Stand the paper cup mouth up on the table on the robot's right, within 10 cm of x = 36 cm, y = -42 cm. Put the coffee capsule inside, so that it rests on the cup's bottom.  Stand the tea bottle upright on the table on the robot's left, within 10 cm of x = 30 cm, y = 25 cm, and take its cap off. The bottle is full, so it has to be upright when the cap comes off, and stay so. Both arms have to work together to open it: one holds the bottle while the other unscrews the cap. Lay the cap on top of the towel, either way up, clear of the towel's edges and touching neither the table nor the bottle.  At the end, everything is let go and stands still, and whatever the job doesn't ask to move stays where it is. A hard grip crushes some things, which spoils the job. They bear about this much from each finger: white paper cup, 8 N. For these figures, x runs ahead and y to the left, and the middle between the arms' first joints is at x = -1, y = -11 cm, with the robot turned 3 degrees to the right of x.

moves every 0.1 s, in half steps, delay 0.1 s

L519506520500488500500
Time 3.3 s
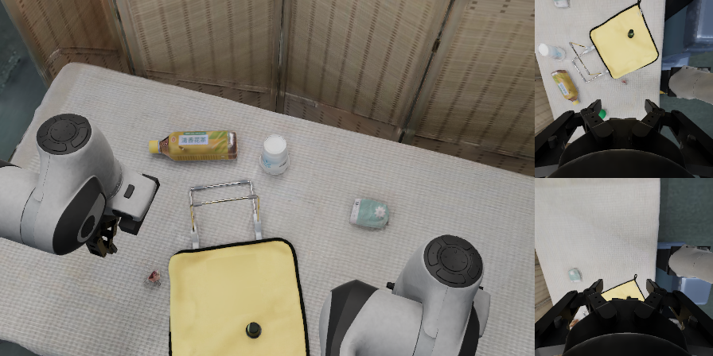C564 R557763311501600500467500406085e518679199 L439763354502600501467501406085e401679242

L540512540500478500500
L559518560500468500500
L572526572498462500500
L575530577496460499500
L574530579494458499500
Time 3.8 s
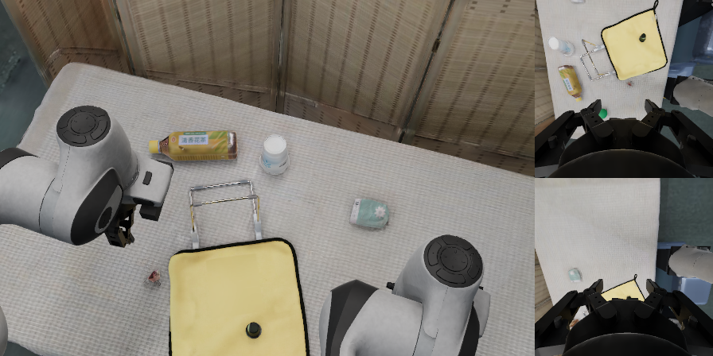C564 R557763311501600500467500406085e518679199 L448765362501600503485503401085e405675251

L572530582494458499500
L572528582496458499500
L574528581496458499500
L576528581498458499500
L576528581497458497500
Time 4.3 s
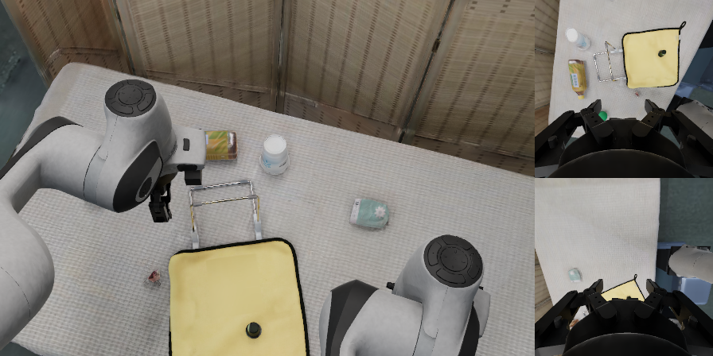C564 R557763311501600500467500406085e518679199 L459769374500600502507502400085e413671267

L576528581497458497500
L574528581498458499500
L572528582498458499500
L573530584498458500500
L571530584498460500500
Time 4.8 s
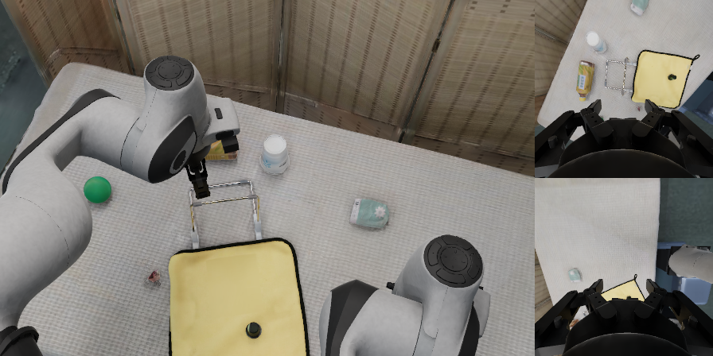C564 R557763311501600500467500406085e518679199 L472772386501600501532501405085e419672284

L571532584499460502500
L571534584499460502500
L571538584499460502500
L572540582498460500500
L571546578498460500500
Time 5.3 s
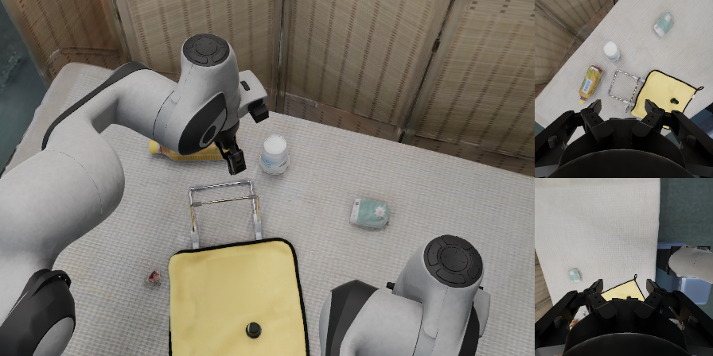C564 R557763311501600500467500406085e518679199 L483777399501600501554500416085e424676301

L571550576499460502500
L570556572499460502500
L568560573499460502500
L561568570499458502500
L557574567499458502500
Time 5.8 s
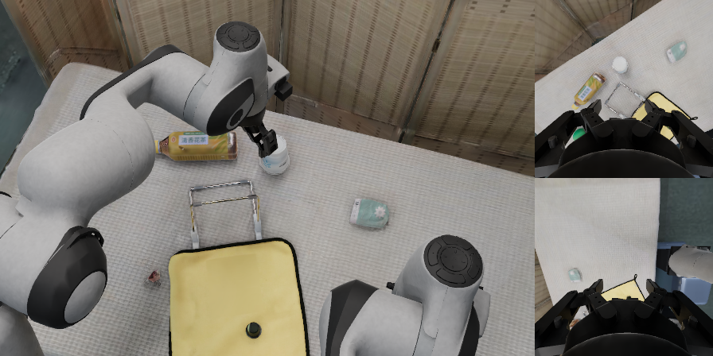C564 R557763311501600500467500406085e518679199 L495785410501600500573499432085e430683315

L539558553499470502500
L536556547501474504500
L531550544501474504500
L530548542503474503500
L524538533503482503500
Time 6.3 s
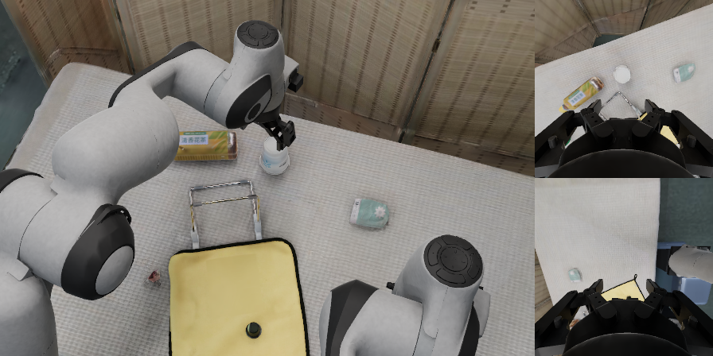C564 R557763311501600500467500406085e518679199 L501795417501600499584498446085e436691324

L521536530503488503500
L519532528503492503500
L517530527502494501500
L514528525502494501500
L514526524503494503500
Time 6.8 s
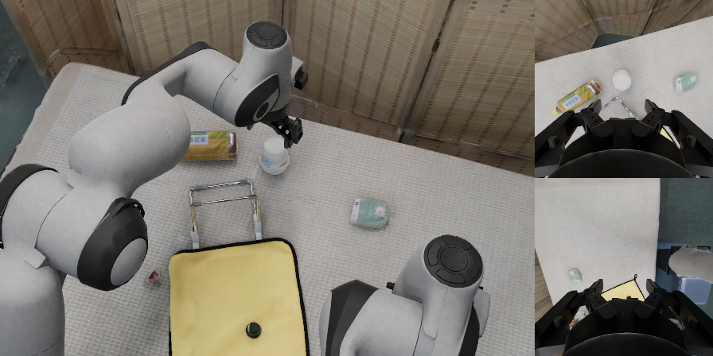C564 R557763311501600500467500406085e518679199 L503799420501600498586498450085e438695328

L513526522503494503500
L515526521503496503500
L515526519
L510520518
L506516515
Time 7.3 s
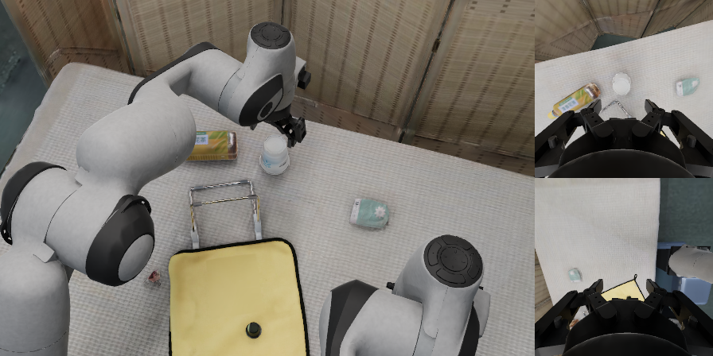C564 R557763311501600500467500406085e518679199 L505802421501600498587498451085e440698330

L503512514
L503510512
L502508510
L502510508
L502508508
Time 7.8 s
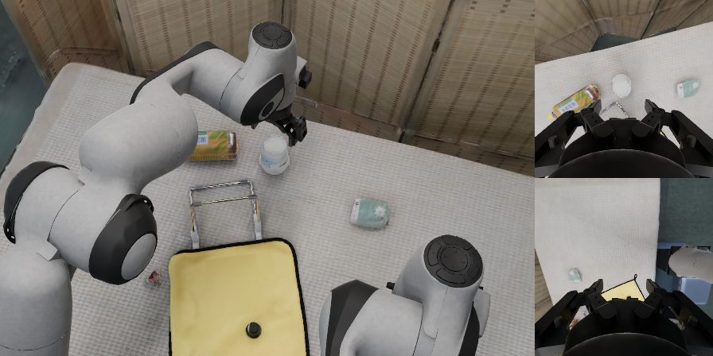C564 R557763311501600500467500406085e518679199 L506803422501600499587499451085e440699331

L503508505
L501504504
hold
hold
hold
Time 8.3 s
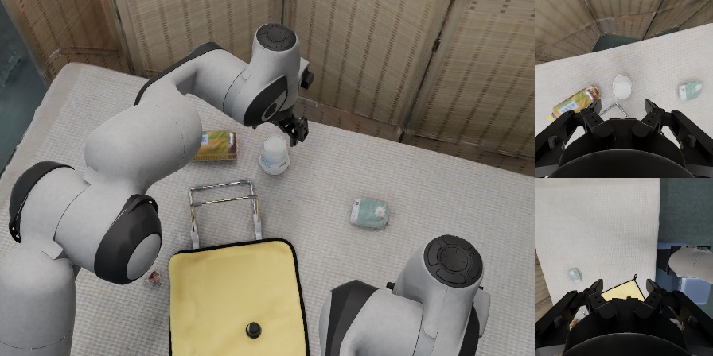C564 R557763311501600500467500406085e518679199 L506804423499600500588500452085e442701332

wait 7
L501524506
L503542514
L504550518
L505558519
L506554517
L508546515
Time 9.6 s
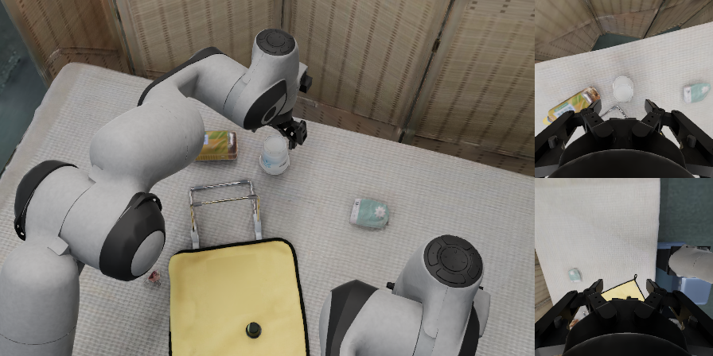C564 R557763311501600500467500406085e518679199 L506811424499600499588500452085e442703333

L507538513
L507530513
L507526513
L505520513
L505520511
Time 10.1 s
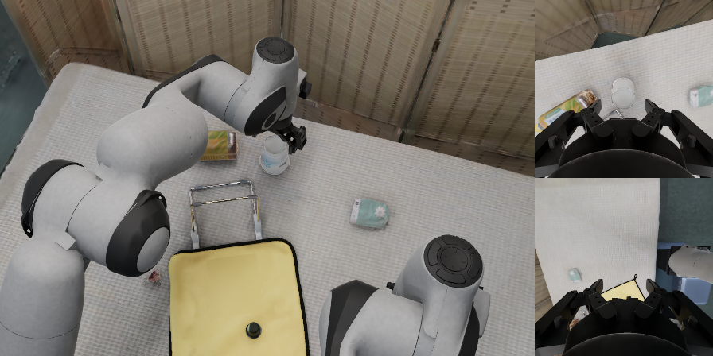C564 R557763311501600500467500406085e518679199 L506817425500600499588500452085e443706335

L507520511
L506520509
L506516509502500500470
L506512509502500500470
L504508509502500500473
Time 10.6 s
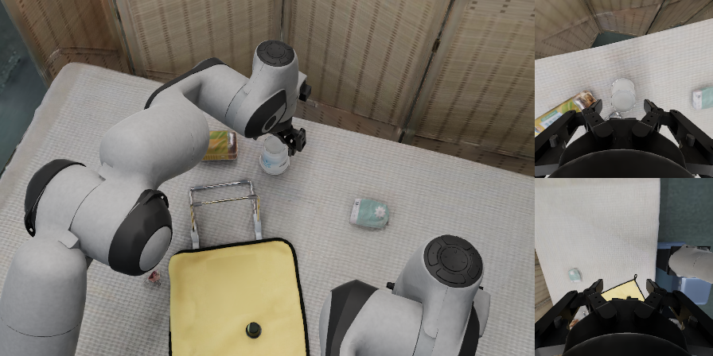C564 R557763311501600500467500406085e518679199 L506819425500600499588500452073e444707336

L504506509504500499483
L504506509504500499492
L504506507
L503504503
hold
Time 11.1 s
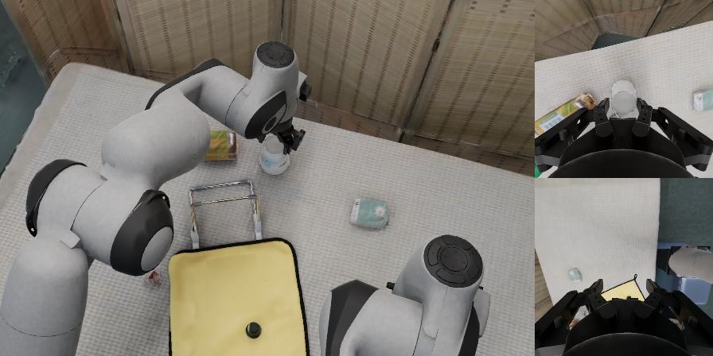C564 R557763311501600500467500406085e518679199 L506819426500600500588500452055e444708336

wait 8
L500506500
L500512500
L500518500
L500522500
L500524500
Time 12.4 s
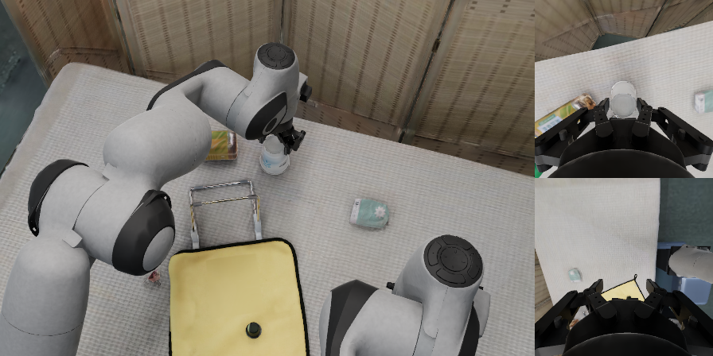C564 R557763311501600500467500406085e518679199 L506821426500600500588500452055e444709337

L502524500
L502522501
L502522501
L502514501
L500508502
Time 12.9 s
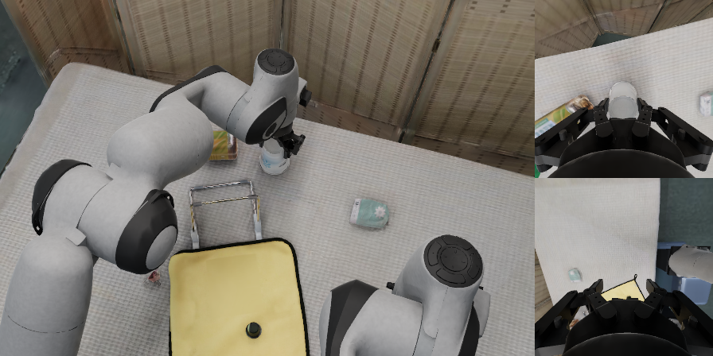C564 R557763311501600500467500406085e518679199 L507825426500600500588500452055e445710337

L500508502
L500508502
L500508502
L500508502
L500508502
L500508502
L500508502
L500508502
L500482502
L500458502
L502428500496500493500
L503400493493500487500
L498396484491500486500
L494386475482502473500
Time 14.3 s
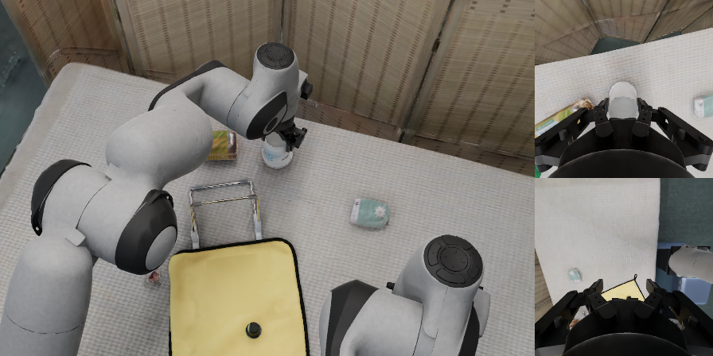C564 R557763311501600500467500406085e518679199 L508816429505600502589497454055e442708337

L494384466477504462500
L493384463473506453500
L491384459472506449500
L491382453472508449500
L495382450473508447500
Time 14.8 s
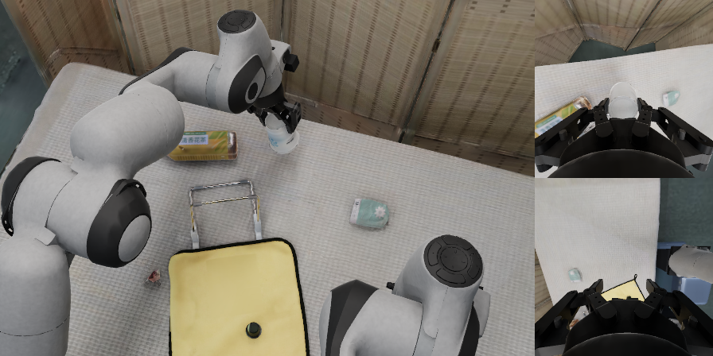C564 R557763311501600500467500406085e518679199 L508802430529595491585470458055e434703337

L500380447475510446500
L502380446475510446500
L504380446477510446500
L504378448477510446500
L506376445479510445500
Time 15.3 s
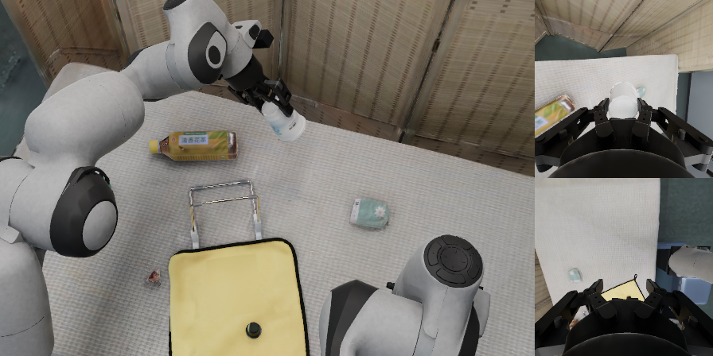C564 R557763311501600500467500406085e518679199 L508786428558579479571439465055e424700337

L508374445479510445500
L509374442481510443500
L511374442481510443500
L512374438483510442500
L511376434483510442500
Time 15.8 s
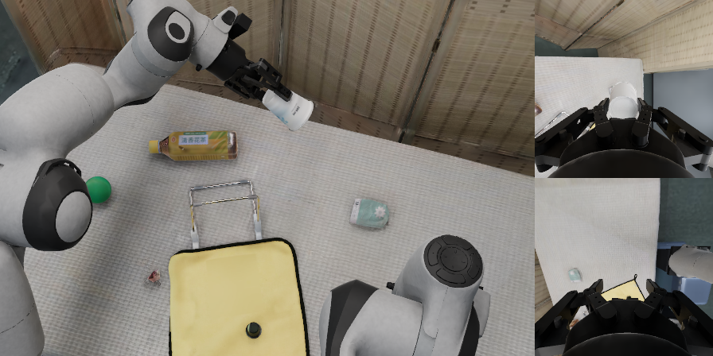C564 R557763311501600500467500406085e518679199 L509767424581550470545414476055e415699337

L512378429483508442500
L512380425483508442500
R497474515505500513500 L512382419485508442500
R494450528508500527500 L511384415485506442500
R493426541511498539500 L512386411486506442500
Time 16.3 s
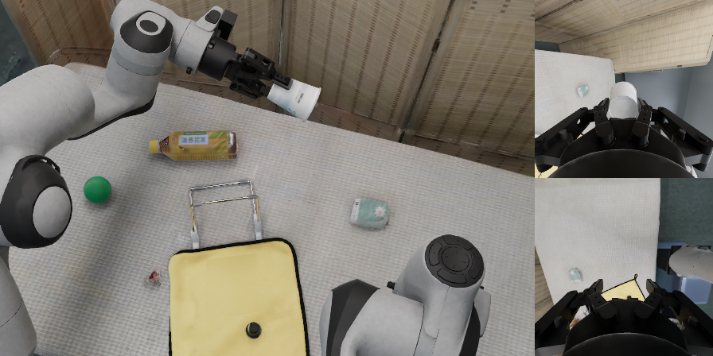C564 R557761312498600502466501406085e519679199 L512753418592520466517402488055e410698337

R492414547513496546500 L511390405487504443500
R491412551511494549500 L512394401487504443500
R490414554511494549500 L511398397487504443500
R488416556509494549500 L510402393487502443500
R488418556509492549500 L510406391487500443500
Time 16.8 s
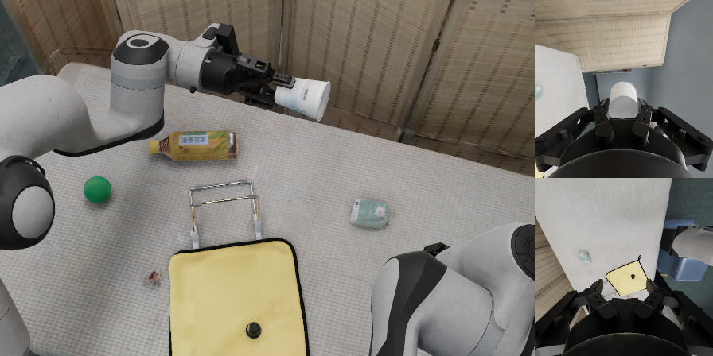C564 R556743321468594513466502406085e525677203 L516739406592481465481402502055e405697335

R489416558511492549500 L509412389487500443500
R491416558511492549500 L507416390487498445500
R493414557511492549500 L507420390487498445500
R495414557511492547500 L505424390487496445500
R495414557513492546500 L504426392487496443500
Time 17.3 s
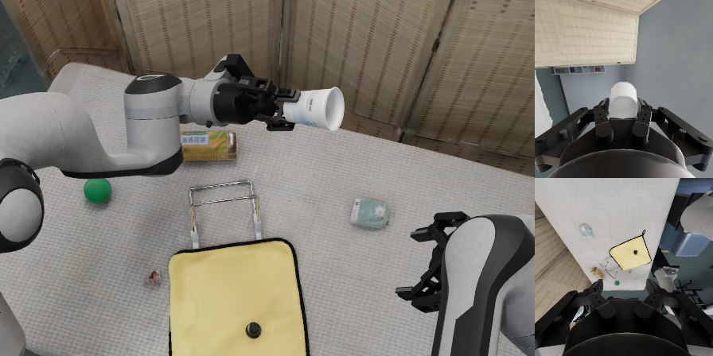C564 R554727330442579520467500406085e532674212 L520729391581450470452413514055e404696334

R495414557513492546500 L502428395485496442500
R491414558513492546500 L501430399484494440500
R489416560513492546500 L500432403484494440500
R482424564512492544500 L497434406482492439500
R474432566514492542500 L498434410482492439500
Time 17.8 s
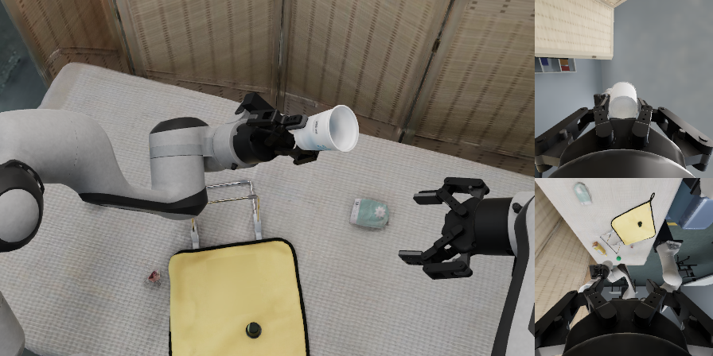C564 R551713338424559525468499405085e537672220 L523722376564427476431432523055e404698336

R480458548509494529500 L493446436487492452500
R475472543508494525500 L493448442488492456500
R471480535508494525500 L490448449488492458500
R469480534510494524500 L488446449488492458500
R479486523506494519500 L489452460490492467500
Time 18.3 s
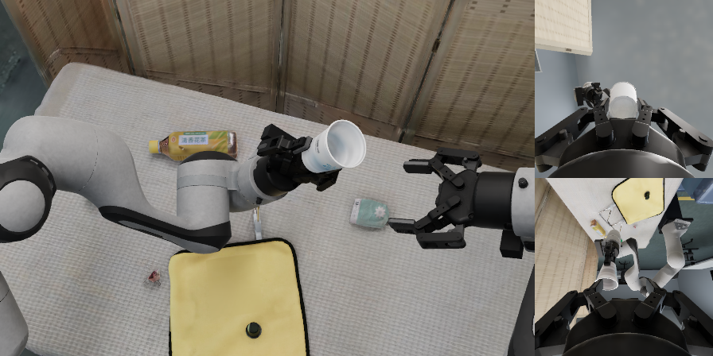C564 R546707346414544527469499405085e539671227 L525718365546413484417451528055e406704342

R480490521506496517500 L488456464491492469500
R481492517506496515500 L485458469492492473500
R481492517508496515500 L483458471492490473500
R483494514508496515500 L483458471494490475500
R482498512506496515500 L483458473495492477500
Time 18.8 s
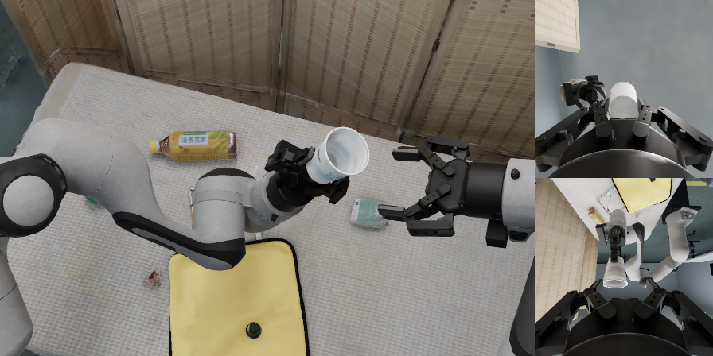C564 R542705350411537528470499405085e539671230 L526716361536407488412462529055e408709345

R484500510505496513500 L483458473495492477500
R484500510505496513500 L484458475495492477500
R485500508505496513500 L484460477495492479500
R488500503505498511500 L483462481496492482500
R492502500504498509500 L483464488496492484500
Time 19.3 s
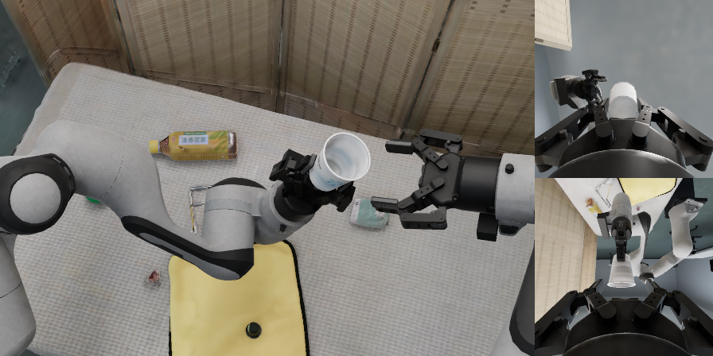C564 R540704352409532527471499404085e540671232 L527715357530405491410469531055e410711346

R495502497504498507500 L480464492497492486500
R495502497503498505500 L480464492499492488500
R495502497503498505500 L480466492499492488500
R495502497503498505500 L480464492499492488500
R495502497503498505500 L484470491500492492500
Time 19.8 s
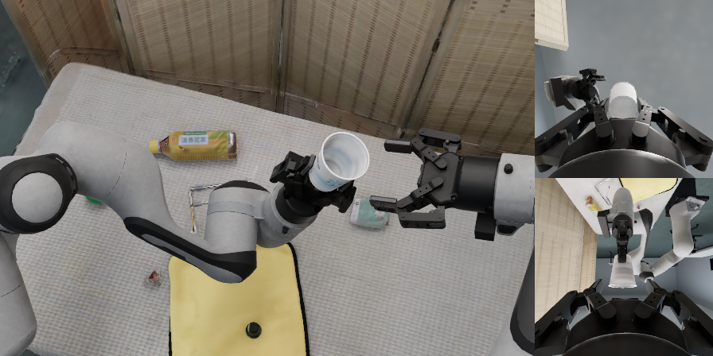C564 R540704352409530528471499404085e540671232 L526712357526404493408473529055e410712347

R497502497 L490480492501494496500
L492490494
L493498496
L495500497
hold
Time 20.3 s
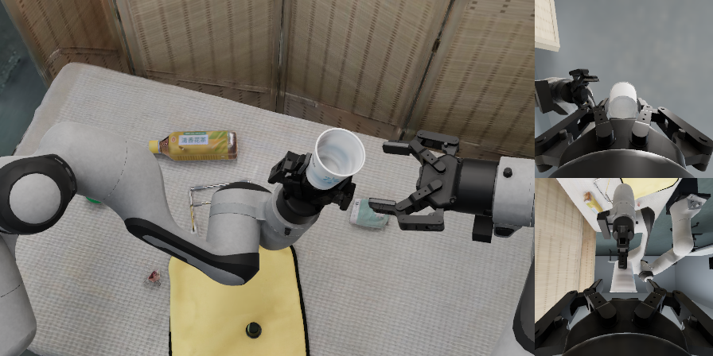C564 R539705352408529527471500404085e540671232 L525710357524403494407475527055e410711346

hold
hold
hold
hold
hold
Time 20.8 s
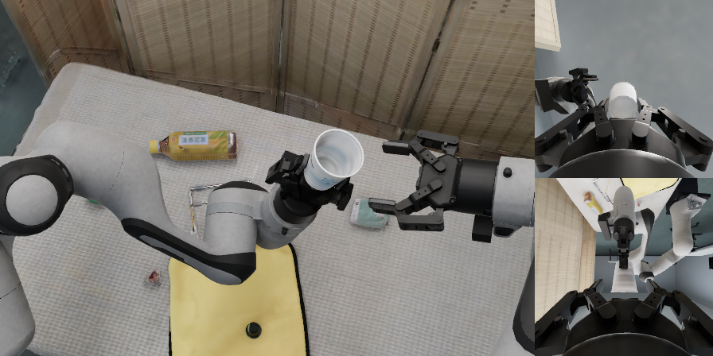C564 R539705352408529527471500404085e540671232 L524710356525403493407474526055e410710346

L502502501
L502502501
L502502501
L502502501
R479508507 L502502501
R458518516 L502502501
R438526523
R424532528 L502502501
R420534527
R421532522
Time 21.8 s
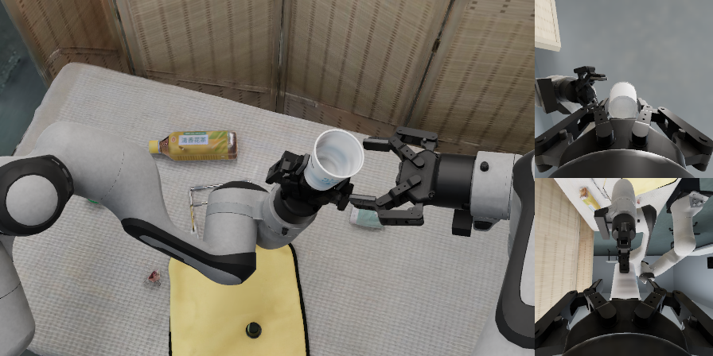C564 R528709356408529525474499404085e539671232 L524710356525403493407474527055e410710346

R445520513 L503502503
R470512503 L501502504
R489504498501506498500
R500502498502506500500
R500502498501506498477
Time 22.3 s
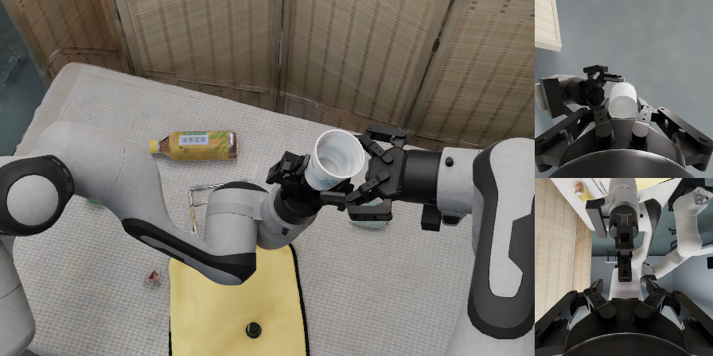C564 R523710357408529525474499404083e538671232 L525710356525403493407474527055e410710346

R500502500501506498477
R498502499502504500481
R498502499500502500490
hold
hold
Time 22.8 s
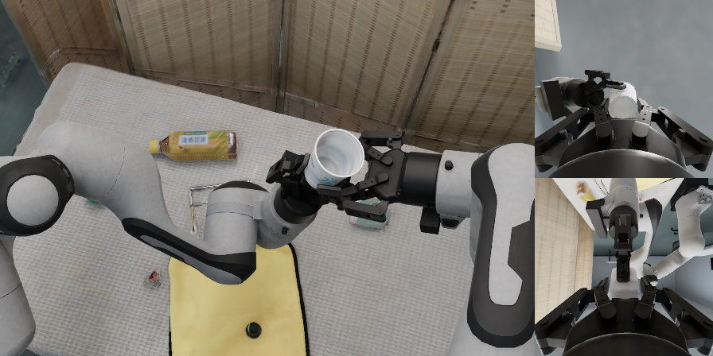C564 R523710357408529527472499404062e538671230 L525710357525403493407474527055e410710346

hold
hold
hold
hold
hold
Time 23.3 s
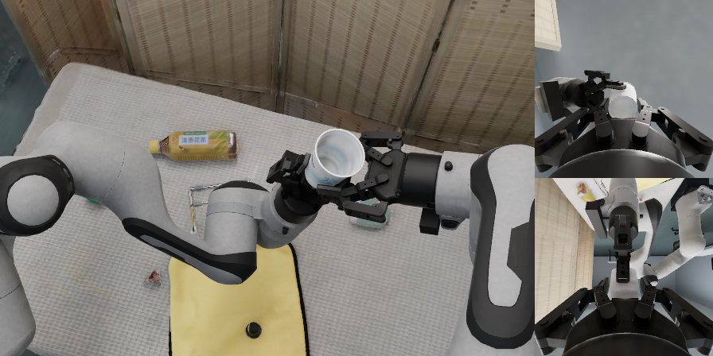C564 R523711357408529527471499404062e538671230 L525710356525403493407474527055e410710346

R506480499 L498506500
R510460498 L498510500
R516440496 L498512500
R517424494 L496514499
R519418492 L493514497
R518418490 L493514497
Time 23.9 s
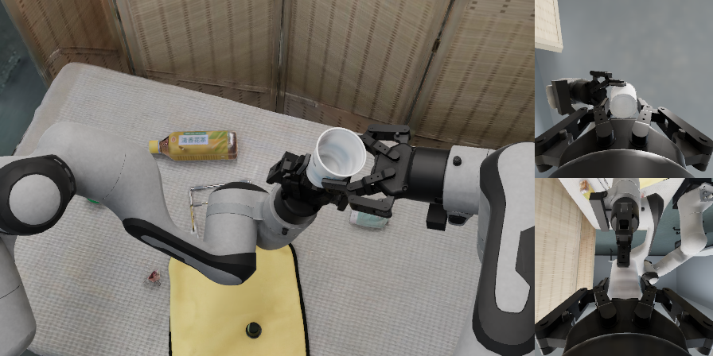C564 R525703357408528529470501404062e538671229 L525712357526404494407474527055e410711346

R534424480 L493508496
R552430467 L492504494
R570452455496498499500 L474510510516500507530
R582472444495498497500 L455516529528498514530
R586490437492496494500 L437524547538498524527
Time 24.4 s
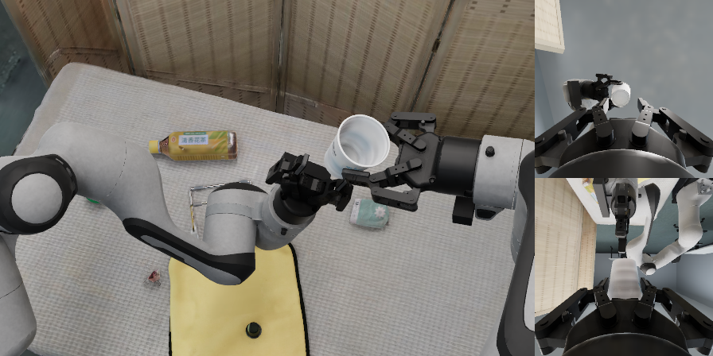C564 R533691352408526530470502405062e538671227 L524715359527404492408472526067e409711346

R587500433492496492500 L425524558546496530518
R566502448492496492500 L440514543539498528509
R566506448494494491500 L449512536542498531500
R567508443493494489500 L456514531543498533500
R557510452493494489500 L471514517537498528500
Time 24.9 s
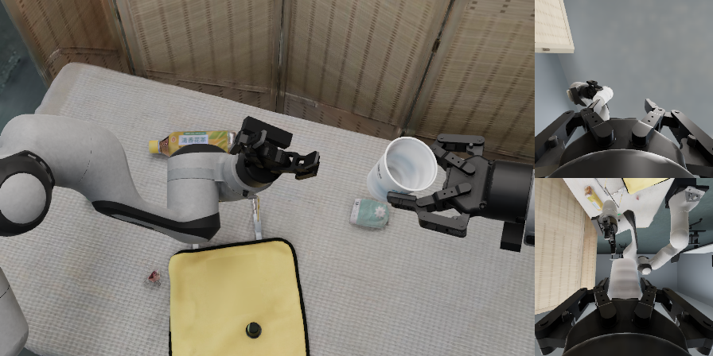C564 R547690342409528530469500405062e540672225 L510719372541414471413453514085e402706343

R564518450495494489500 L463518527538496530500
R570526447495494489500 L457522535540496532500
R559526455495494489500 L463520527533498529500
R563540455495494489500 L455522537536496531500
R563552455493494489500 L450526542540496532500
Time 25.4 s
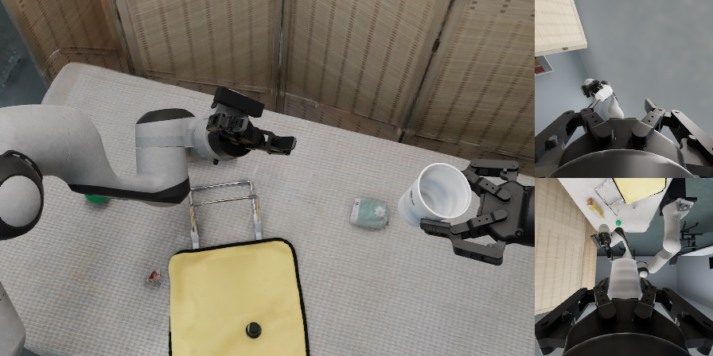C564 R556693335410530530469501405062e540672224 L503722379552426457419441503085e400703340

R553548463493492489500 L462522531535496527500
R550562466493494489500 L456524539536496531500
R548574466493494489500 L453528544538496532500
R538566471494492491500 L463526533533496527500
R532576468494492493500 L456530541535494529500
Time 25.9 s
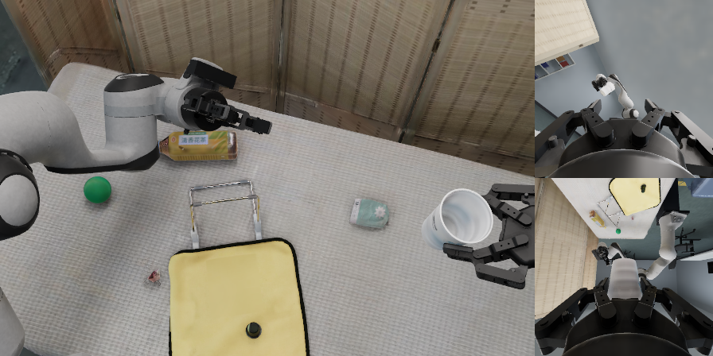C564 R564702330411534530469501405062e541672226 L494727387563445445429431488085e398702339

R530586469494494493500 L453536544538494530500
R522576472494494493500 L461532536533496527500
R519584475494496493500 L456536541535496529500
R517592478494496493500 L455542545538496530500
R516580482494496493500 L464538539533496525500
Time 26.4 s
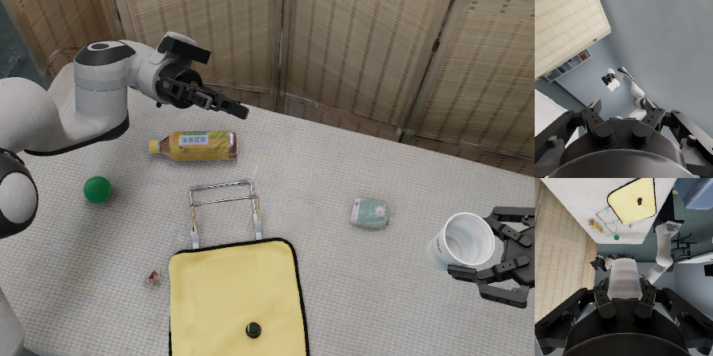C564 R567714327411536528470501405062e542672228 L486732395571467438441425472085e397703339

R514588482494496493500 L461544544537494526500
R515596484496498491500 L457554547539494528500
R513582487496498491500 L466550539534496523500
R511588485496498491500 L463556543538496522500
R512592483496496491500 L459564546540496524500
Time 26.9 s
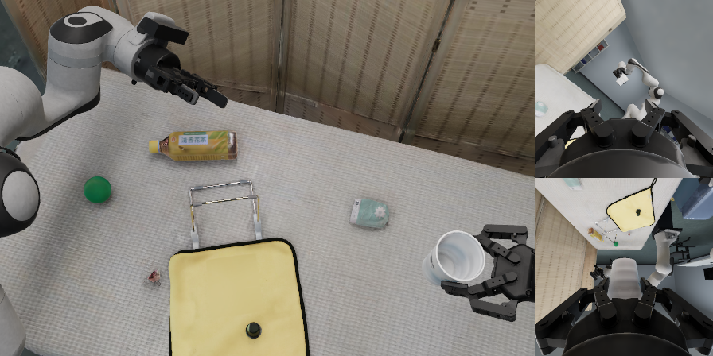C564 R568729326412539528470500405062e543672230 L477740403577494436455423454085e397703340

R512602483496496491500 L456576551545496527500
R512610483496496491500 L453580554545496527500
R514612482494498491500 L453584554548496528500
R514612482494496491500 L454588552548498528500
R514612480494496491500 L456592549548498528500
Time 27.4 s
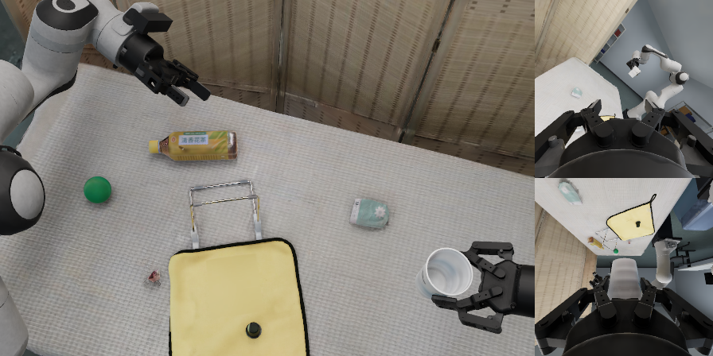C564 R569747324414542527470500405062e544672235 L469753413577524441471431434085e399704340

R514610480496496491500 L457592545548498528500
R514610480496496491500 L460594540548498528500
R514610480496496491500 L459594534548498530500
R514610480496496491500 L459594526548498532500
R514610482496496491500 L459594518548498532500
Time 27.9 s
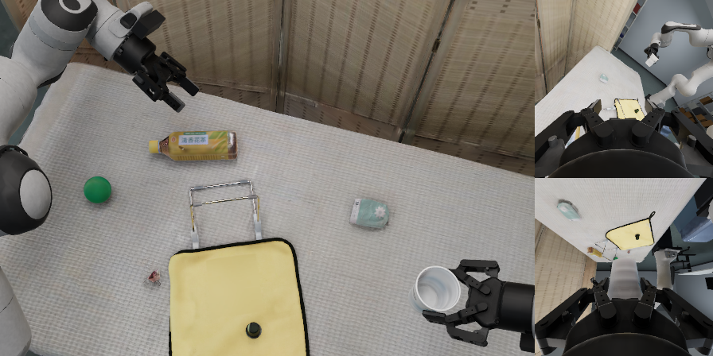C564 R569764323415545527470501405062e545673242 L465768422573548452482445418085e401703340

R515608484496496491500 L459596509547498534500
R515608486496496491500 L458596504547498534500
R514606491496498493500 L455598502547500534500
R513606495496498493500 L454598498547500534500
R514606497496498493500 L452598499545500535500
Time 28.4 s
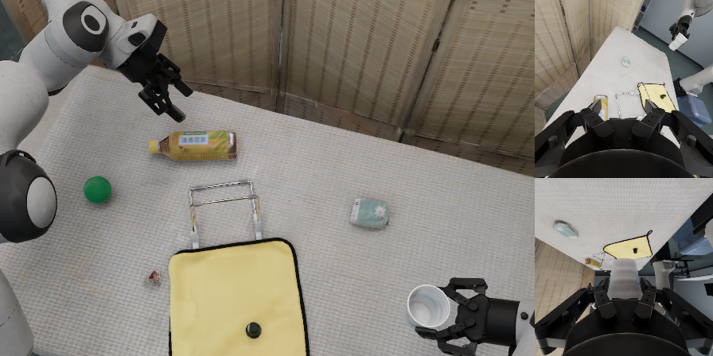C564 R570783321417549526470500404062e548675252 L461785428563572471495467406085e405697336

R512608497496498493500 L452596497545500535500
R510608500499498494500 L452596497545500537500
R510608500499496494500 L452594497545500537500
R510608500 L452592495538502530500
R510608500 L452590495528504524500
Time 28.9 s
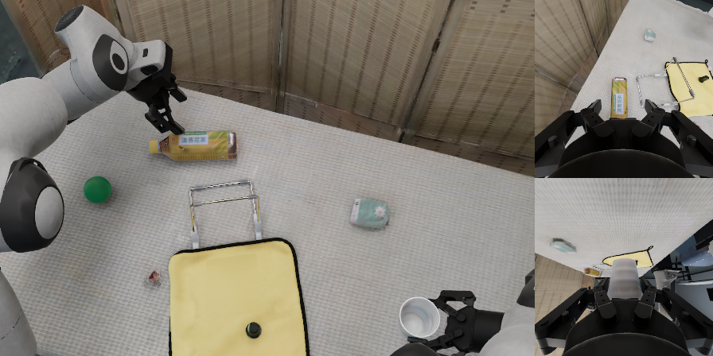C564 R570802320418552525470500405062e551681266 L456805433548588495503493400085e409693332

R513608501 L458564489518506516500
R515606503 L465538490511506512500
R517580504 L475520491508506508500
R518572506 L480512492506506507500
R521562510 L484510491506506507500
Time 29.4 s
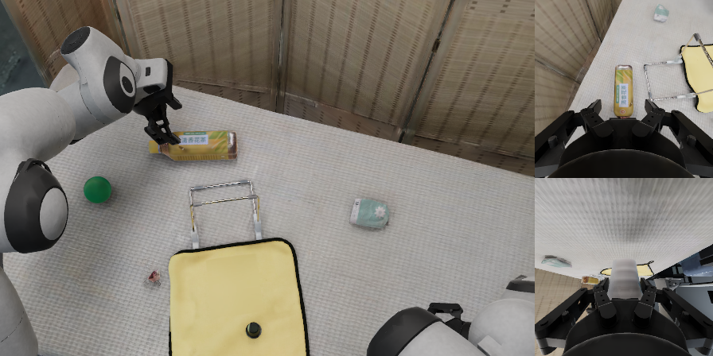C564 R569817319418552525470499405062e555687276 L453810433545589499503498400085e409693332

R519548510 L483510490506506507500
R519546510 L487510489503504505500
R518542508 L491504490
R518538508 L494500491
R518536508 L497494495
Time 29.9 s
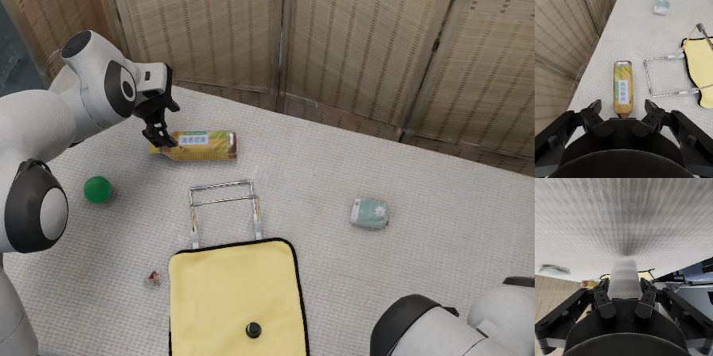C564 R569824319418552525470499405062e557692281 L451812432542591500501499400085e410693332

R516534509 L499494496
R516530509 L500496498
R516530509
R516528509
R516526507
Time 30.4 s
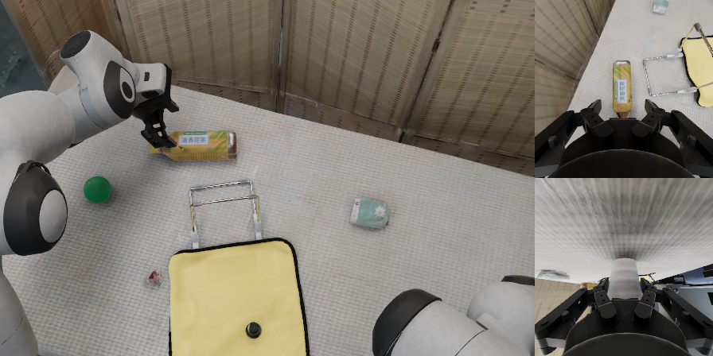C564 R569827319418552525470499405062e558694283 L451811431542591500501500400085e410692331

R516524507
R516520507
R516516509
R516514507
R514512507
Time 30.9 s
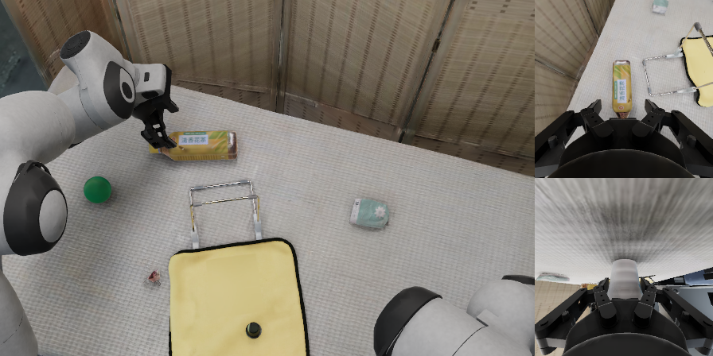C564 R570829319418552525470499405062e559695284 L451811431542591500501500400085e410692331

R514510507
R514510507
R512510507
R509508504
R504506501
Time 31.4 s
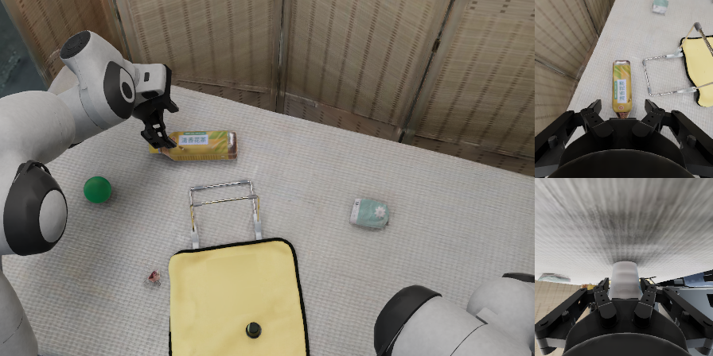C564 R571830320419553524471500404062e559696285 L451811431542591500501500400085e410692331

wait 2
R498496499
R498494499
R498494499
R498494499 L501498504
R498494499 L501498504
R498494499 L501498504
R498494499 L501498504
R498494499
R498494499
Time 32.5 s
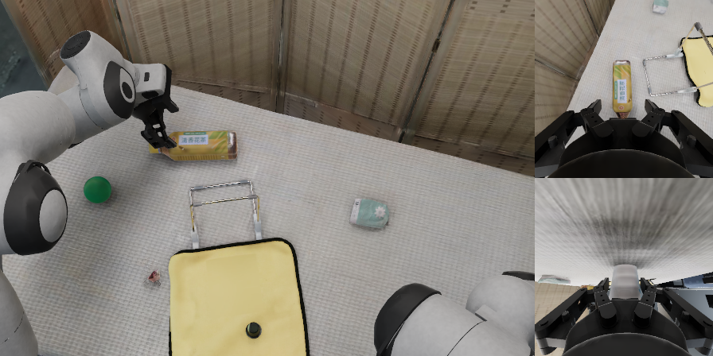C564 R572831320419553524472500404062e560697286 L451811432542591500501500400085e410692331

R498494499
R498496499
R500496498
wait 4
R499500496
R499500496498500500523 L508520500
R499500496498500500523 L515542503
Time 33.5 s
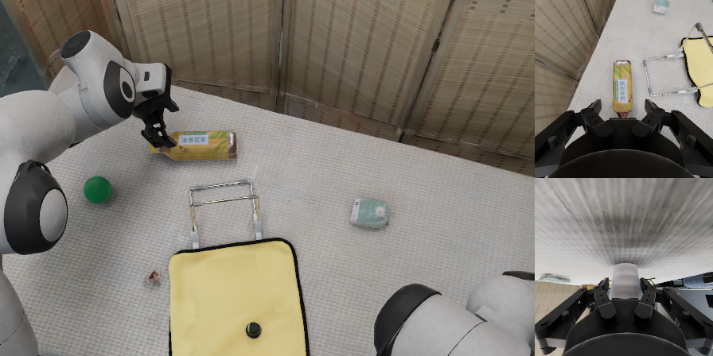C564 R572831320419553524472500404070e559697286 L451812432542591500501499400085e410694333

R499500496498502500519 L522562505
R500500498498502500510 L527574508
R513490495 L529578510
R529478493 L529576510
R543468490 L529572510
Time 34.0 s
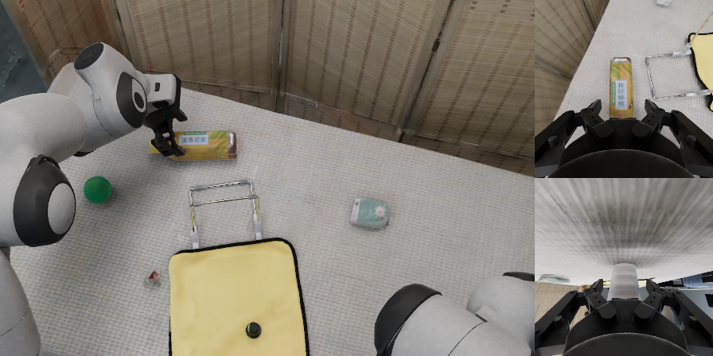C564 R573829319419553523472500404084e560696285 L456825431542591499501498400085e411699338

R553462490 L529570512
R556446493 L525558511
R556434495 L521548512
R545418500 L513530511
R536406504 L505514511
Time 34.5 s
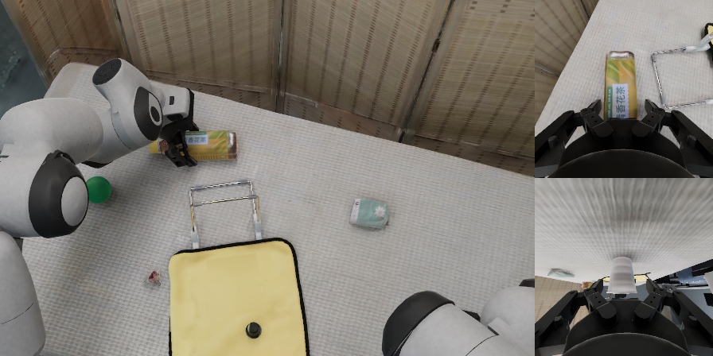C564 R581819316418553524472500404084e560692280 L461835431542591499501498400085e413705342

R522428507 L500502510
R514432509 L498496509504498499460
R508438506 L497496507504498499460
R505442503 L497498505502498500460
R503458503 L498500500502500500460
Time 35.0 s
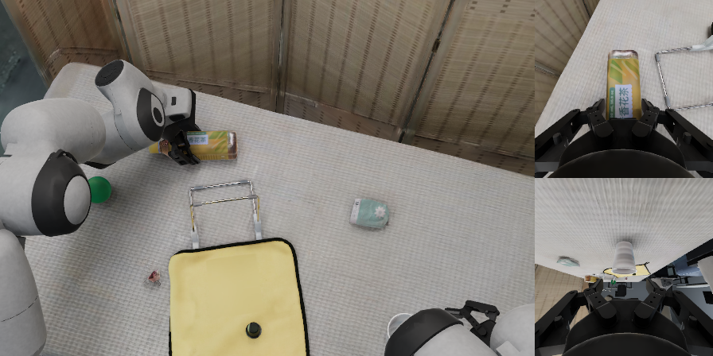C564 R583807316418553524472500404084e558687273 L461835433542591500502499400063e413706343

R503464503 L500500498500500500460
R500468502 L500500498500500500460
R498472500 L500500498500500500460
R498474500 L500502498500500500460
R499476502 L499502496500500500460
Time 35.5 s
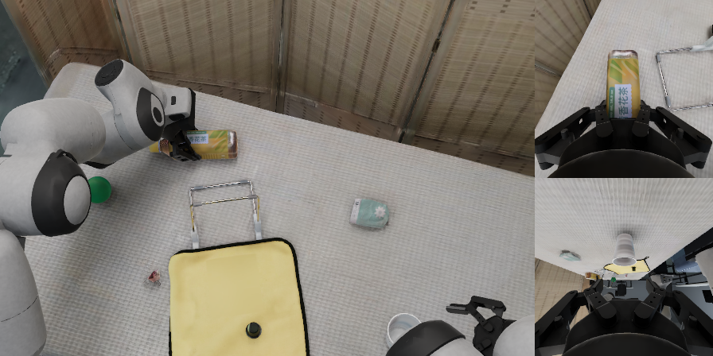C564 R583801316418553524472500404084e557683268 L461835433542591500502500400050e413706343

R499478502 L499502496500500500460
R499478502
R499478502
R499484502
R499490502
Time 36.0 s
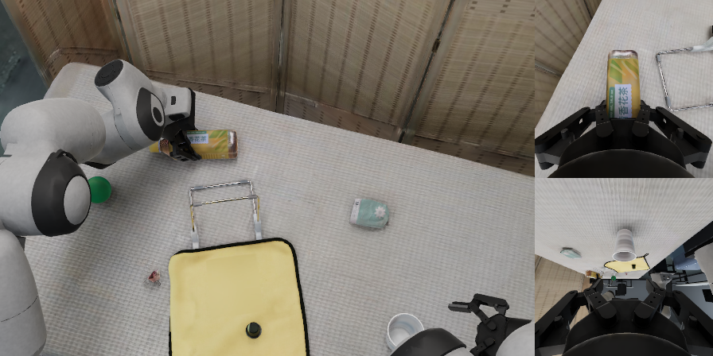C564 R583797316418553524472500404084e556682266 L461835433542591501502500400050e413706343

R499496502
hold
hold
hold
hold
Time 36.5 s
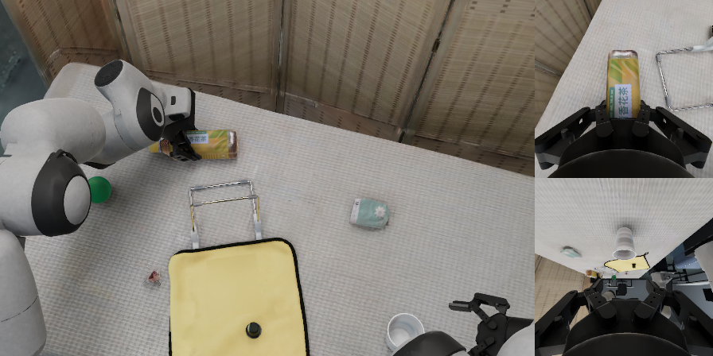C564 R583796317418553524471499404084e555681265 L461835433542591501502500400050e413706343

hold
hold
hold
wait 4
R483478506496502493475 L499460496496498499490
R465454510493506487475 L499420496494494499490
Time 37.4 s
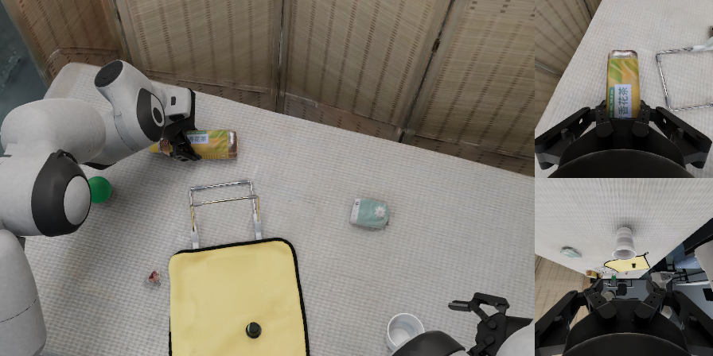C564 R583796317419553524471499404081e554680262 L461835433542591501502500400050e413705342

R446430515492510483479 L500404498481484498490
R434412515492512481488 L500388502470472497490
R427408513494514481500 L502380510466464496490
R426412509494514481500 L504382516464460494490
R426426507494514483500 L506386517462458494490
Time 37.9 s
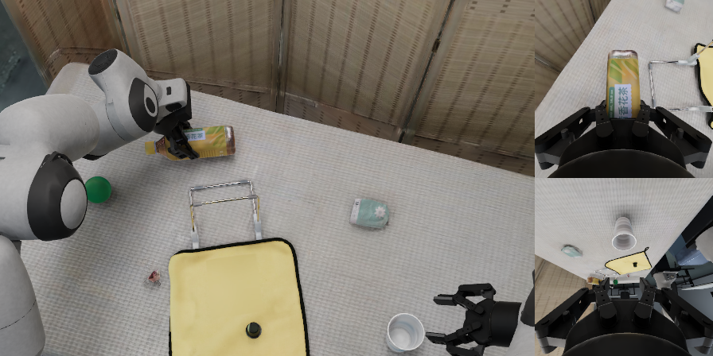C564 R574784320426564523466495406059e546674246 L459825430544590493516484403050e413701339

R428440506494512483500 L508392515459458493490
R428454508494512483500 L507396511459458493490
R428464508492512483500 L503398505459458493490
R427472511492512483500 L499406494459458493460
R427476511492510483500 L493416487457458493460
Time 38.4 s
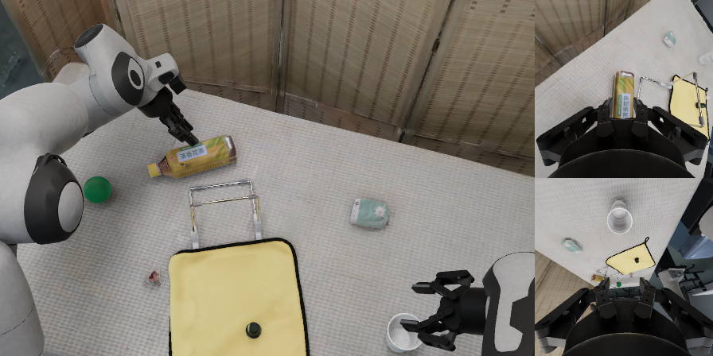C564 R560774323435573524459493409059e538672224 L459811428551584483540459418028e412698337

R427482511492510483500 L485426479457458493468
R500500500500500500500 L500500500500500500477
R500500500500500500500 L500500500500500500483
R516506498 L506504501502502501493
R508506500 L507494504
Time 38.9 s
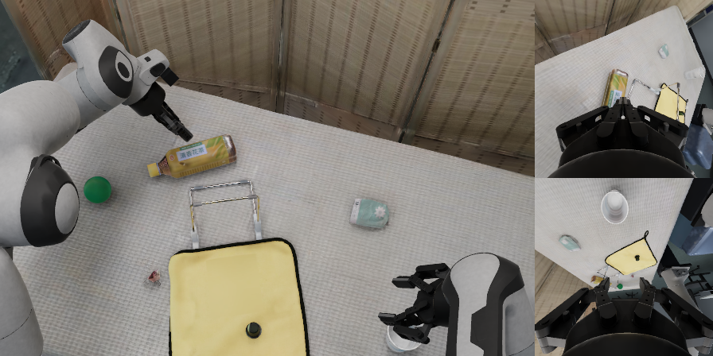C564 R555772324438575524457493410059e535672218 L458810425553582479545452424002e412697336

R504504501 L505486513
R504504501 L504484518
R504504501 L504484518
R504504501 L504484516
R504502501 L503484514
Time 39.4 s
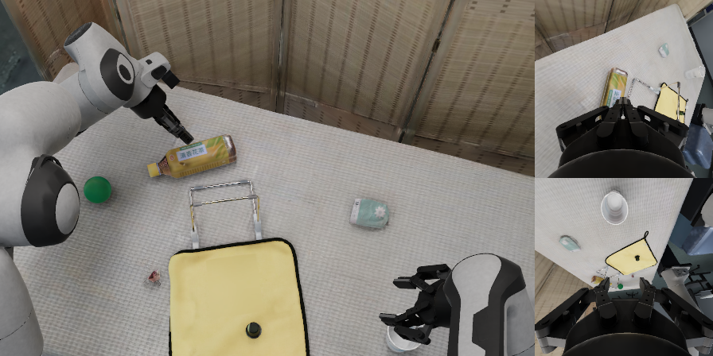C564 R555773324438575524457493410059e536672218 L458810426553583480545453424002e412697336

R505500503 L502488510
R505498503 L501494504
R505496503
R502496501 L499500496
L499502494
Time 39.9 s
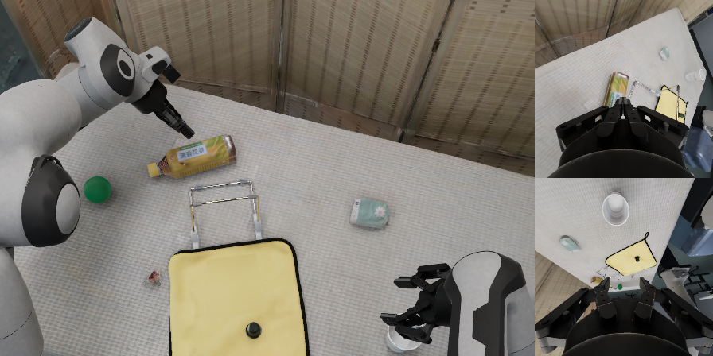C564 R556773324438575523458493410059e536672219 L459808427553583481546454424002e412697336

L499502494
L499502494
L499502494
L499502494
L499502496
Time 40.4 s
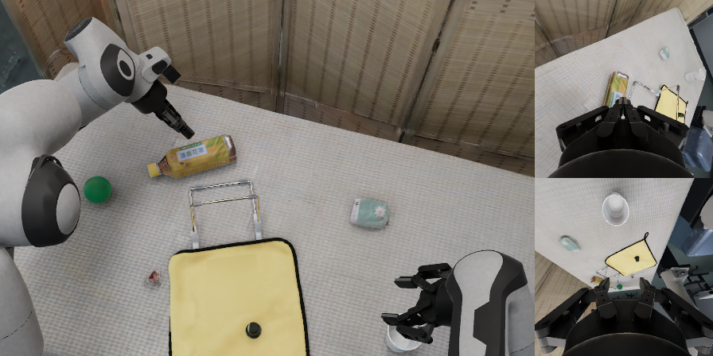C564 R556773324438575523458493410059e536672219 L459808427553583481546454424002e412697336

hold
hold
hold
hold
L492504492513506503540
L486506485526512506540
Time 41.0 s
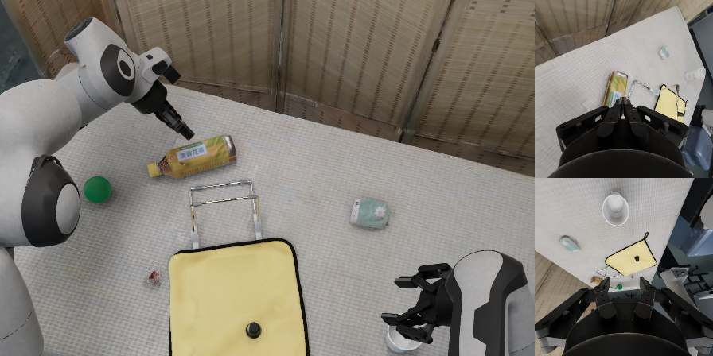C564 R556773324438575523458493410059e536672219 L458809427552583481545454423009e412695334

L479508478539518509540
L475504471548520513540
L473500465548520513540
L473496463546518514540
L475494465540516511540
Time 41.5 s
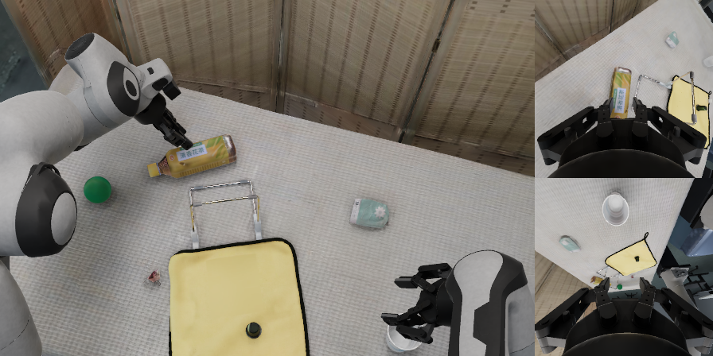C564 R556773324438575523458493410059e536672219 L455811424544590496538477410053e413690329

L479494470535512508536
L480494474532510507528
L480496478530510505519
L481496480530510505510
L484494485523506503500
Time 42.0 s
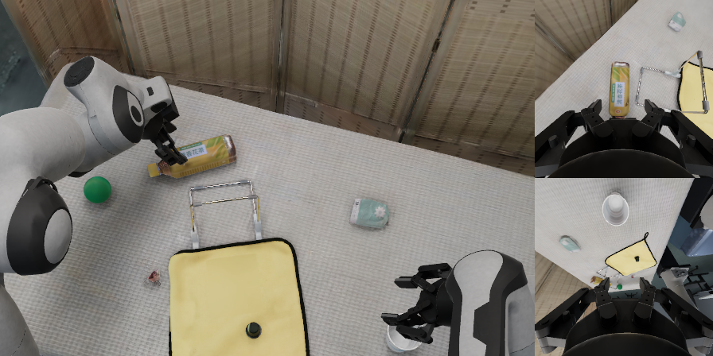C564 R556773324438575523458493410059e536672219 L453812420541591507533492406085e414686323

L485492489517504502500
L488492494511502502500
L489490498508500500500
L492492500508500500500
L492492500508500500500
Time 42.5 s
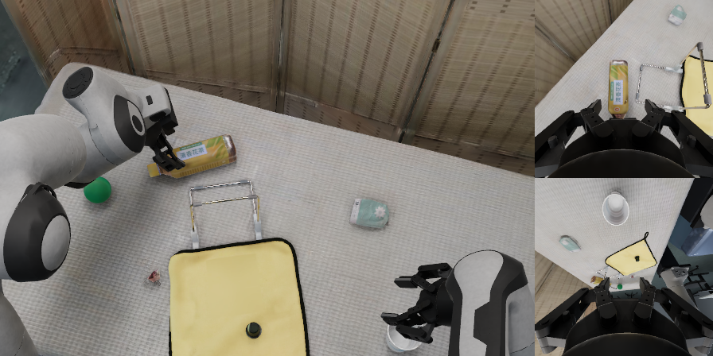C564 R556773324438575523458493410059e536672219 L452812419540591510531497405085e414684321

L494494499506500499500
L496494499
L498496499
hold
hold
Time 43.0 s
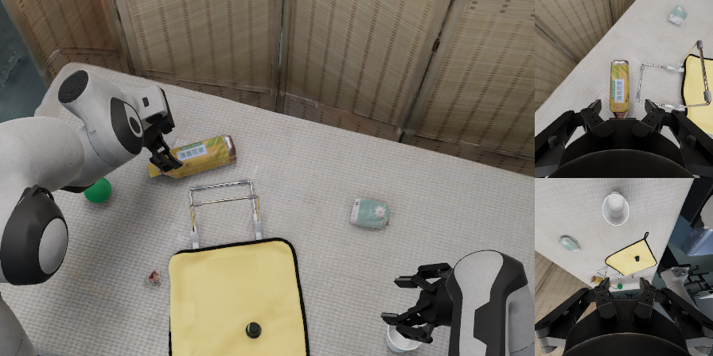C564 R556773324438575523458493410059e536672219 L451811419540591512531499405085e414684320

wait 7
L500504508
L502506516500504500500
L501512520
L502518526
L508544527
L515570527
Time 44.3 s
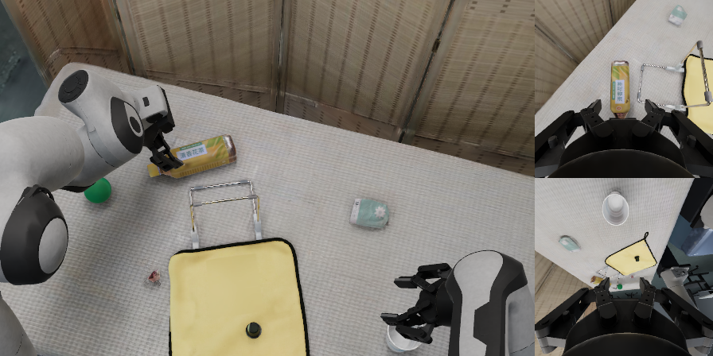C564 R556773324438575523458493410059e536672219 L452812420541591512530499405085e414685322

L525590527
L533594527
L533576525
L533564527
L529552528
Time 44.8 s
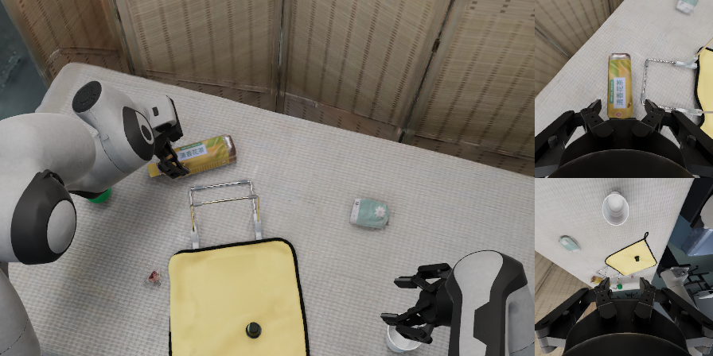C564 R556773324438575523458493410059e536672219 L455826421540591511530498405085e414691330

L525544527
L524540523
L521536522
L519528520
L517526519
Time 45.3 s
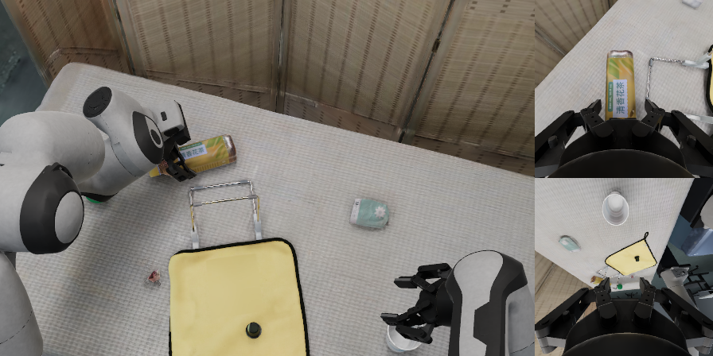C564 R556773324438575523458493410059e536672219 L457831422540591511530498405085e415695334

L517524519
L517526519
L519528518
L516524517
L514520515
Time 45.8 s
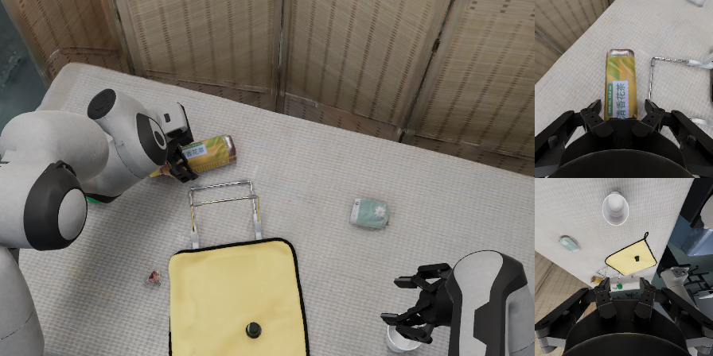C564 R556773324438575523458493410059e536672219 L459833423540591511530498405085e415697336

L512514516
L510512516502500500460
L509510514502500500460
L509510512502500500460
L506510509500500500460
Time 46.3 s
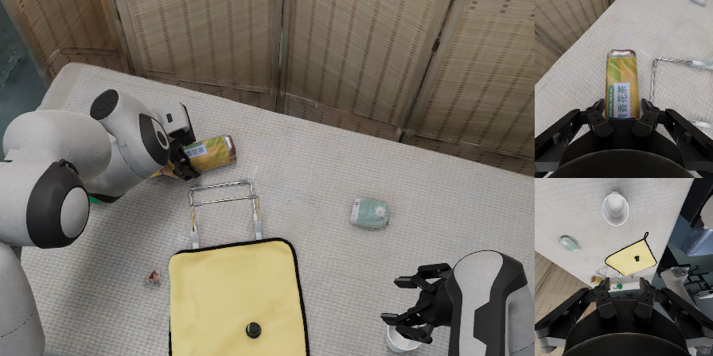C564 R556773324438575523458493410059e536672219 L460834424541591512530499405059e415698337

L501506506500500502460
L499502502500500502460
L496504499499500502460
L496504499499500502460
L496504499499500502460
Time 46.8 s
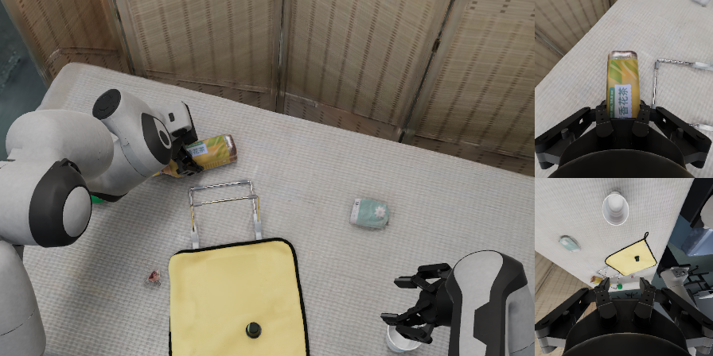C564 R556773324438575523458493410059e536672219 L461834425541591512530500405049e416699338

L496504499498500500460
L496504499
L496504499
L496504499
L496504499
L496504499
L496504499
L496504499
L496504499
L496504499
L496504499
L496504499
L495504497
L495504497
L495504497
L495504497
L496504499
L495504497
L495504497
L495504497
L495504497
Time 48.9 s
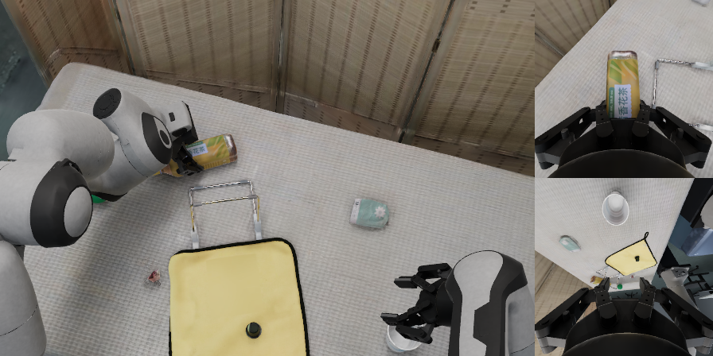C564 R556773324438575523458493410059e535672219 L461834425541591512529499404050e416699337

R486498503498502499500 L495474497496496501490
R471496507497504495500 L495444497494494499490
R463496509496504493500 L495426497492492500490
R449492510494506491500 L497410497483482496490
R443490511492508492500 L503394495476472493490
R437490512491510490500 L509384496469466491490
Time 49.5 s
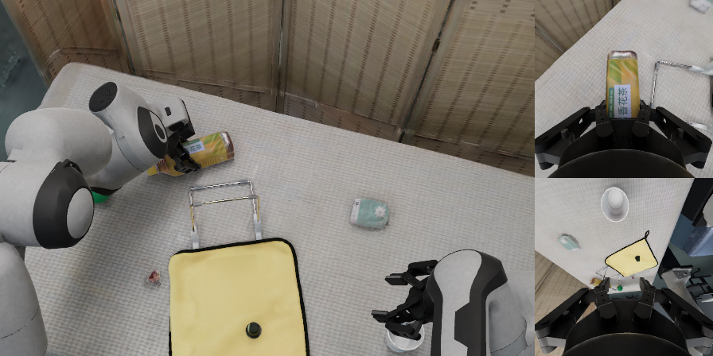C564 R549772326442578523456494410059e533673216 L459830425542590506539488409050e417697336

R433490513491510490500 L511382493467464491490
R431492512490510490500 L508386490465462492490
R431492512490510490500 L507390488463462492490
R433494511490512490500 L502396481463462492490
R433496513491512490500 L498398476463462492490
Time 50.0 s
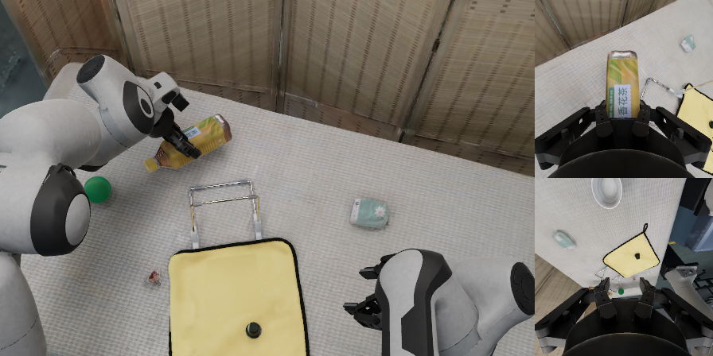C564 R538771328448583521453493412059e530673212 L459818425547588497556467424050e416693332

R433498513491512490500 L493402469463460490490
R433498513491510490500 L491402463463460490490
R433498513491510490500 L488406458462460488490
R433498513491510490500 L485408454462458486490
R433500513491510490500 L482414449462458486490
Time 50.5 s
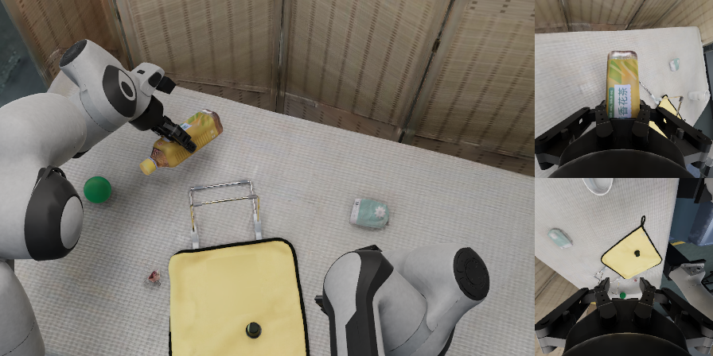C564 R525771331456588520448493415059e527674210 L455809420554583487570447452050e414690329

R431500514490510490500 L479420443462458486490
R431500514490510490500 L477428436462458486490
R431500514490510490500 L478432431462458486490
R434500517491510490500 L479436427462458486490
R435500519491510488500 L479438427462458486490
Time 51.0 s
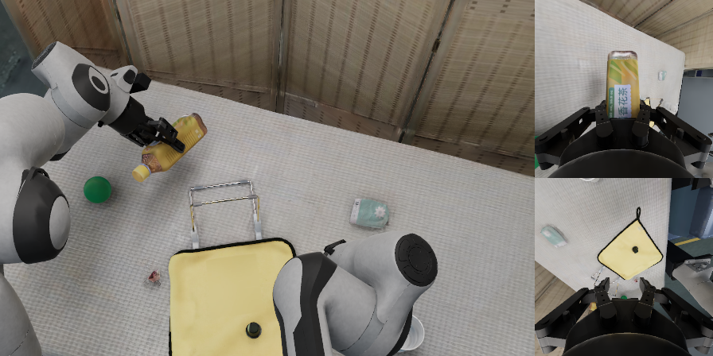C564 R514772333462591518443493418059e525674210 L450805413562576483574435482050e411688326

R433500522489510488500 L479440425462458488490
R432500524489510488500 L479440425462458488490
R432500526489508488500 L479440425462458486490
R435502527489508486500 L480440424462458486490
R435504529487508487500 L479442427462458486490
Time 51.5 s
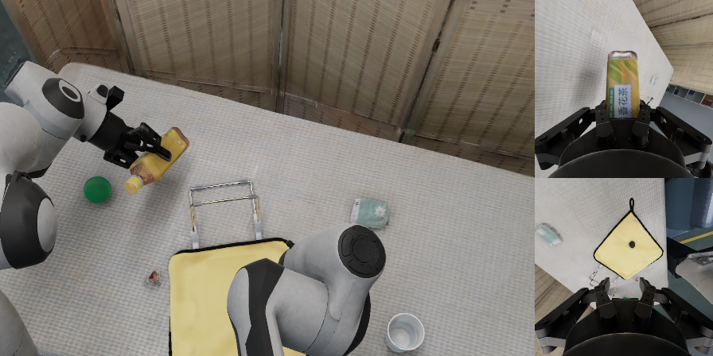C564 R502772334470594517438494422059e522674212 L443803403572567483569431521050e408685321

R433504530487508487500 L481444426462458486490
R432504532487506487500 L481444426462458486490
R430504533487506487500 L481444426462458486490
R430504533489508486500 L481442426461458484490
R430504533489508486500 L483442428461458484490
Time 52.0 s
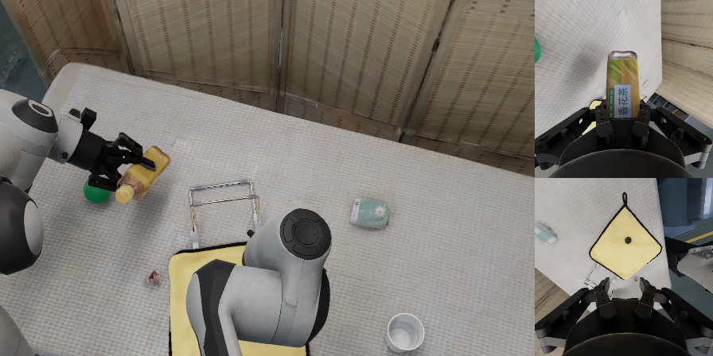C564 R491772337477596514435495424059e520673217 L437802395579560486557435550050e406682317

R432504532489508486500 L483442428461458484490
R432504534489508486500 L483442428462458486490
R432506534487508487500 L483442428462458486490
R434506536487508487500 L486442429461458484490
R434506534487510487500 L486442429461456484490
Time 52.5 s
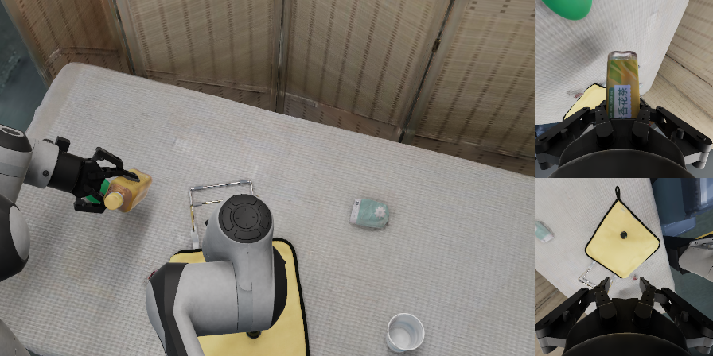C564 R479773339485598511432498427059e519672224 L431800386585552494537448577050e403680312

R436504533485510487500 L486444429461456484490
R435502531485510487500 L486444429463458484490
R435502531485510487500 L486444429463458484490
R435502531485510487500 L488446431463458484490
R435502531485510487500 L488446431463456484490
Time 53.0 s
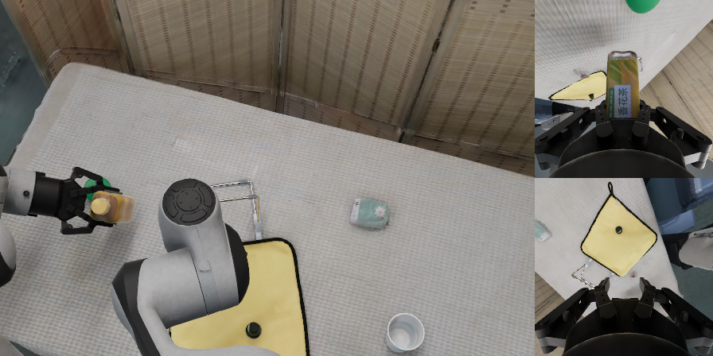C564 R467774342493599508428500430059e518672235 L424799376588546504512468594050e401677305

R435502531485510487500 L489448433463456482490
R436502533485510487500 L489448433463456482490
R434504534488508491500 L489452433463458482490
R432504536488506494500 L489454435463458484490
R432504534491506496500 L486468429474468485490
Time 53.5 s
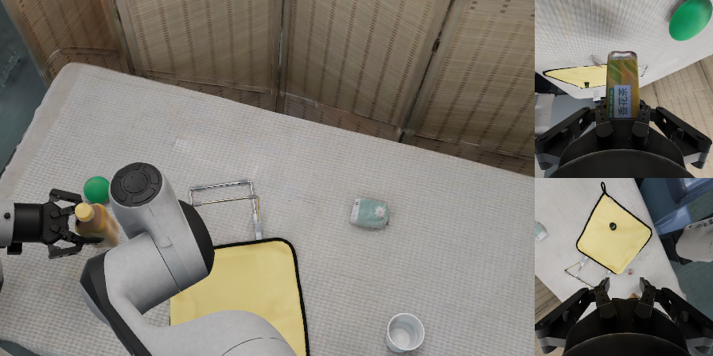C564 R454774345498600503426501432059e518673248 L417798366589543518484494598050e400674297

R432504532491504498500 L482482424483478490490
R431504530493504497500 L492512438492488492490
R431504528493504496500 L502536454497494495490
R431506528495504495500 L512546471
R431506530495504495500 L515552484
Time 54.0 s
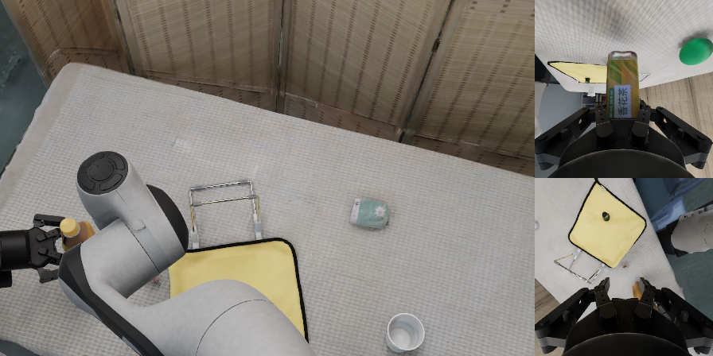C564 R442774348498600503426500432059e517676259 L414804358588542522475500597051e398675297

R432506532495504495500 L515544492
R433508532493504496500 L514536499
R434508534495506495500 L513524503
R434510536495506497500 L515516505
R437510537495506495500 L517510504
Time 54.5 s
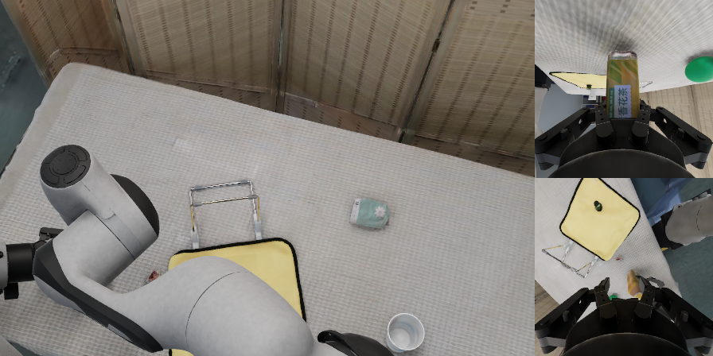C564 R431774350498600502427500432059e515679267 L413813356588541523475501597051e394678305

R437510537495506495500 L517506504
R443512538497506495500 L519502504
R449512538497506495500 L520498506
R459514536496506493500 L522494505
R475512533496506493500 L521494503
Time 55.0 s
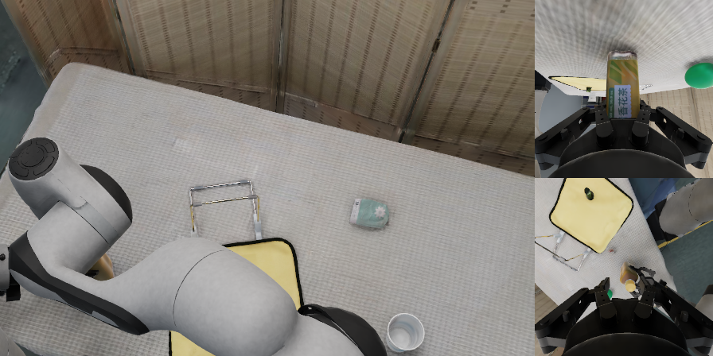C564 R419774352497600501427498432059e511684275 L413815357588541523475500597051e393680309

R481512531498506492500 L521496503
R486512530498506492500 L521496503
R486512528498506492500 L521498503
R486512528498506492500 L521498501
R486512528498506492500 L521500501
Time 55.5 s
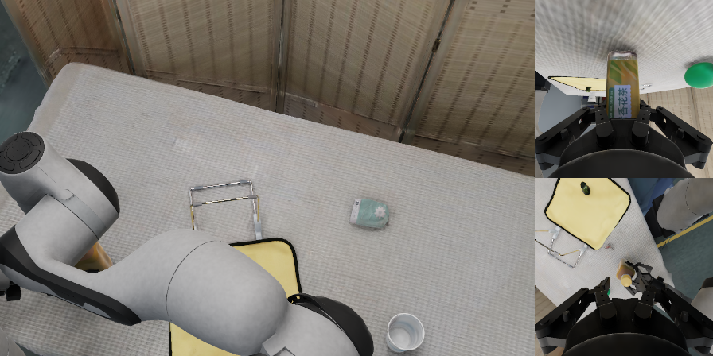C564 R415774353496600500427498432059e508687279 L413815357588541523475500597051e393680309

R486512528500508492500 L521502501
R492512527500508492500e472524519 L521502501
R498512525500506492500 L521502501
R503512522498506492500 L521502501
R504510518496506493500 L521502501
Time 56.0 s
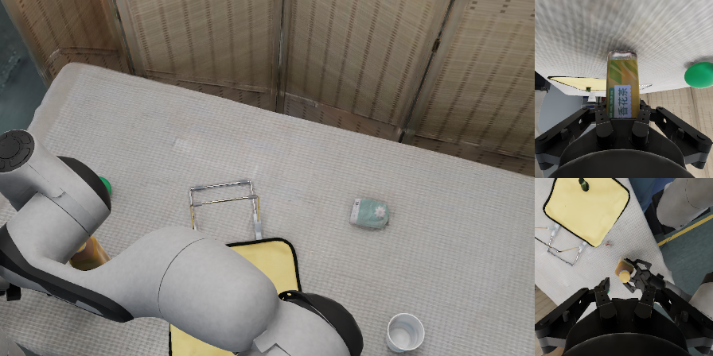C564 R413775355497600501427499432059e506689280 L414815357588541523475500597051e393680309

R506510517497506495500 L518502500
R506510517497506495500 L514502497
R503510514497506497500 L507502494
R500508510 L503502493
R497504507 L500502492
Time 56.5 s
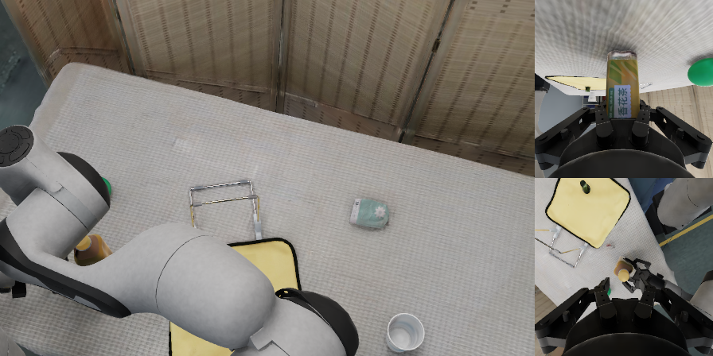C564 R413776356499600499425499434059e505690281 L416815358589540522476499597050e393680310

L500502492
L500502492
R502496501 L501502494
R504496499 L501502494
R504498499 L501502494
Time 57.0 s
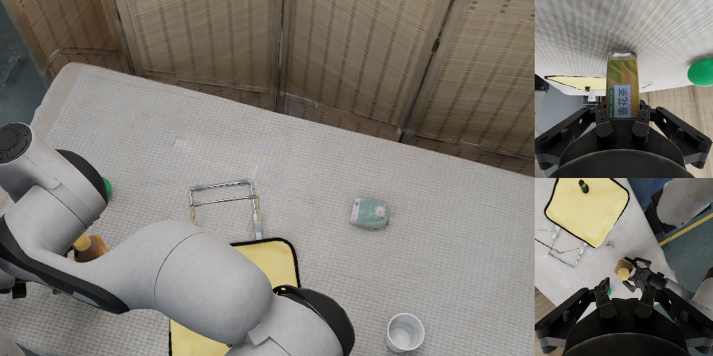C564 R413776357499600499425499434059e504691282 L415815358589540523476499597050e393680310

R504498499 L501502494
R503498497 L501502494
R503498497 L501502494
R503498497 L501502494
R503498497 L501502494
R501524498 L501502494
R500548500 L501502494
R500566500 L501502494
R496576501 L501502494
R495570503 L501502494
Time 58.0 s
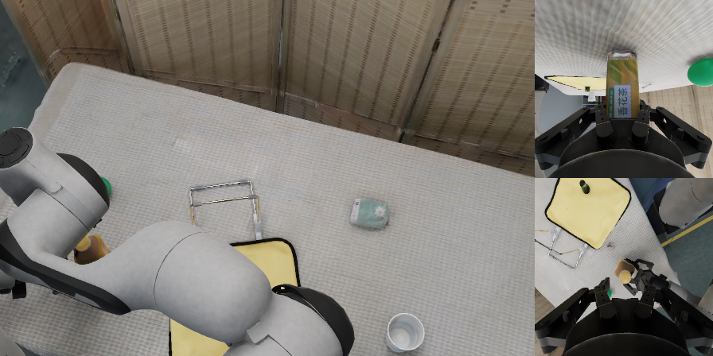C564 R414783356501600499425500434059e504692283 L415815358589540523476499597050e393680310

R493558504 L501502494
R493538504e488506501 L501502494
R491522504e489502496 L501502494
R490512502 L501502494
R489508498 L501502494
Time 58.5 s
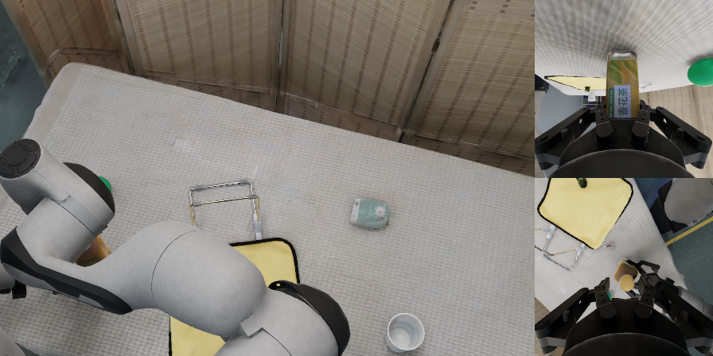C564 R414788357502600500425501434059e503694284 L415815358589540523475499597050e393680310

R491506498501500504460 L501502494
R492504500501500504460 L501502494
R496504499499500504460 L501502494
R497504497499500504460 L501502494
R499502496499500502463 L501502494
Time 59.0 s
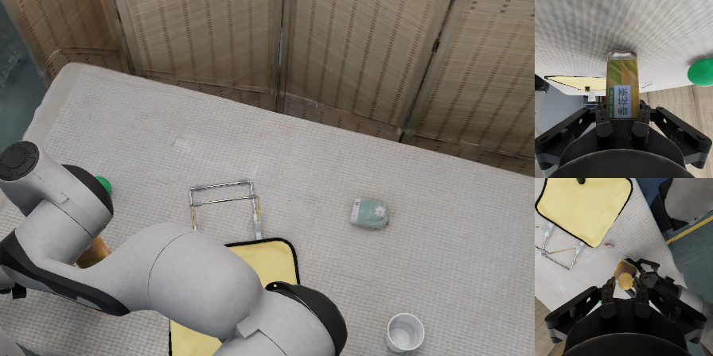C564 R413789357500600500425500434028e502694284 L415815358589540523475499597050e393680310

R503502497500498500472 L501502494
R503502497500498500472 L501502494
R503502497500498500472 L501502494
R503502497 L501502494
R503502497 L501502494
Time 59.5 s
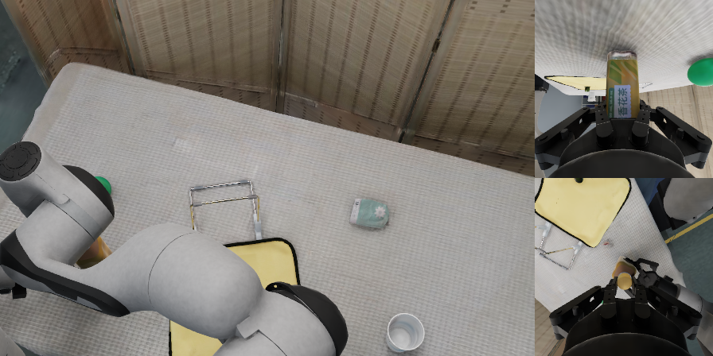C564 R413789357500600501425500434028e502694284 L416815358589540523475499597050e393680310

R503502497 L501502494
R503502497 L501502494
R503502497498454499490 L501502494
R501502498498408499490 L501502494
R501502498500372498490 L499502494
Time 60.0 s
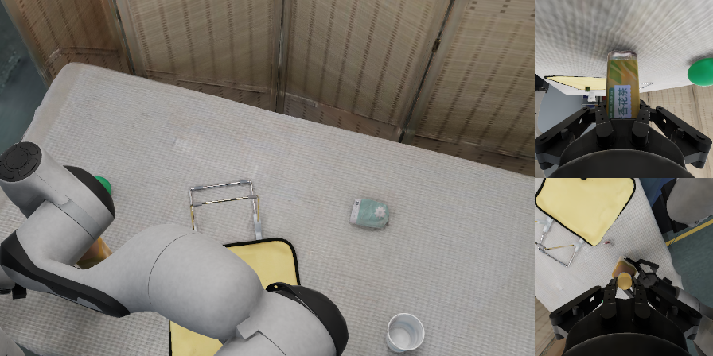C564 R413789357499600500445500417028e503694284 L416815358589540523475498597050e393680309

R502502500500356498490 L499502494
R502502500500350498490 L499502496
R500502502500348498490 L499502496
R500502502498348499490
R500502502497348497490
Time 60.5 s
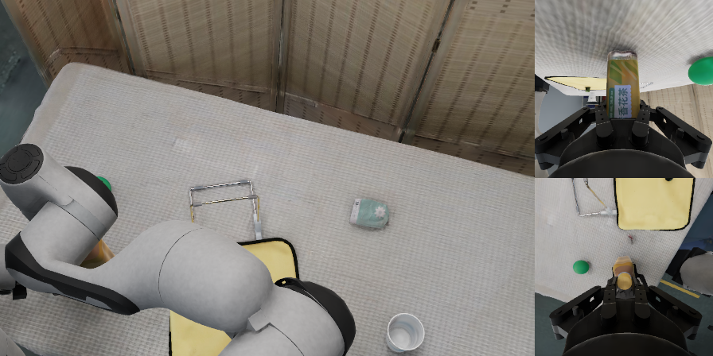C564 R413788357499600501529501404028e506694286 L416815357589540523476498597050e393680309

R500504502497346497490e517522531
R500508502497346497490e515524531
R500510502497346497490
R500514502497344495490
R500510502495392497490
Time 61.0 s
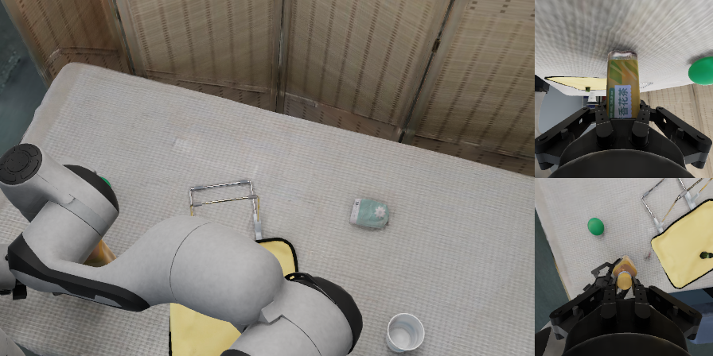C564 R412787357499600503598501480028e509695288 L416815357589539523476497597050e393680309

R500508502493438497490
R500486502493474497490
R500466502493488497490
R500446502493496497490
R500430502495500497490
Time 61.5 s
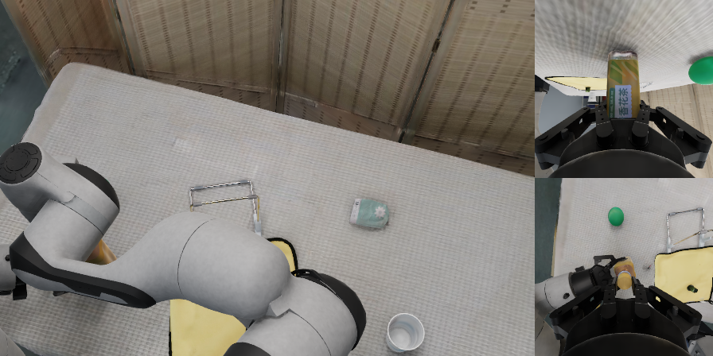C564 R413784356499600501600501500028e510695289 L416815357589539523476497597050e393680309

R500442502
R499454504
R500468510
R501474514
R502476516
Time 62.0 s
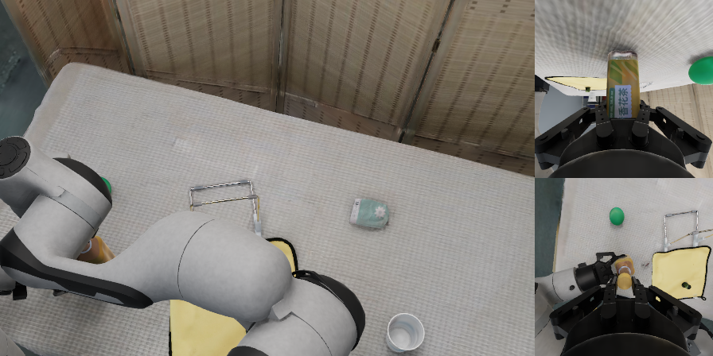C564 R413781355501600501600499500028e510695288 L416815357589539523476497597050e393680309

R502476516
R499478515
R496486511
R495498505
R494506501
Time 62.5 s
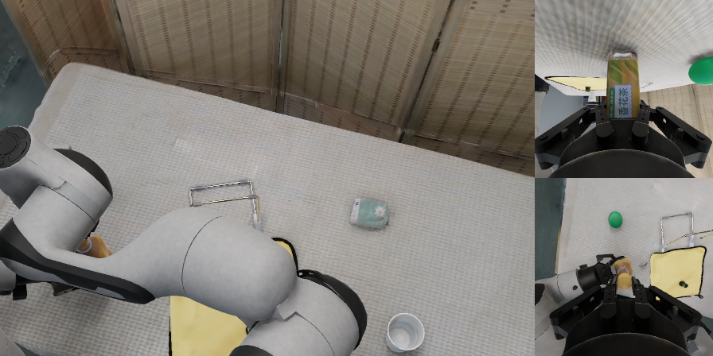C564 R413776357500600500600500499028e511695289 L416815357589539523476498597050e393680309

R494510499
R496508499
hold
hold
R500496502
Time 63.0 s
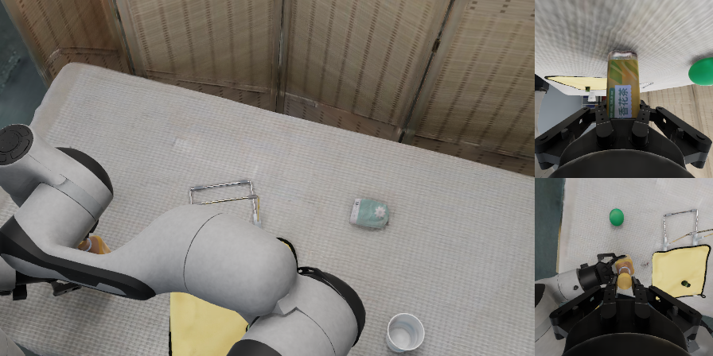C564 R413778357500600498600500499028e511696290 L416815357589540523475498597050e393680309

R502496501
R503498503
R502498501
hold
hold
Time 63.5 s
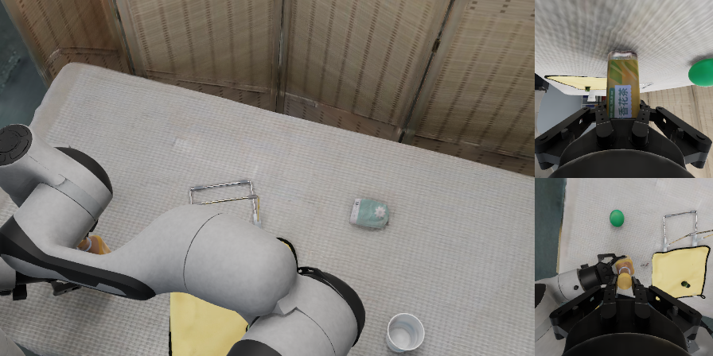C564 R412778357500600499600500499028e511696290 L416815357589540523475499597050e393680309

hold
hold
R527498492500516500490 L498502499498502500536
R554498483500530500490 L498502499498502500536
R579500478500544500490 L498502499500502500536
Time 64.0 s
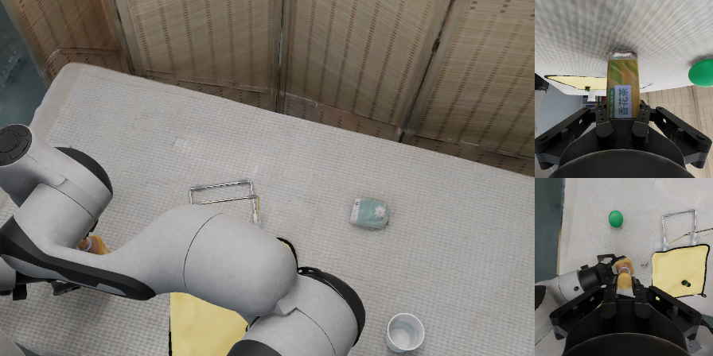C564 R414778357500600500600500493028e512695288 L416816357589541522476500597057e393680309

R595500468500550500490 L499496502502502500528
R601506464500554502490 L499490506503500497520
R602510460500554502490 L498486509503498497511
R601522458500556502490 L479478505
R599530457502556501490 L461470501
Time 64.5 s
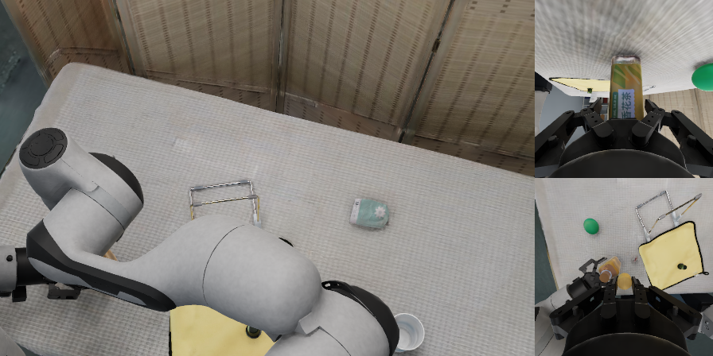C564 R429778354501600499592499462028e519687281 L415817356588542521477501597085e393680310

R595538459502556501490 L445462494
R593544460502556501490 L437454492
R590548463502556501490 L434448491503498495500
R588550465502558501490 L436446488503496495500
R587552470504558501490 L438446488503496495500
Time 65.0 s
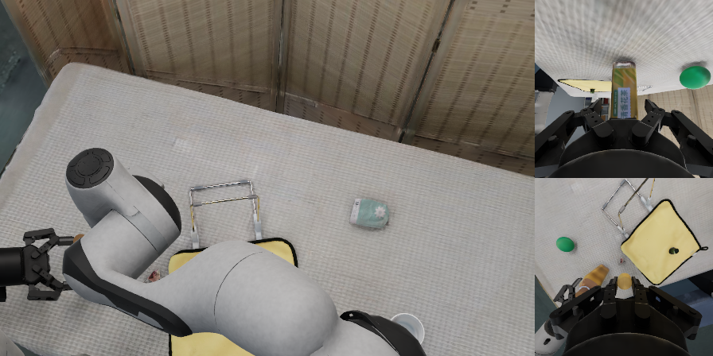C564 R445786348501600498572498431028e522680270 L403813354588543521477500597085e391680307

R586554472504558501490 L440448487503496493500
R584556474505558503490 L457458491501498494500
R581558477505558503490 L477468497501498494500
R579560478505558503490 L492476500
R577560478505558503490 L502478501
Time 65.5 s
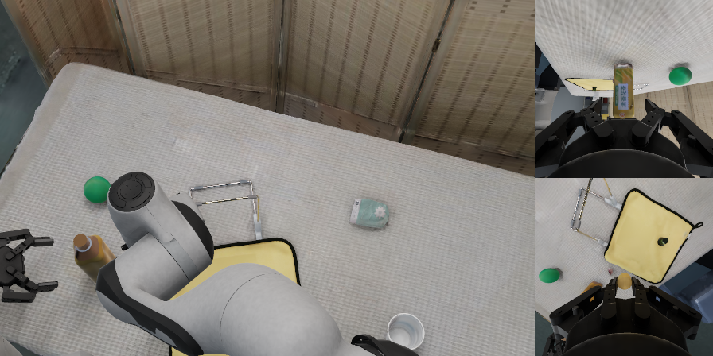C564 R457796345501600498547498412028e523677265 L396810352588542521477499597085e390679304

R575560479505558503490 L502480500
R575562479505560503490 L502480500
R574562481505560503490 L500482500
R572564481505560503490 L498486500
R568566484505558503490 L498492500
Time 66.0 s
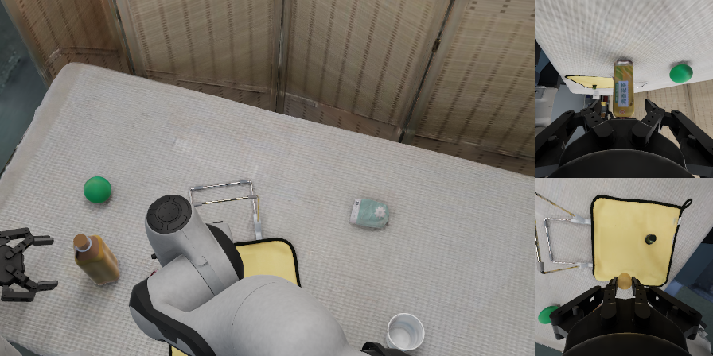C564 R468807341501600498514498401028e524677264 L397807352589540522476500597085e390679304

R564568485504556501490
R555576487504550501490
R541584491503544503490
R521568493501530504490 L504502499
R507566496501518506490 L504502499
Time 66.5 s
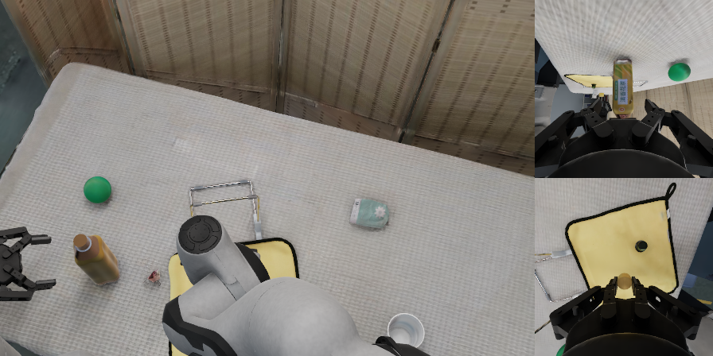C564 R479819339502600499484500401028e526678268 L396807353589540522476500597085e390678303

R498560500501510506490 L504502499
R497558503503506505490
R496554501501504504490
R497546503
R497538505
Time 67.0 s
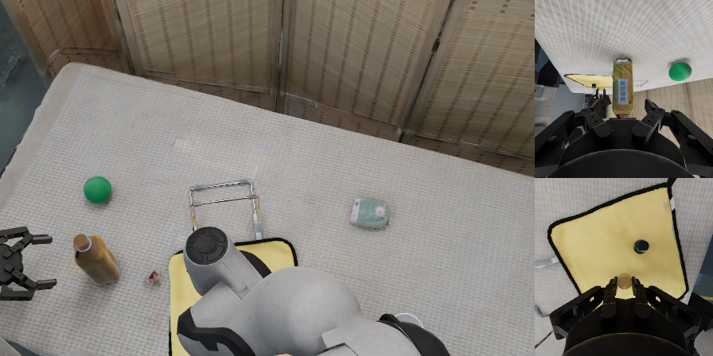C564 R479829337502600499481499402028e527682275 L397807353589540522476500597085e390678303

R496532509
R496530511
R497528513
R496530511
R496526511e490514521
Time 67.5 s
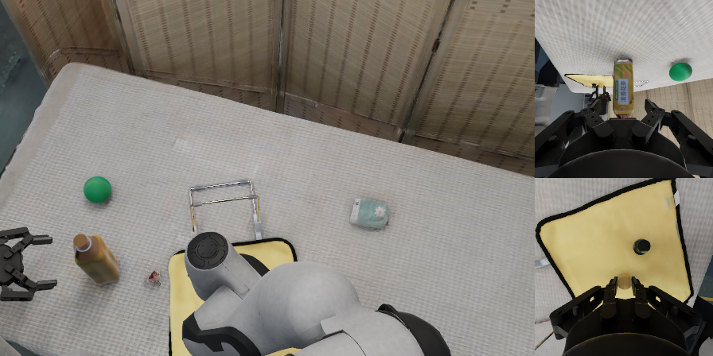C564 R479832337502600499481499402028e526684278 L397807352589540522476500597085e390678303

R496520511e490512517
R496514511
R494510510
R496508511501504506490
R496508509501504506490
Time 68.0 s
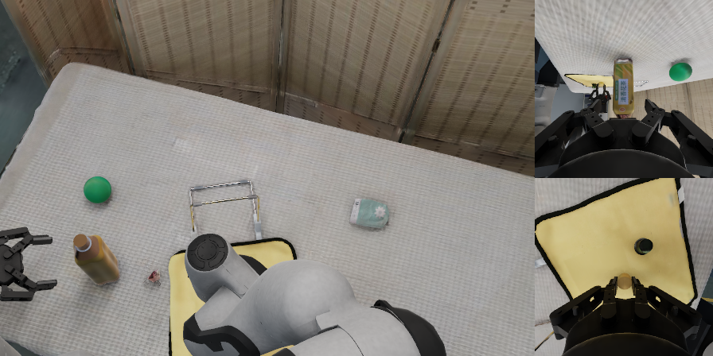C564 R479834338502600500481500402028e526685279 L397807352589540522476500597085e390678303

R497508507
R497506503
R496504501
hold
hold
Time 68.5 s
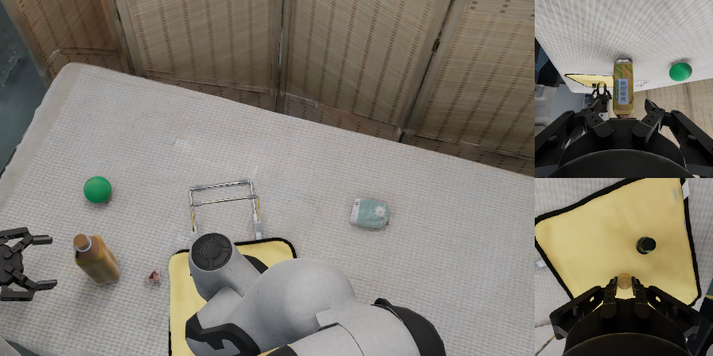C564 R479834339500600500479500402028e526685280 L397807352589540522476500597085e390678303

hold
hold
hold
hold
R500500498500498500520
R500500498500498500520
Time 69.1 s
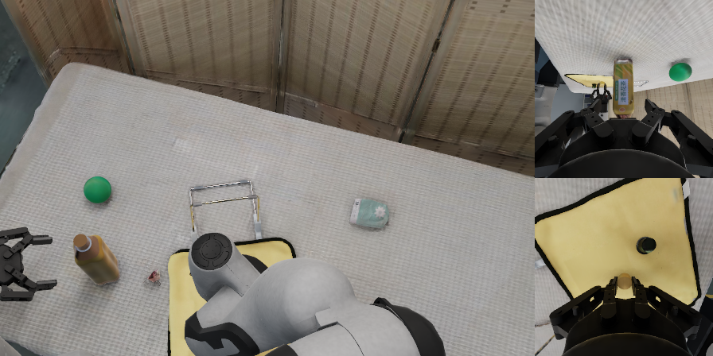C564 R479835339499600500479500402031e526685281 L397807352589540522476500597085e390678303

R500500498500498500520
R502500500500500500513
R504496501
R505494503
R505494503
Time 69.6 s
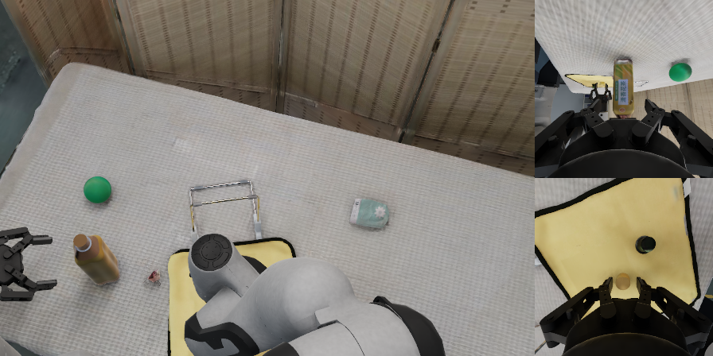C564 R478835338499600499480499402048e526686281 L397807352589540522476500597085e390678303

R505494503
R504494501
R504496501
R504496499
R504496499
R504470499
R504446499
R512428491
R523420476
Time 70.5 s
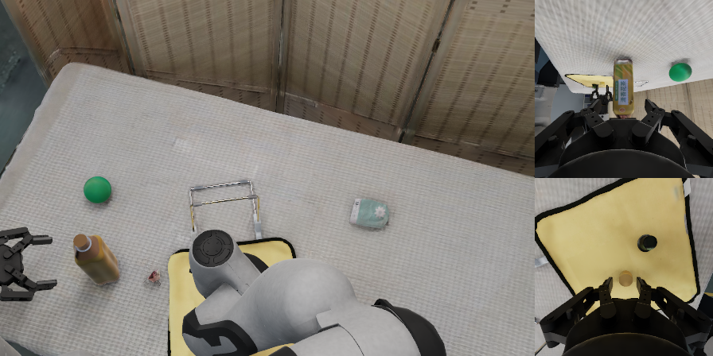C564 R477830340497600500479500402048e526683277 L397807352589540522476500597085e390678303

R545434455499498494500
R562452439498498492500
R574476428498498492500
R579490422499498494500
R558496439
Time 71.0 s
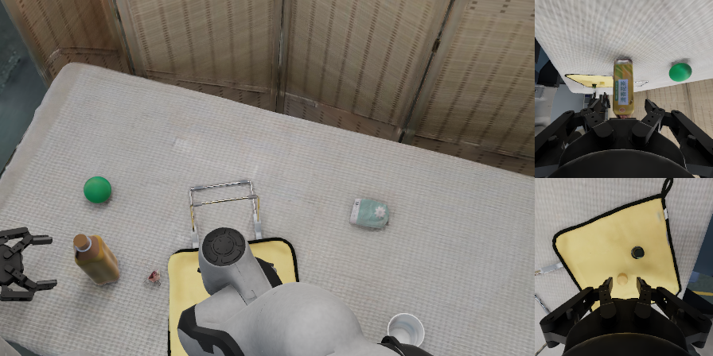C564 R487822333498600499479499402048e526677265 L397807352589540522476500597085e390678303

R549506448
R541512456
R536518459
R527514467
R517518478
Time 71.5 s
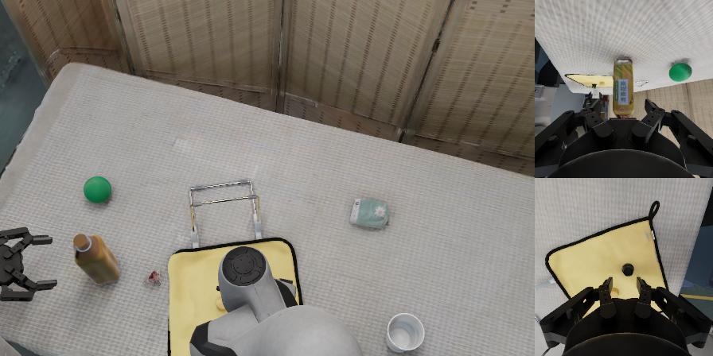C564 R493824327499600499479499402048e525675260 L397807352589540522476500597085e390678303

R509520486
R506524490
R504528493
R500532492
R496534491
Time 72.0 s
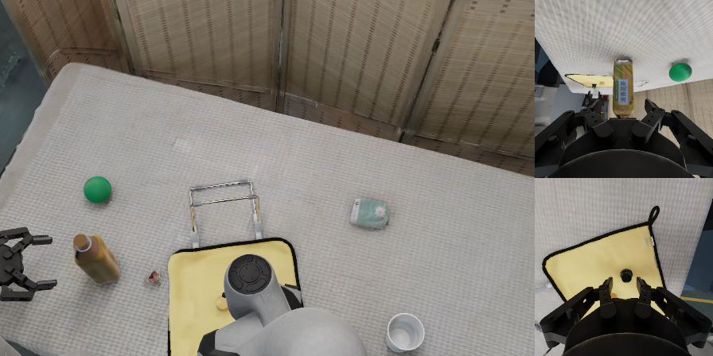C564 R495826326500600500481500402048e526675261 L397807352589540522476500597085e390678303

R491534490
R490528490
R488522493
R488516494
R489512496
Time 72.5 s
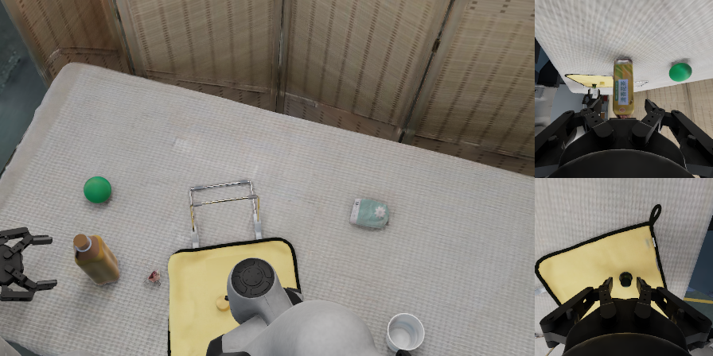C564 R496829326499600500481500402048e527676264 L397807352589540522476500597085e390678303

R489510496
R489510496
R491510496
R493508497
R496504501
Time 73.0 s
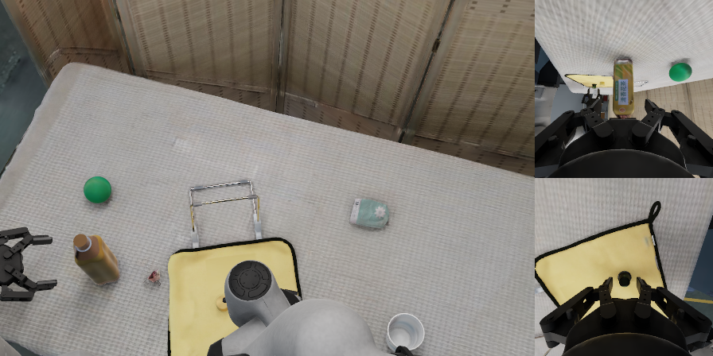C564 R495830325499600500480500402048e528677265 L397807352589540522476500597085e390678303

hold
R501498504
R501498504
hold
hold
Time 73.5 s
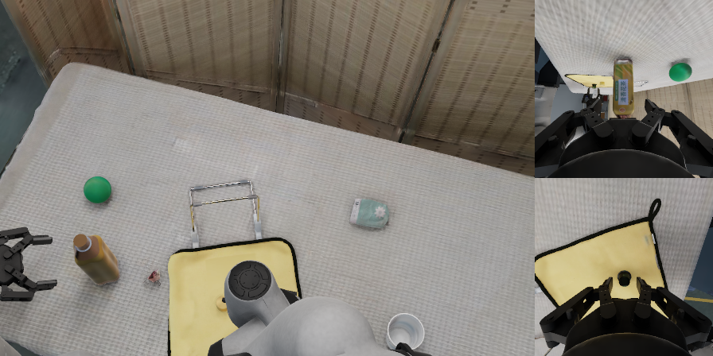C564 R494830325499600500480500402048e528677266 L397807352589540522476500597085e390678303

hold
hold
R502500500500500498460
R502500500500500498460
R501500498500500498460
R500500498500500500465
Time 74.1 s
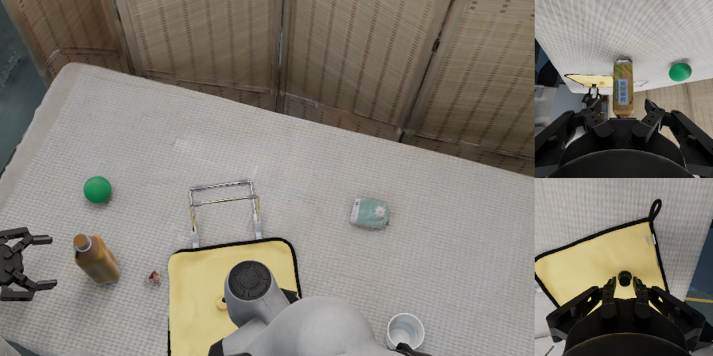C564 R495830325499600500480500402024e528677266 L397807352589540522476500597085e390678303

R500500498500500500475
R500500498500500500477
R500500498500500500477
R500500498500500500477
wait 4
R502452500
R502404500
R516362498
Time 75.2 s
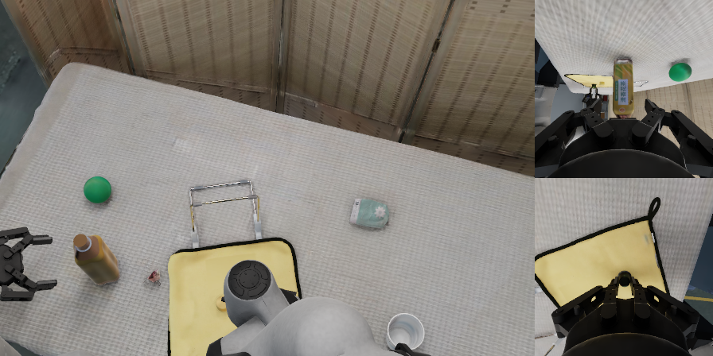C564 R493828325497600498478498403023e525676260 L397807352589540522476500597085e390678303

R536336498503496493490e406464273
R562350494506496490490
R580378490506498492490
R591418483505498495490
R599448477
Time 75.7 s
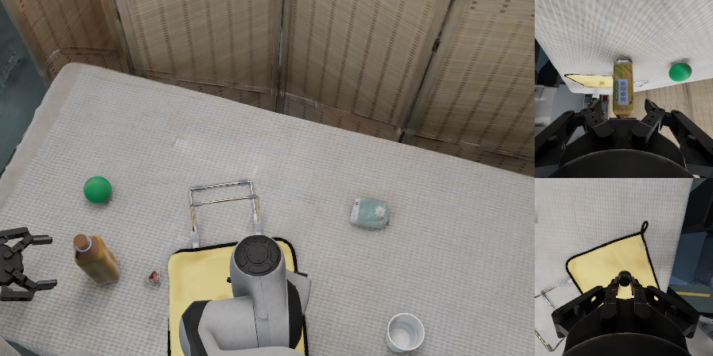C564 R503803327500600500477500403023e516672235 L397807352589540522476500597085e390678303

R603472474
R603482474500498502490
R601490477
R604492478500500502490
R604494478
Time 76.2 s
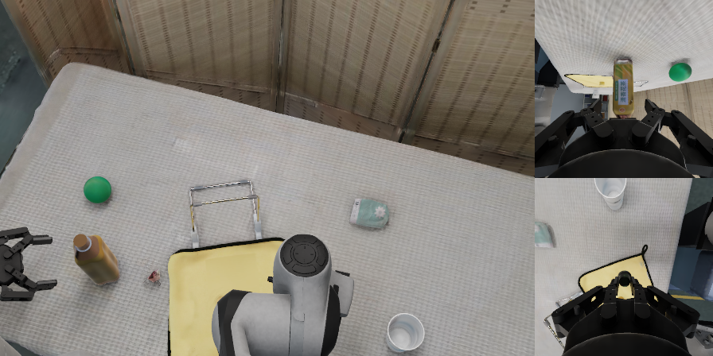C564 R519801325500600500475500403023e516672228 L397807352589540522476500597085e390678303

R604496478
R604496478500498500490
R606496478
R608496479500498498490
R608496479
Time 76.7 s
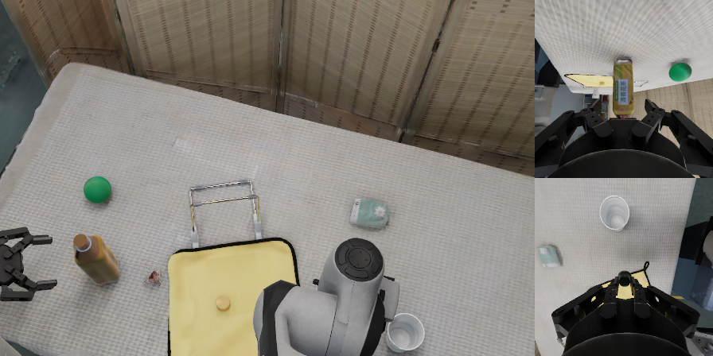C564 R539800324498600501473500404023e517672228 L397807352589540522476500597085e390678303

R606498480499498496490
R604500480
R603502482
R600504487498496500490
R574504493
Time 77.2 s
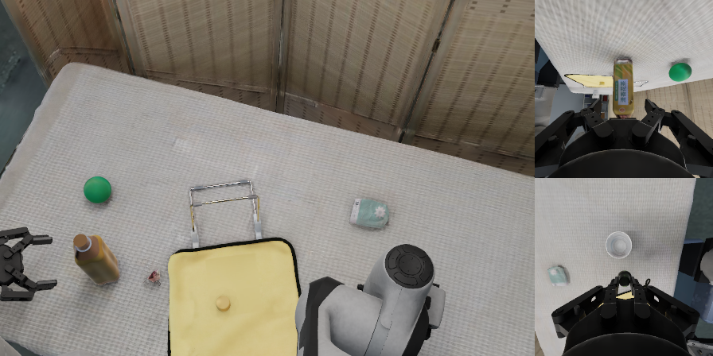C564 R555799321500600500471500404023e519671229 L397807352589540522476500597085e390678303

R567506499
R562508502500496500490
R560508503
R552508502
R544514504
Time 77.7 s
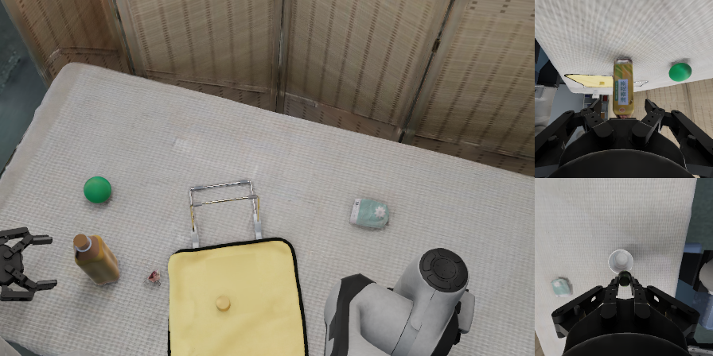C564 R565800320500600500470500405023e522671232 L397807352589540522476500597085e390678303

R534520504
R530522503
R528522504
R528522504
R528520504500496500490
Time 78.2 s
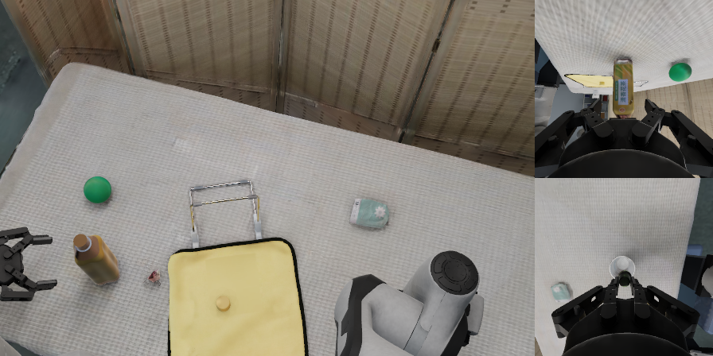C564 R568803319500600500470500405023e524671236 L397807352589540522476500597085e390678303

R528520504
R524514505
R519510504
R517506504
R515504505
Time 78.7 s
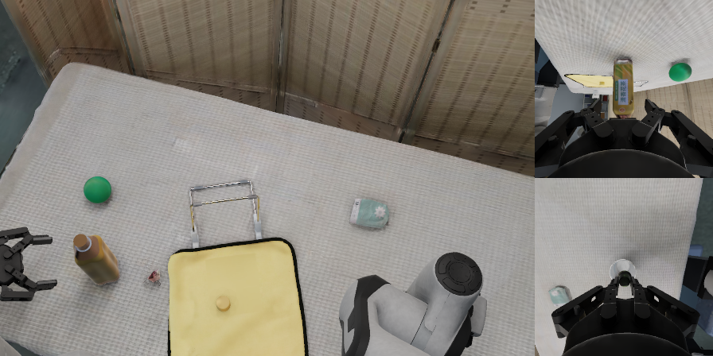C564 R570805320499600499469499405023e527671238 L397807352589540522476500597085e390678303

R515502505
R515502503
R513502503
R509502502
hold
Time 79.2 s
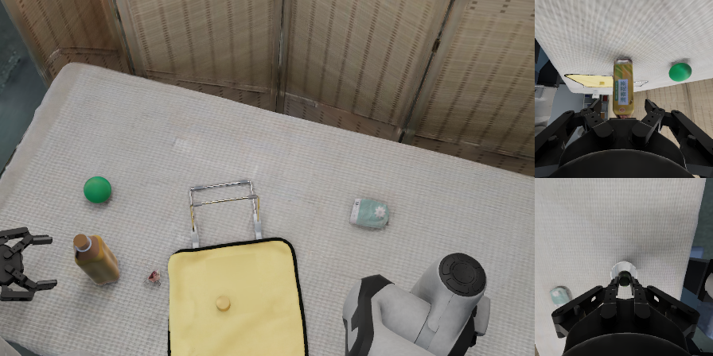C564 R572806320499600500471500404023e527671239 L397807352589540522476500597085e390678303

hold
R496500501
R496500501
hold
hold
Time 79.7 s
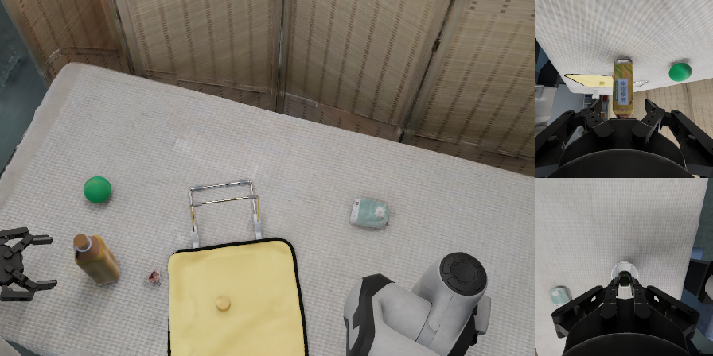C564 R572806320499600500472500404023e528671240 L397807352589540522476500597085e390678303

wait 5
R498516499
R496534499
R496534499
R495544495
R495544495
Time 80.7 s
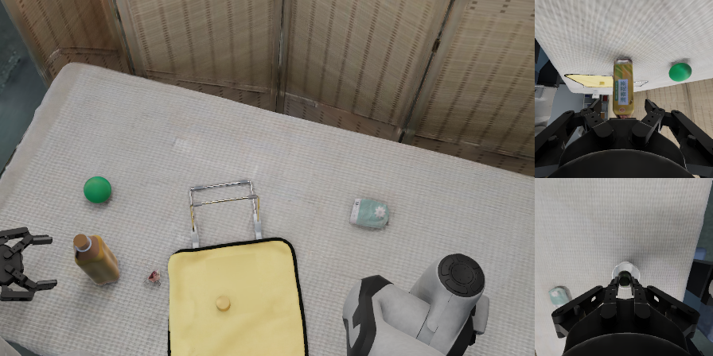C564 R572809321499600500472500404023e530671242 L397807352589540522476500597085e390678303

R497544495
R496534493
R496530493
R497524495
R497524495
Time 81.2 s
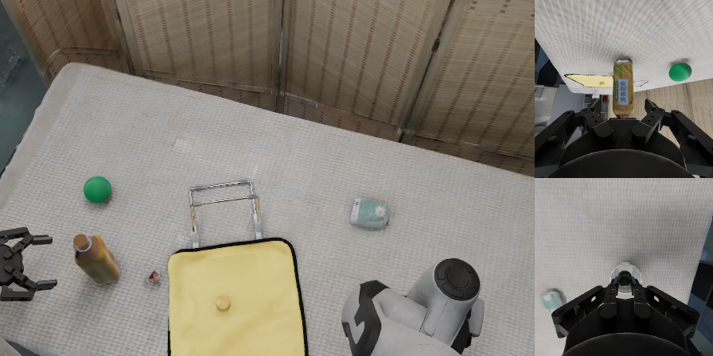C564 R572815321499600500473500404023e534672247 L397807352589540522476500597085e390678303

R496524493
R498526492
R498526492
R498520492
R496514493
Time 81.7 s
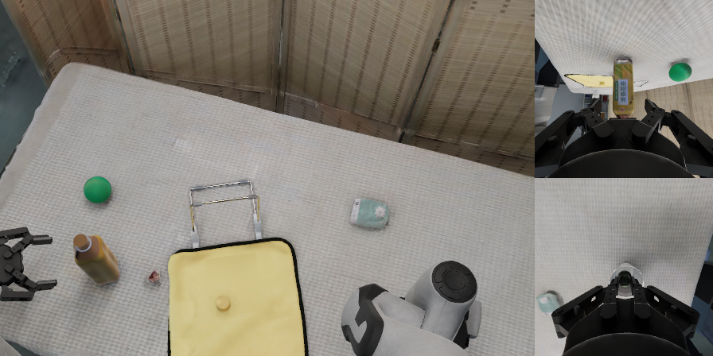C564 R572818321499600500473500404023e536672249 L397807352589540522476500597085e390678303

R496508493
R497504495
R499502494
R499502494
R499502496
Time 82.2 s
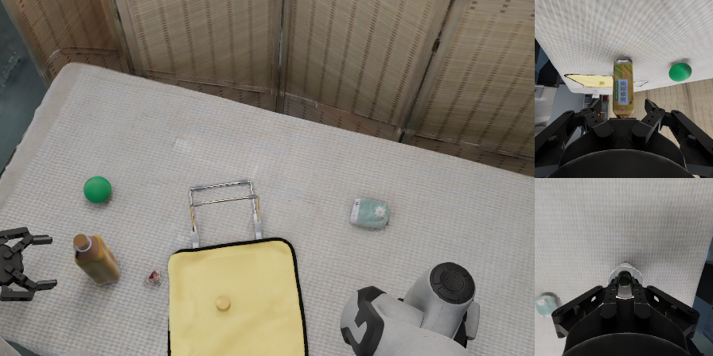C564 R571819320499600500472500404023e536672250 L397807352589540522476500597085e390678303

hold
hold
hold
hold
R500498500500500500514
R500498500500500500506
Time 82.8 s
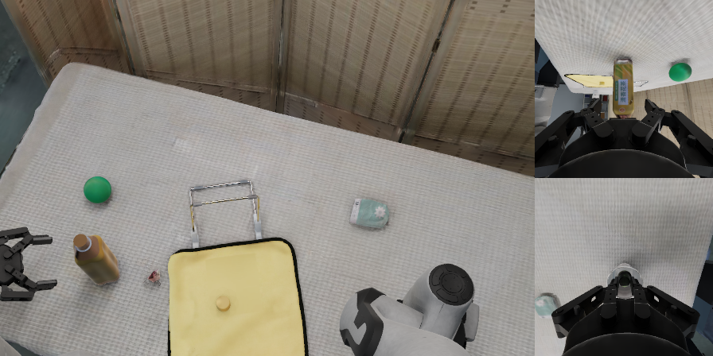C564 R571819320499600500471500404026e536672250 L397807352589540522476500597085e390678303

R500498500500500500506
hold
hold
hold
hold
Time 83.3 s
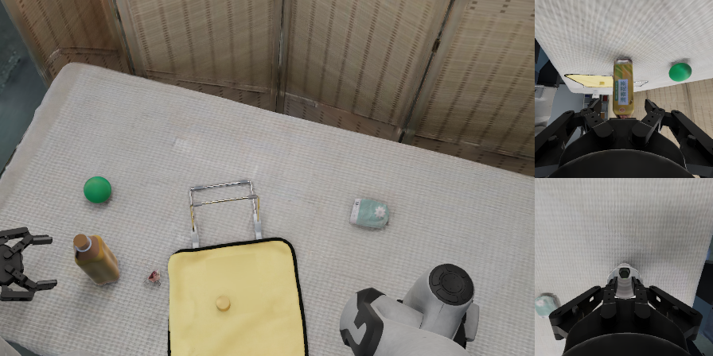C564 R571819320499600500471500404029e535672249 L397807352589540522476500597085e390678303

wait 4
R500464500
R500428500
R500396498
R496374501
R492364502
R488366501
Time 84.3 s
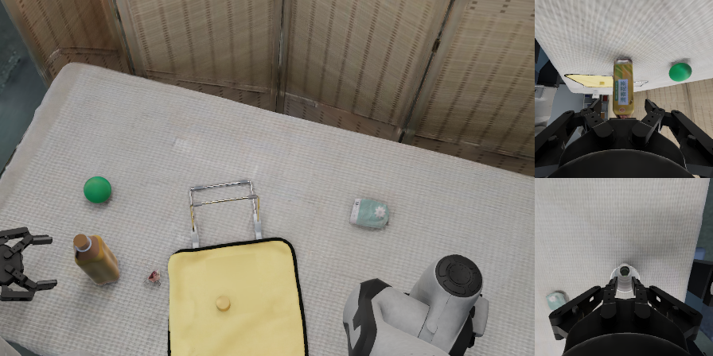C564 R573805320502600499470500405029e528671240 L397807352589540522476500597085e390678303

R484404502503496505540
R482442502501496506540
R480476501502496508540
R480496503500494510540
R481502505500496510535
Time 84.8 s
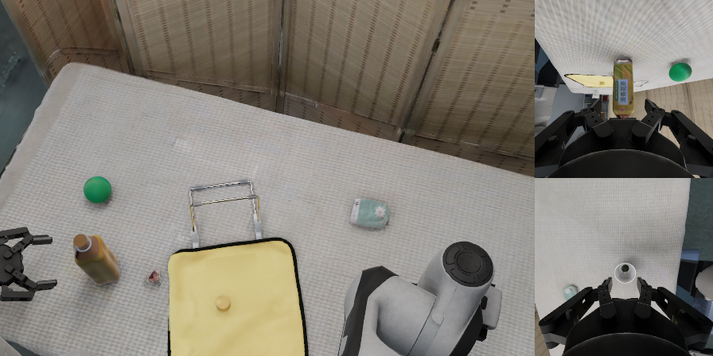C564 R574793320504600500469501405058e519671231 L397807352589540522476500597085e390678303

R481502505500496510526
R484500504500496508518
R493500504501496506509
R497500505
R501500504
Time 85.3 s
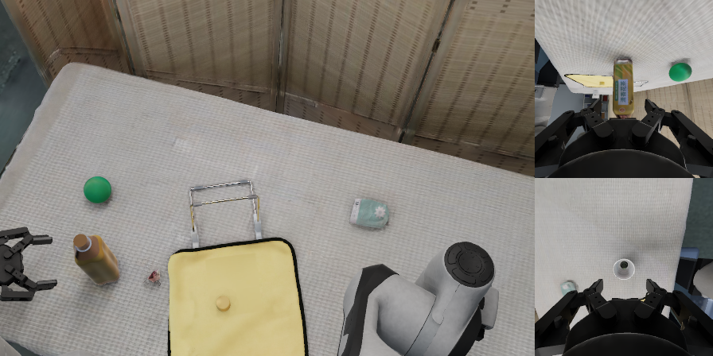C564 R571793320500600500472500404085e519671230 L397807352589540522476500597085e390678303

hold
hold
hold
hold
hold
hold
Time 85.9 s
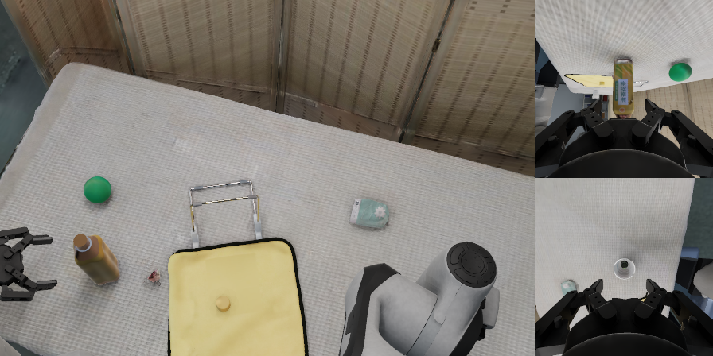C564 R571793320499600500472500404085e520671230 L397807352589540522476500597085e390678303

hold
hold
hold
hold
hold
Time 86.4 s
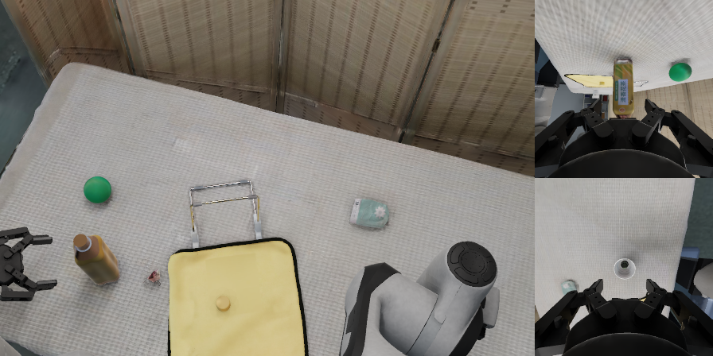C564 R571793320499600500472500404085e520671231 L397807352589540522476500597085e390678303

hold
hold
hold
hold
hold
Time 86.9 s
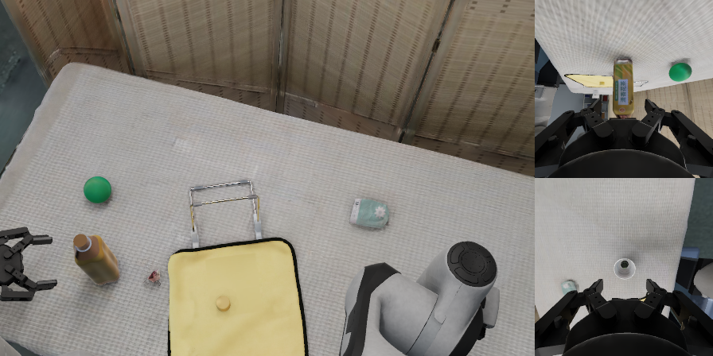C564 R571793320499600500472500404085e520671231 L397807352589540522476500597085e390678303

hold
hold
hold
hold
hold
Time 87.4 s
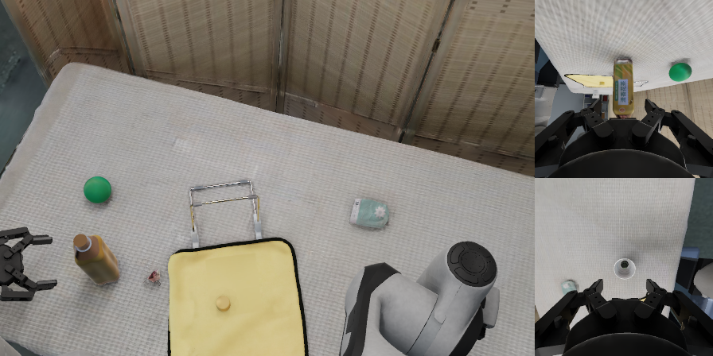C564 R571793320499600500472500404085e520671231 L397807352589540522476500597085e390678303

done
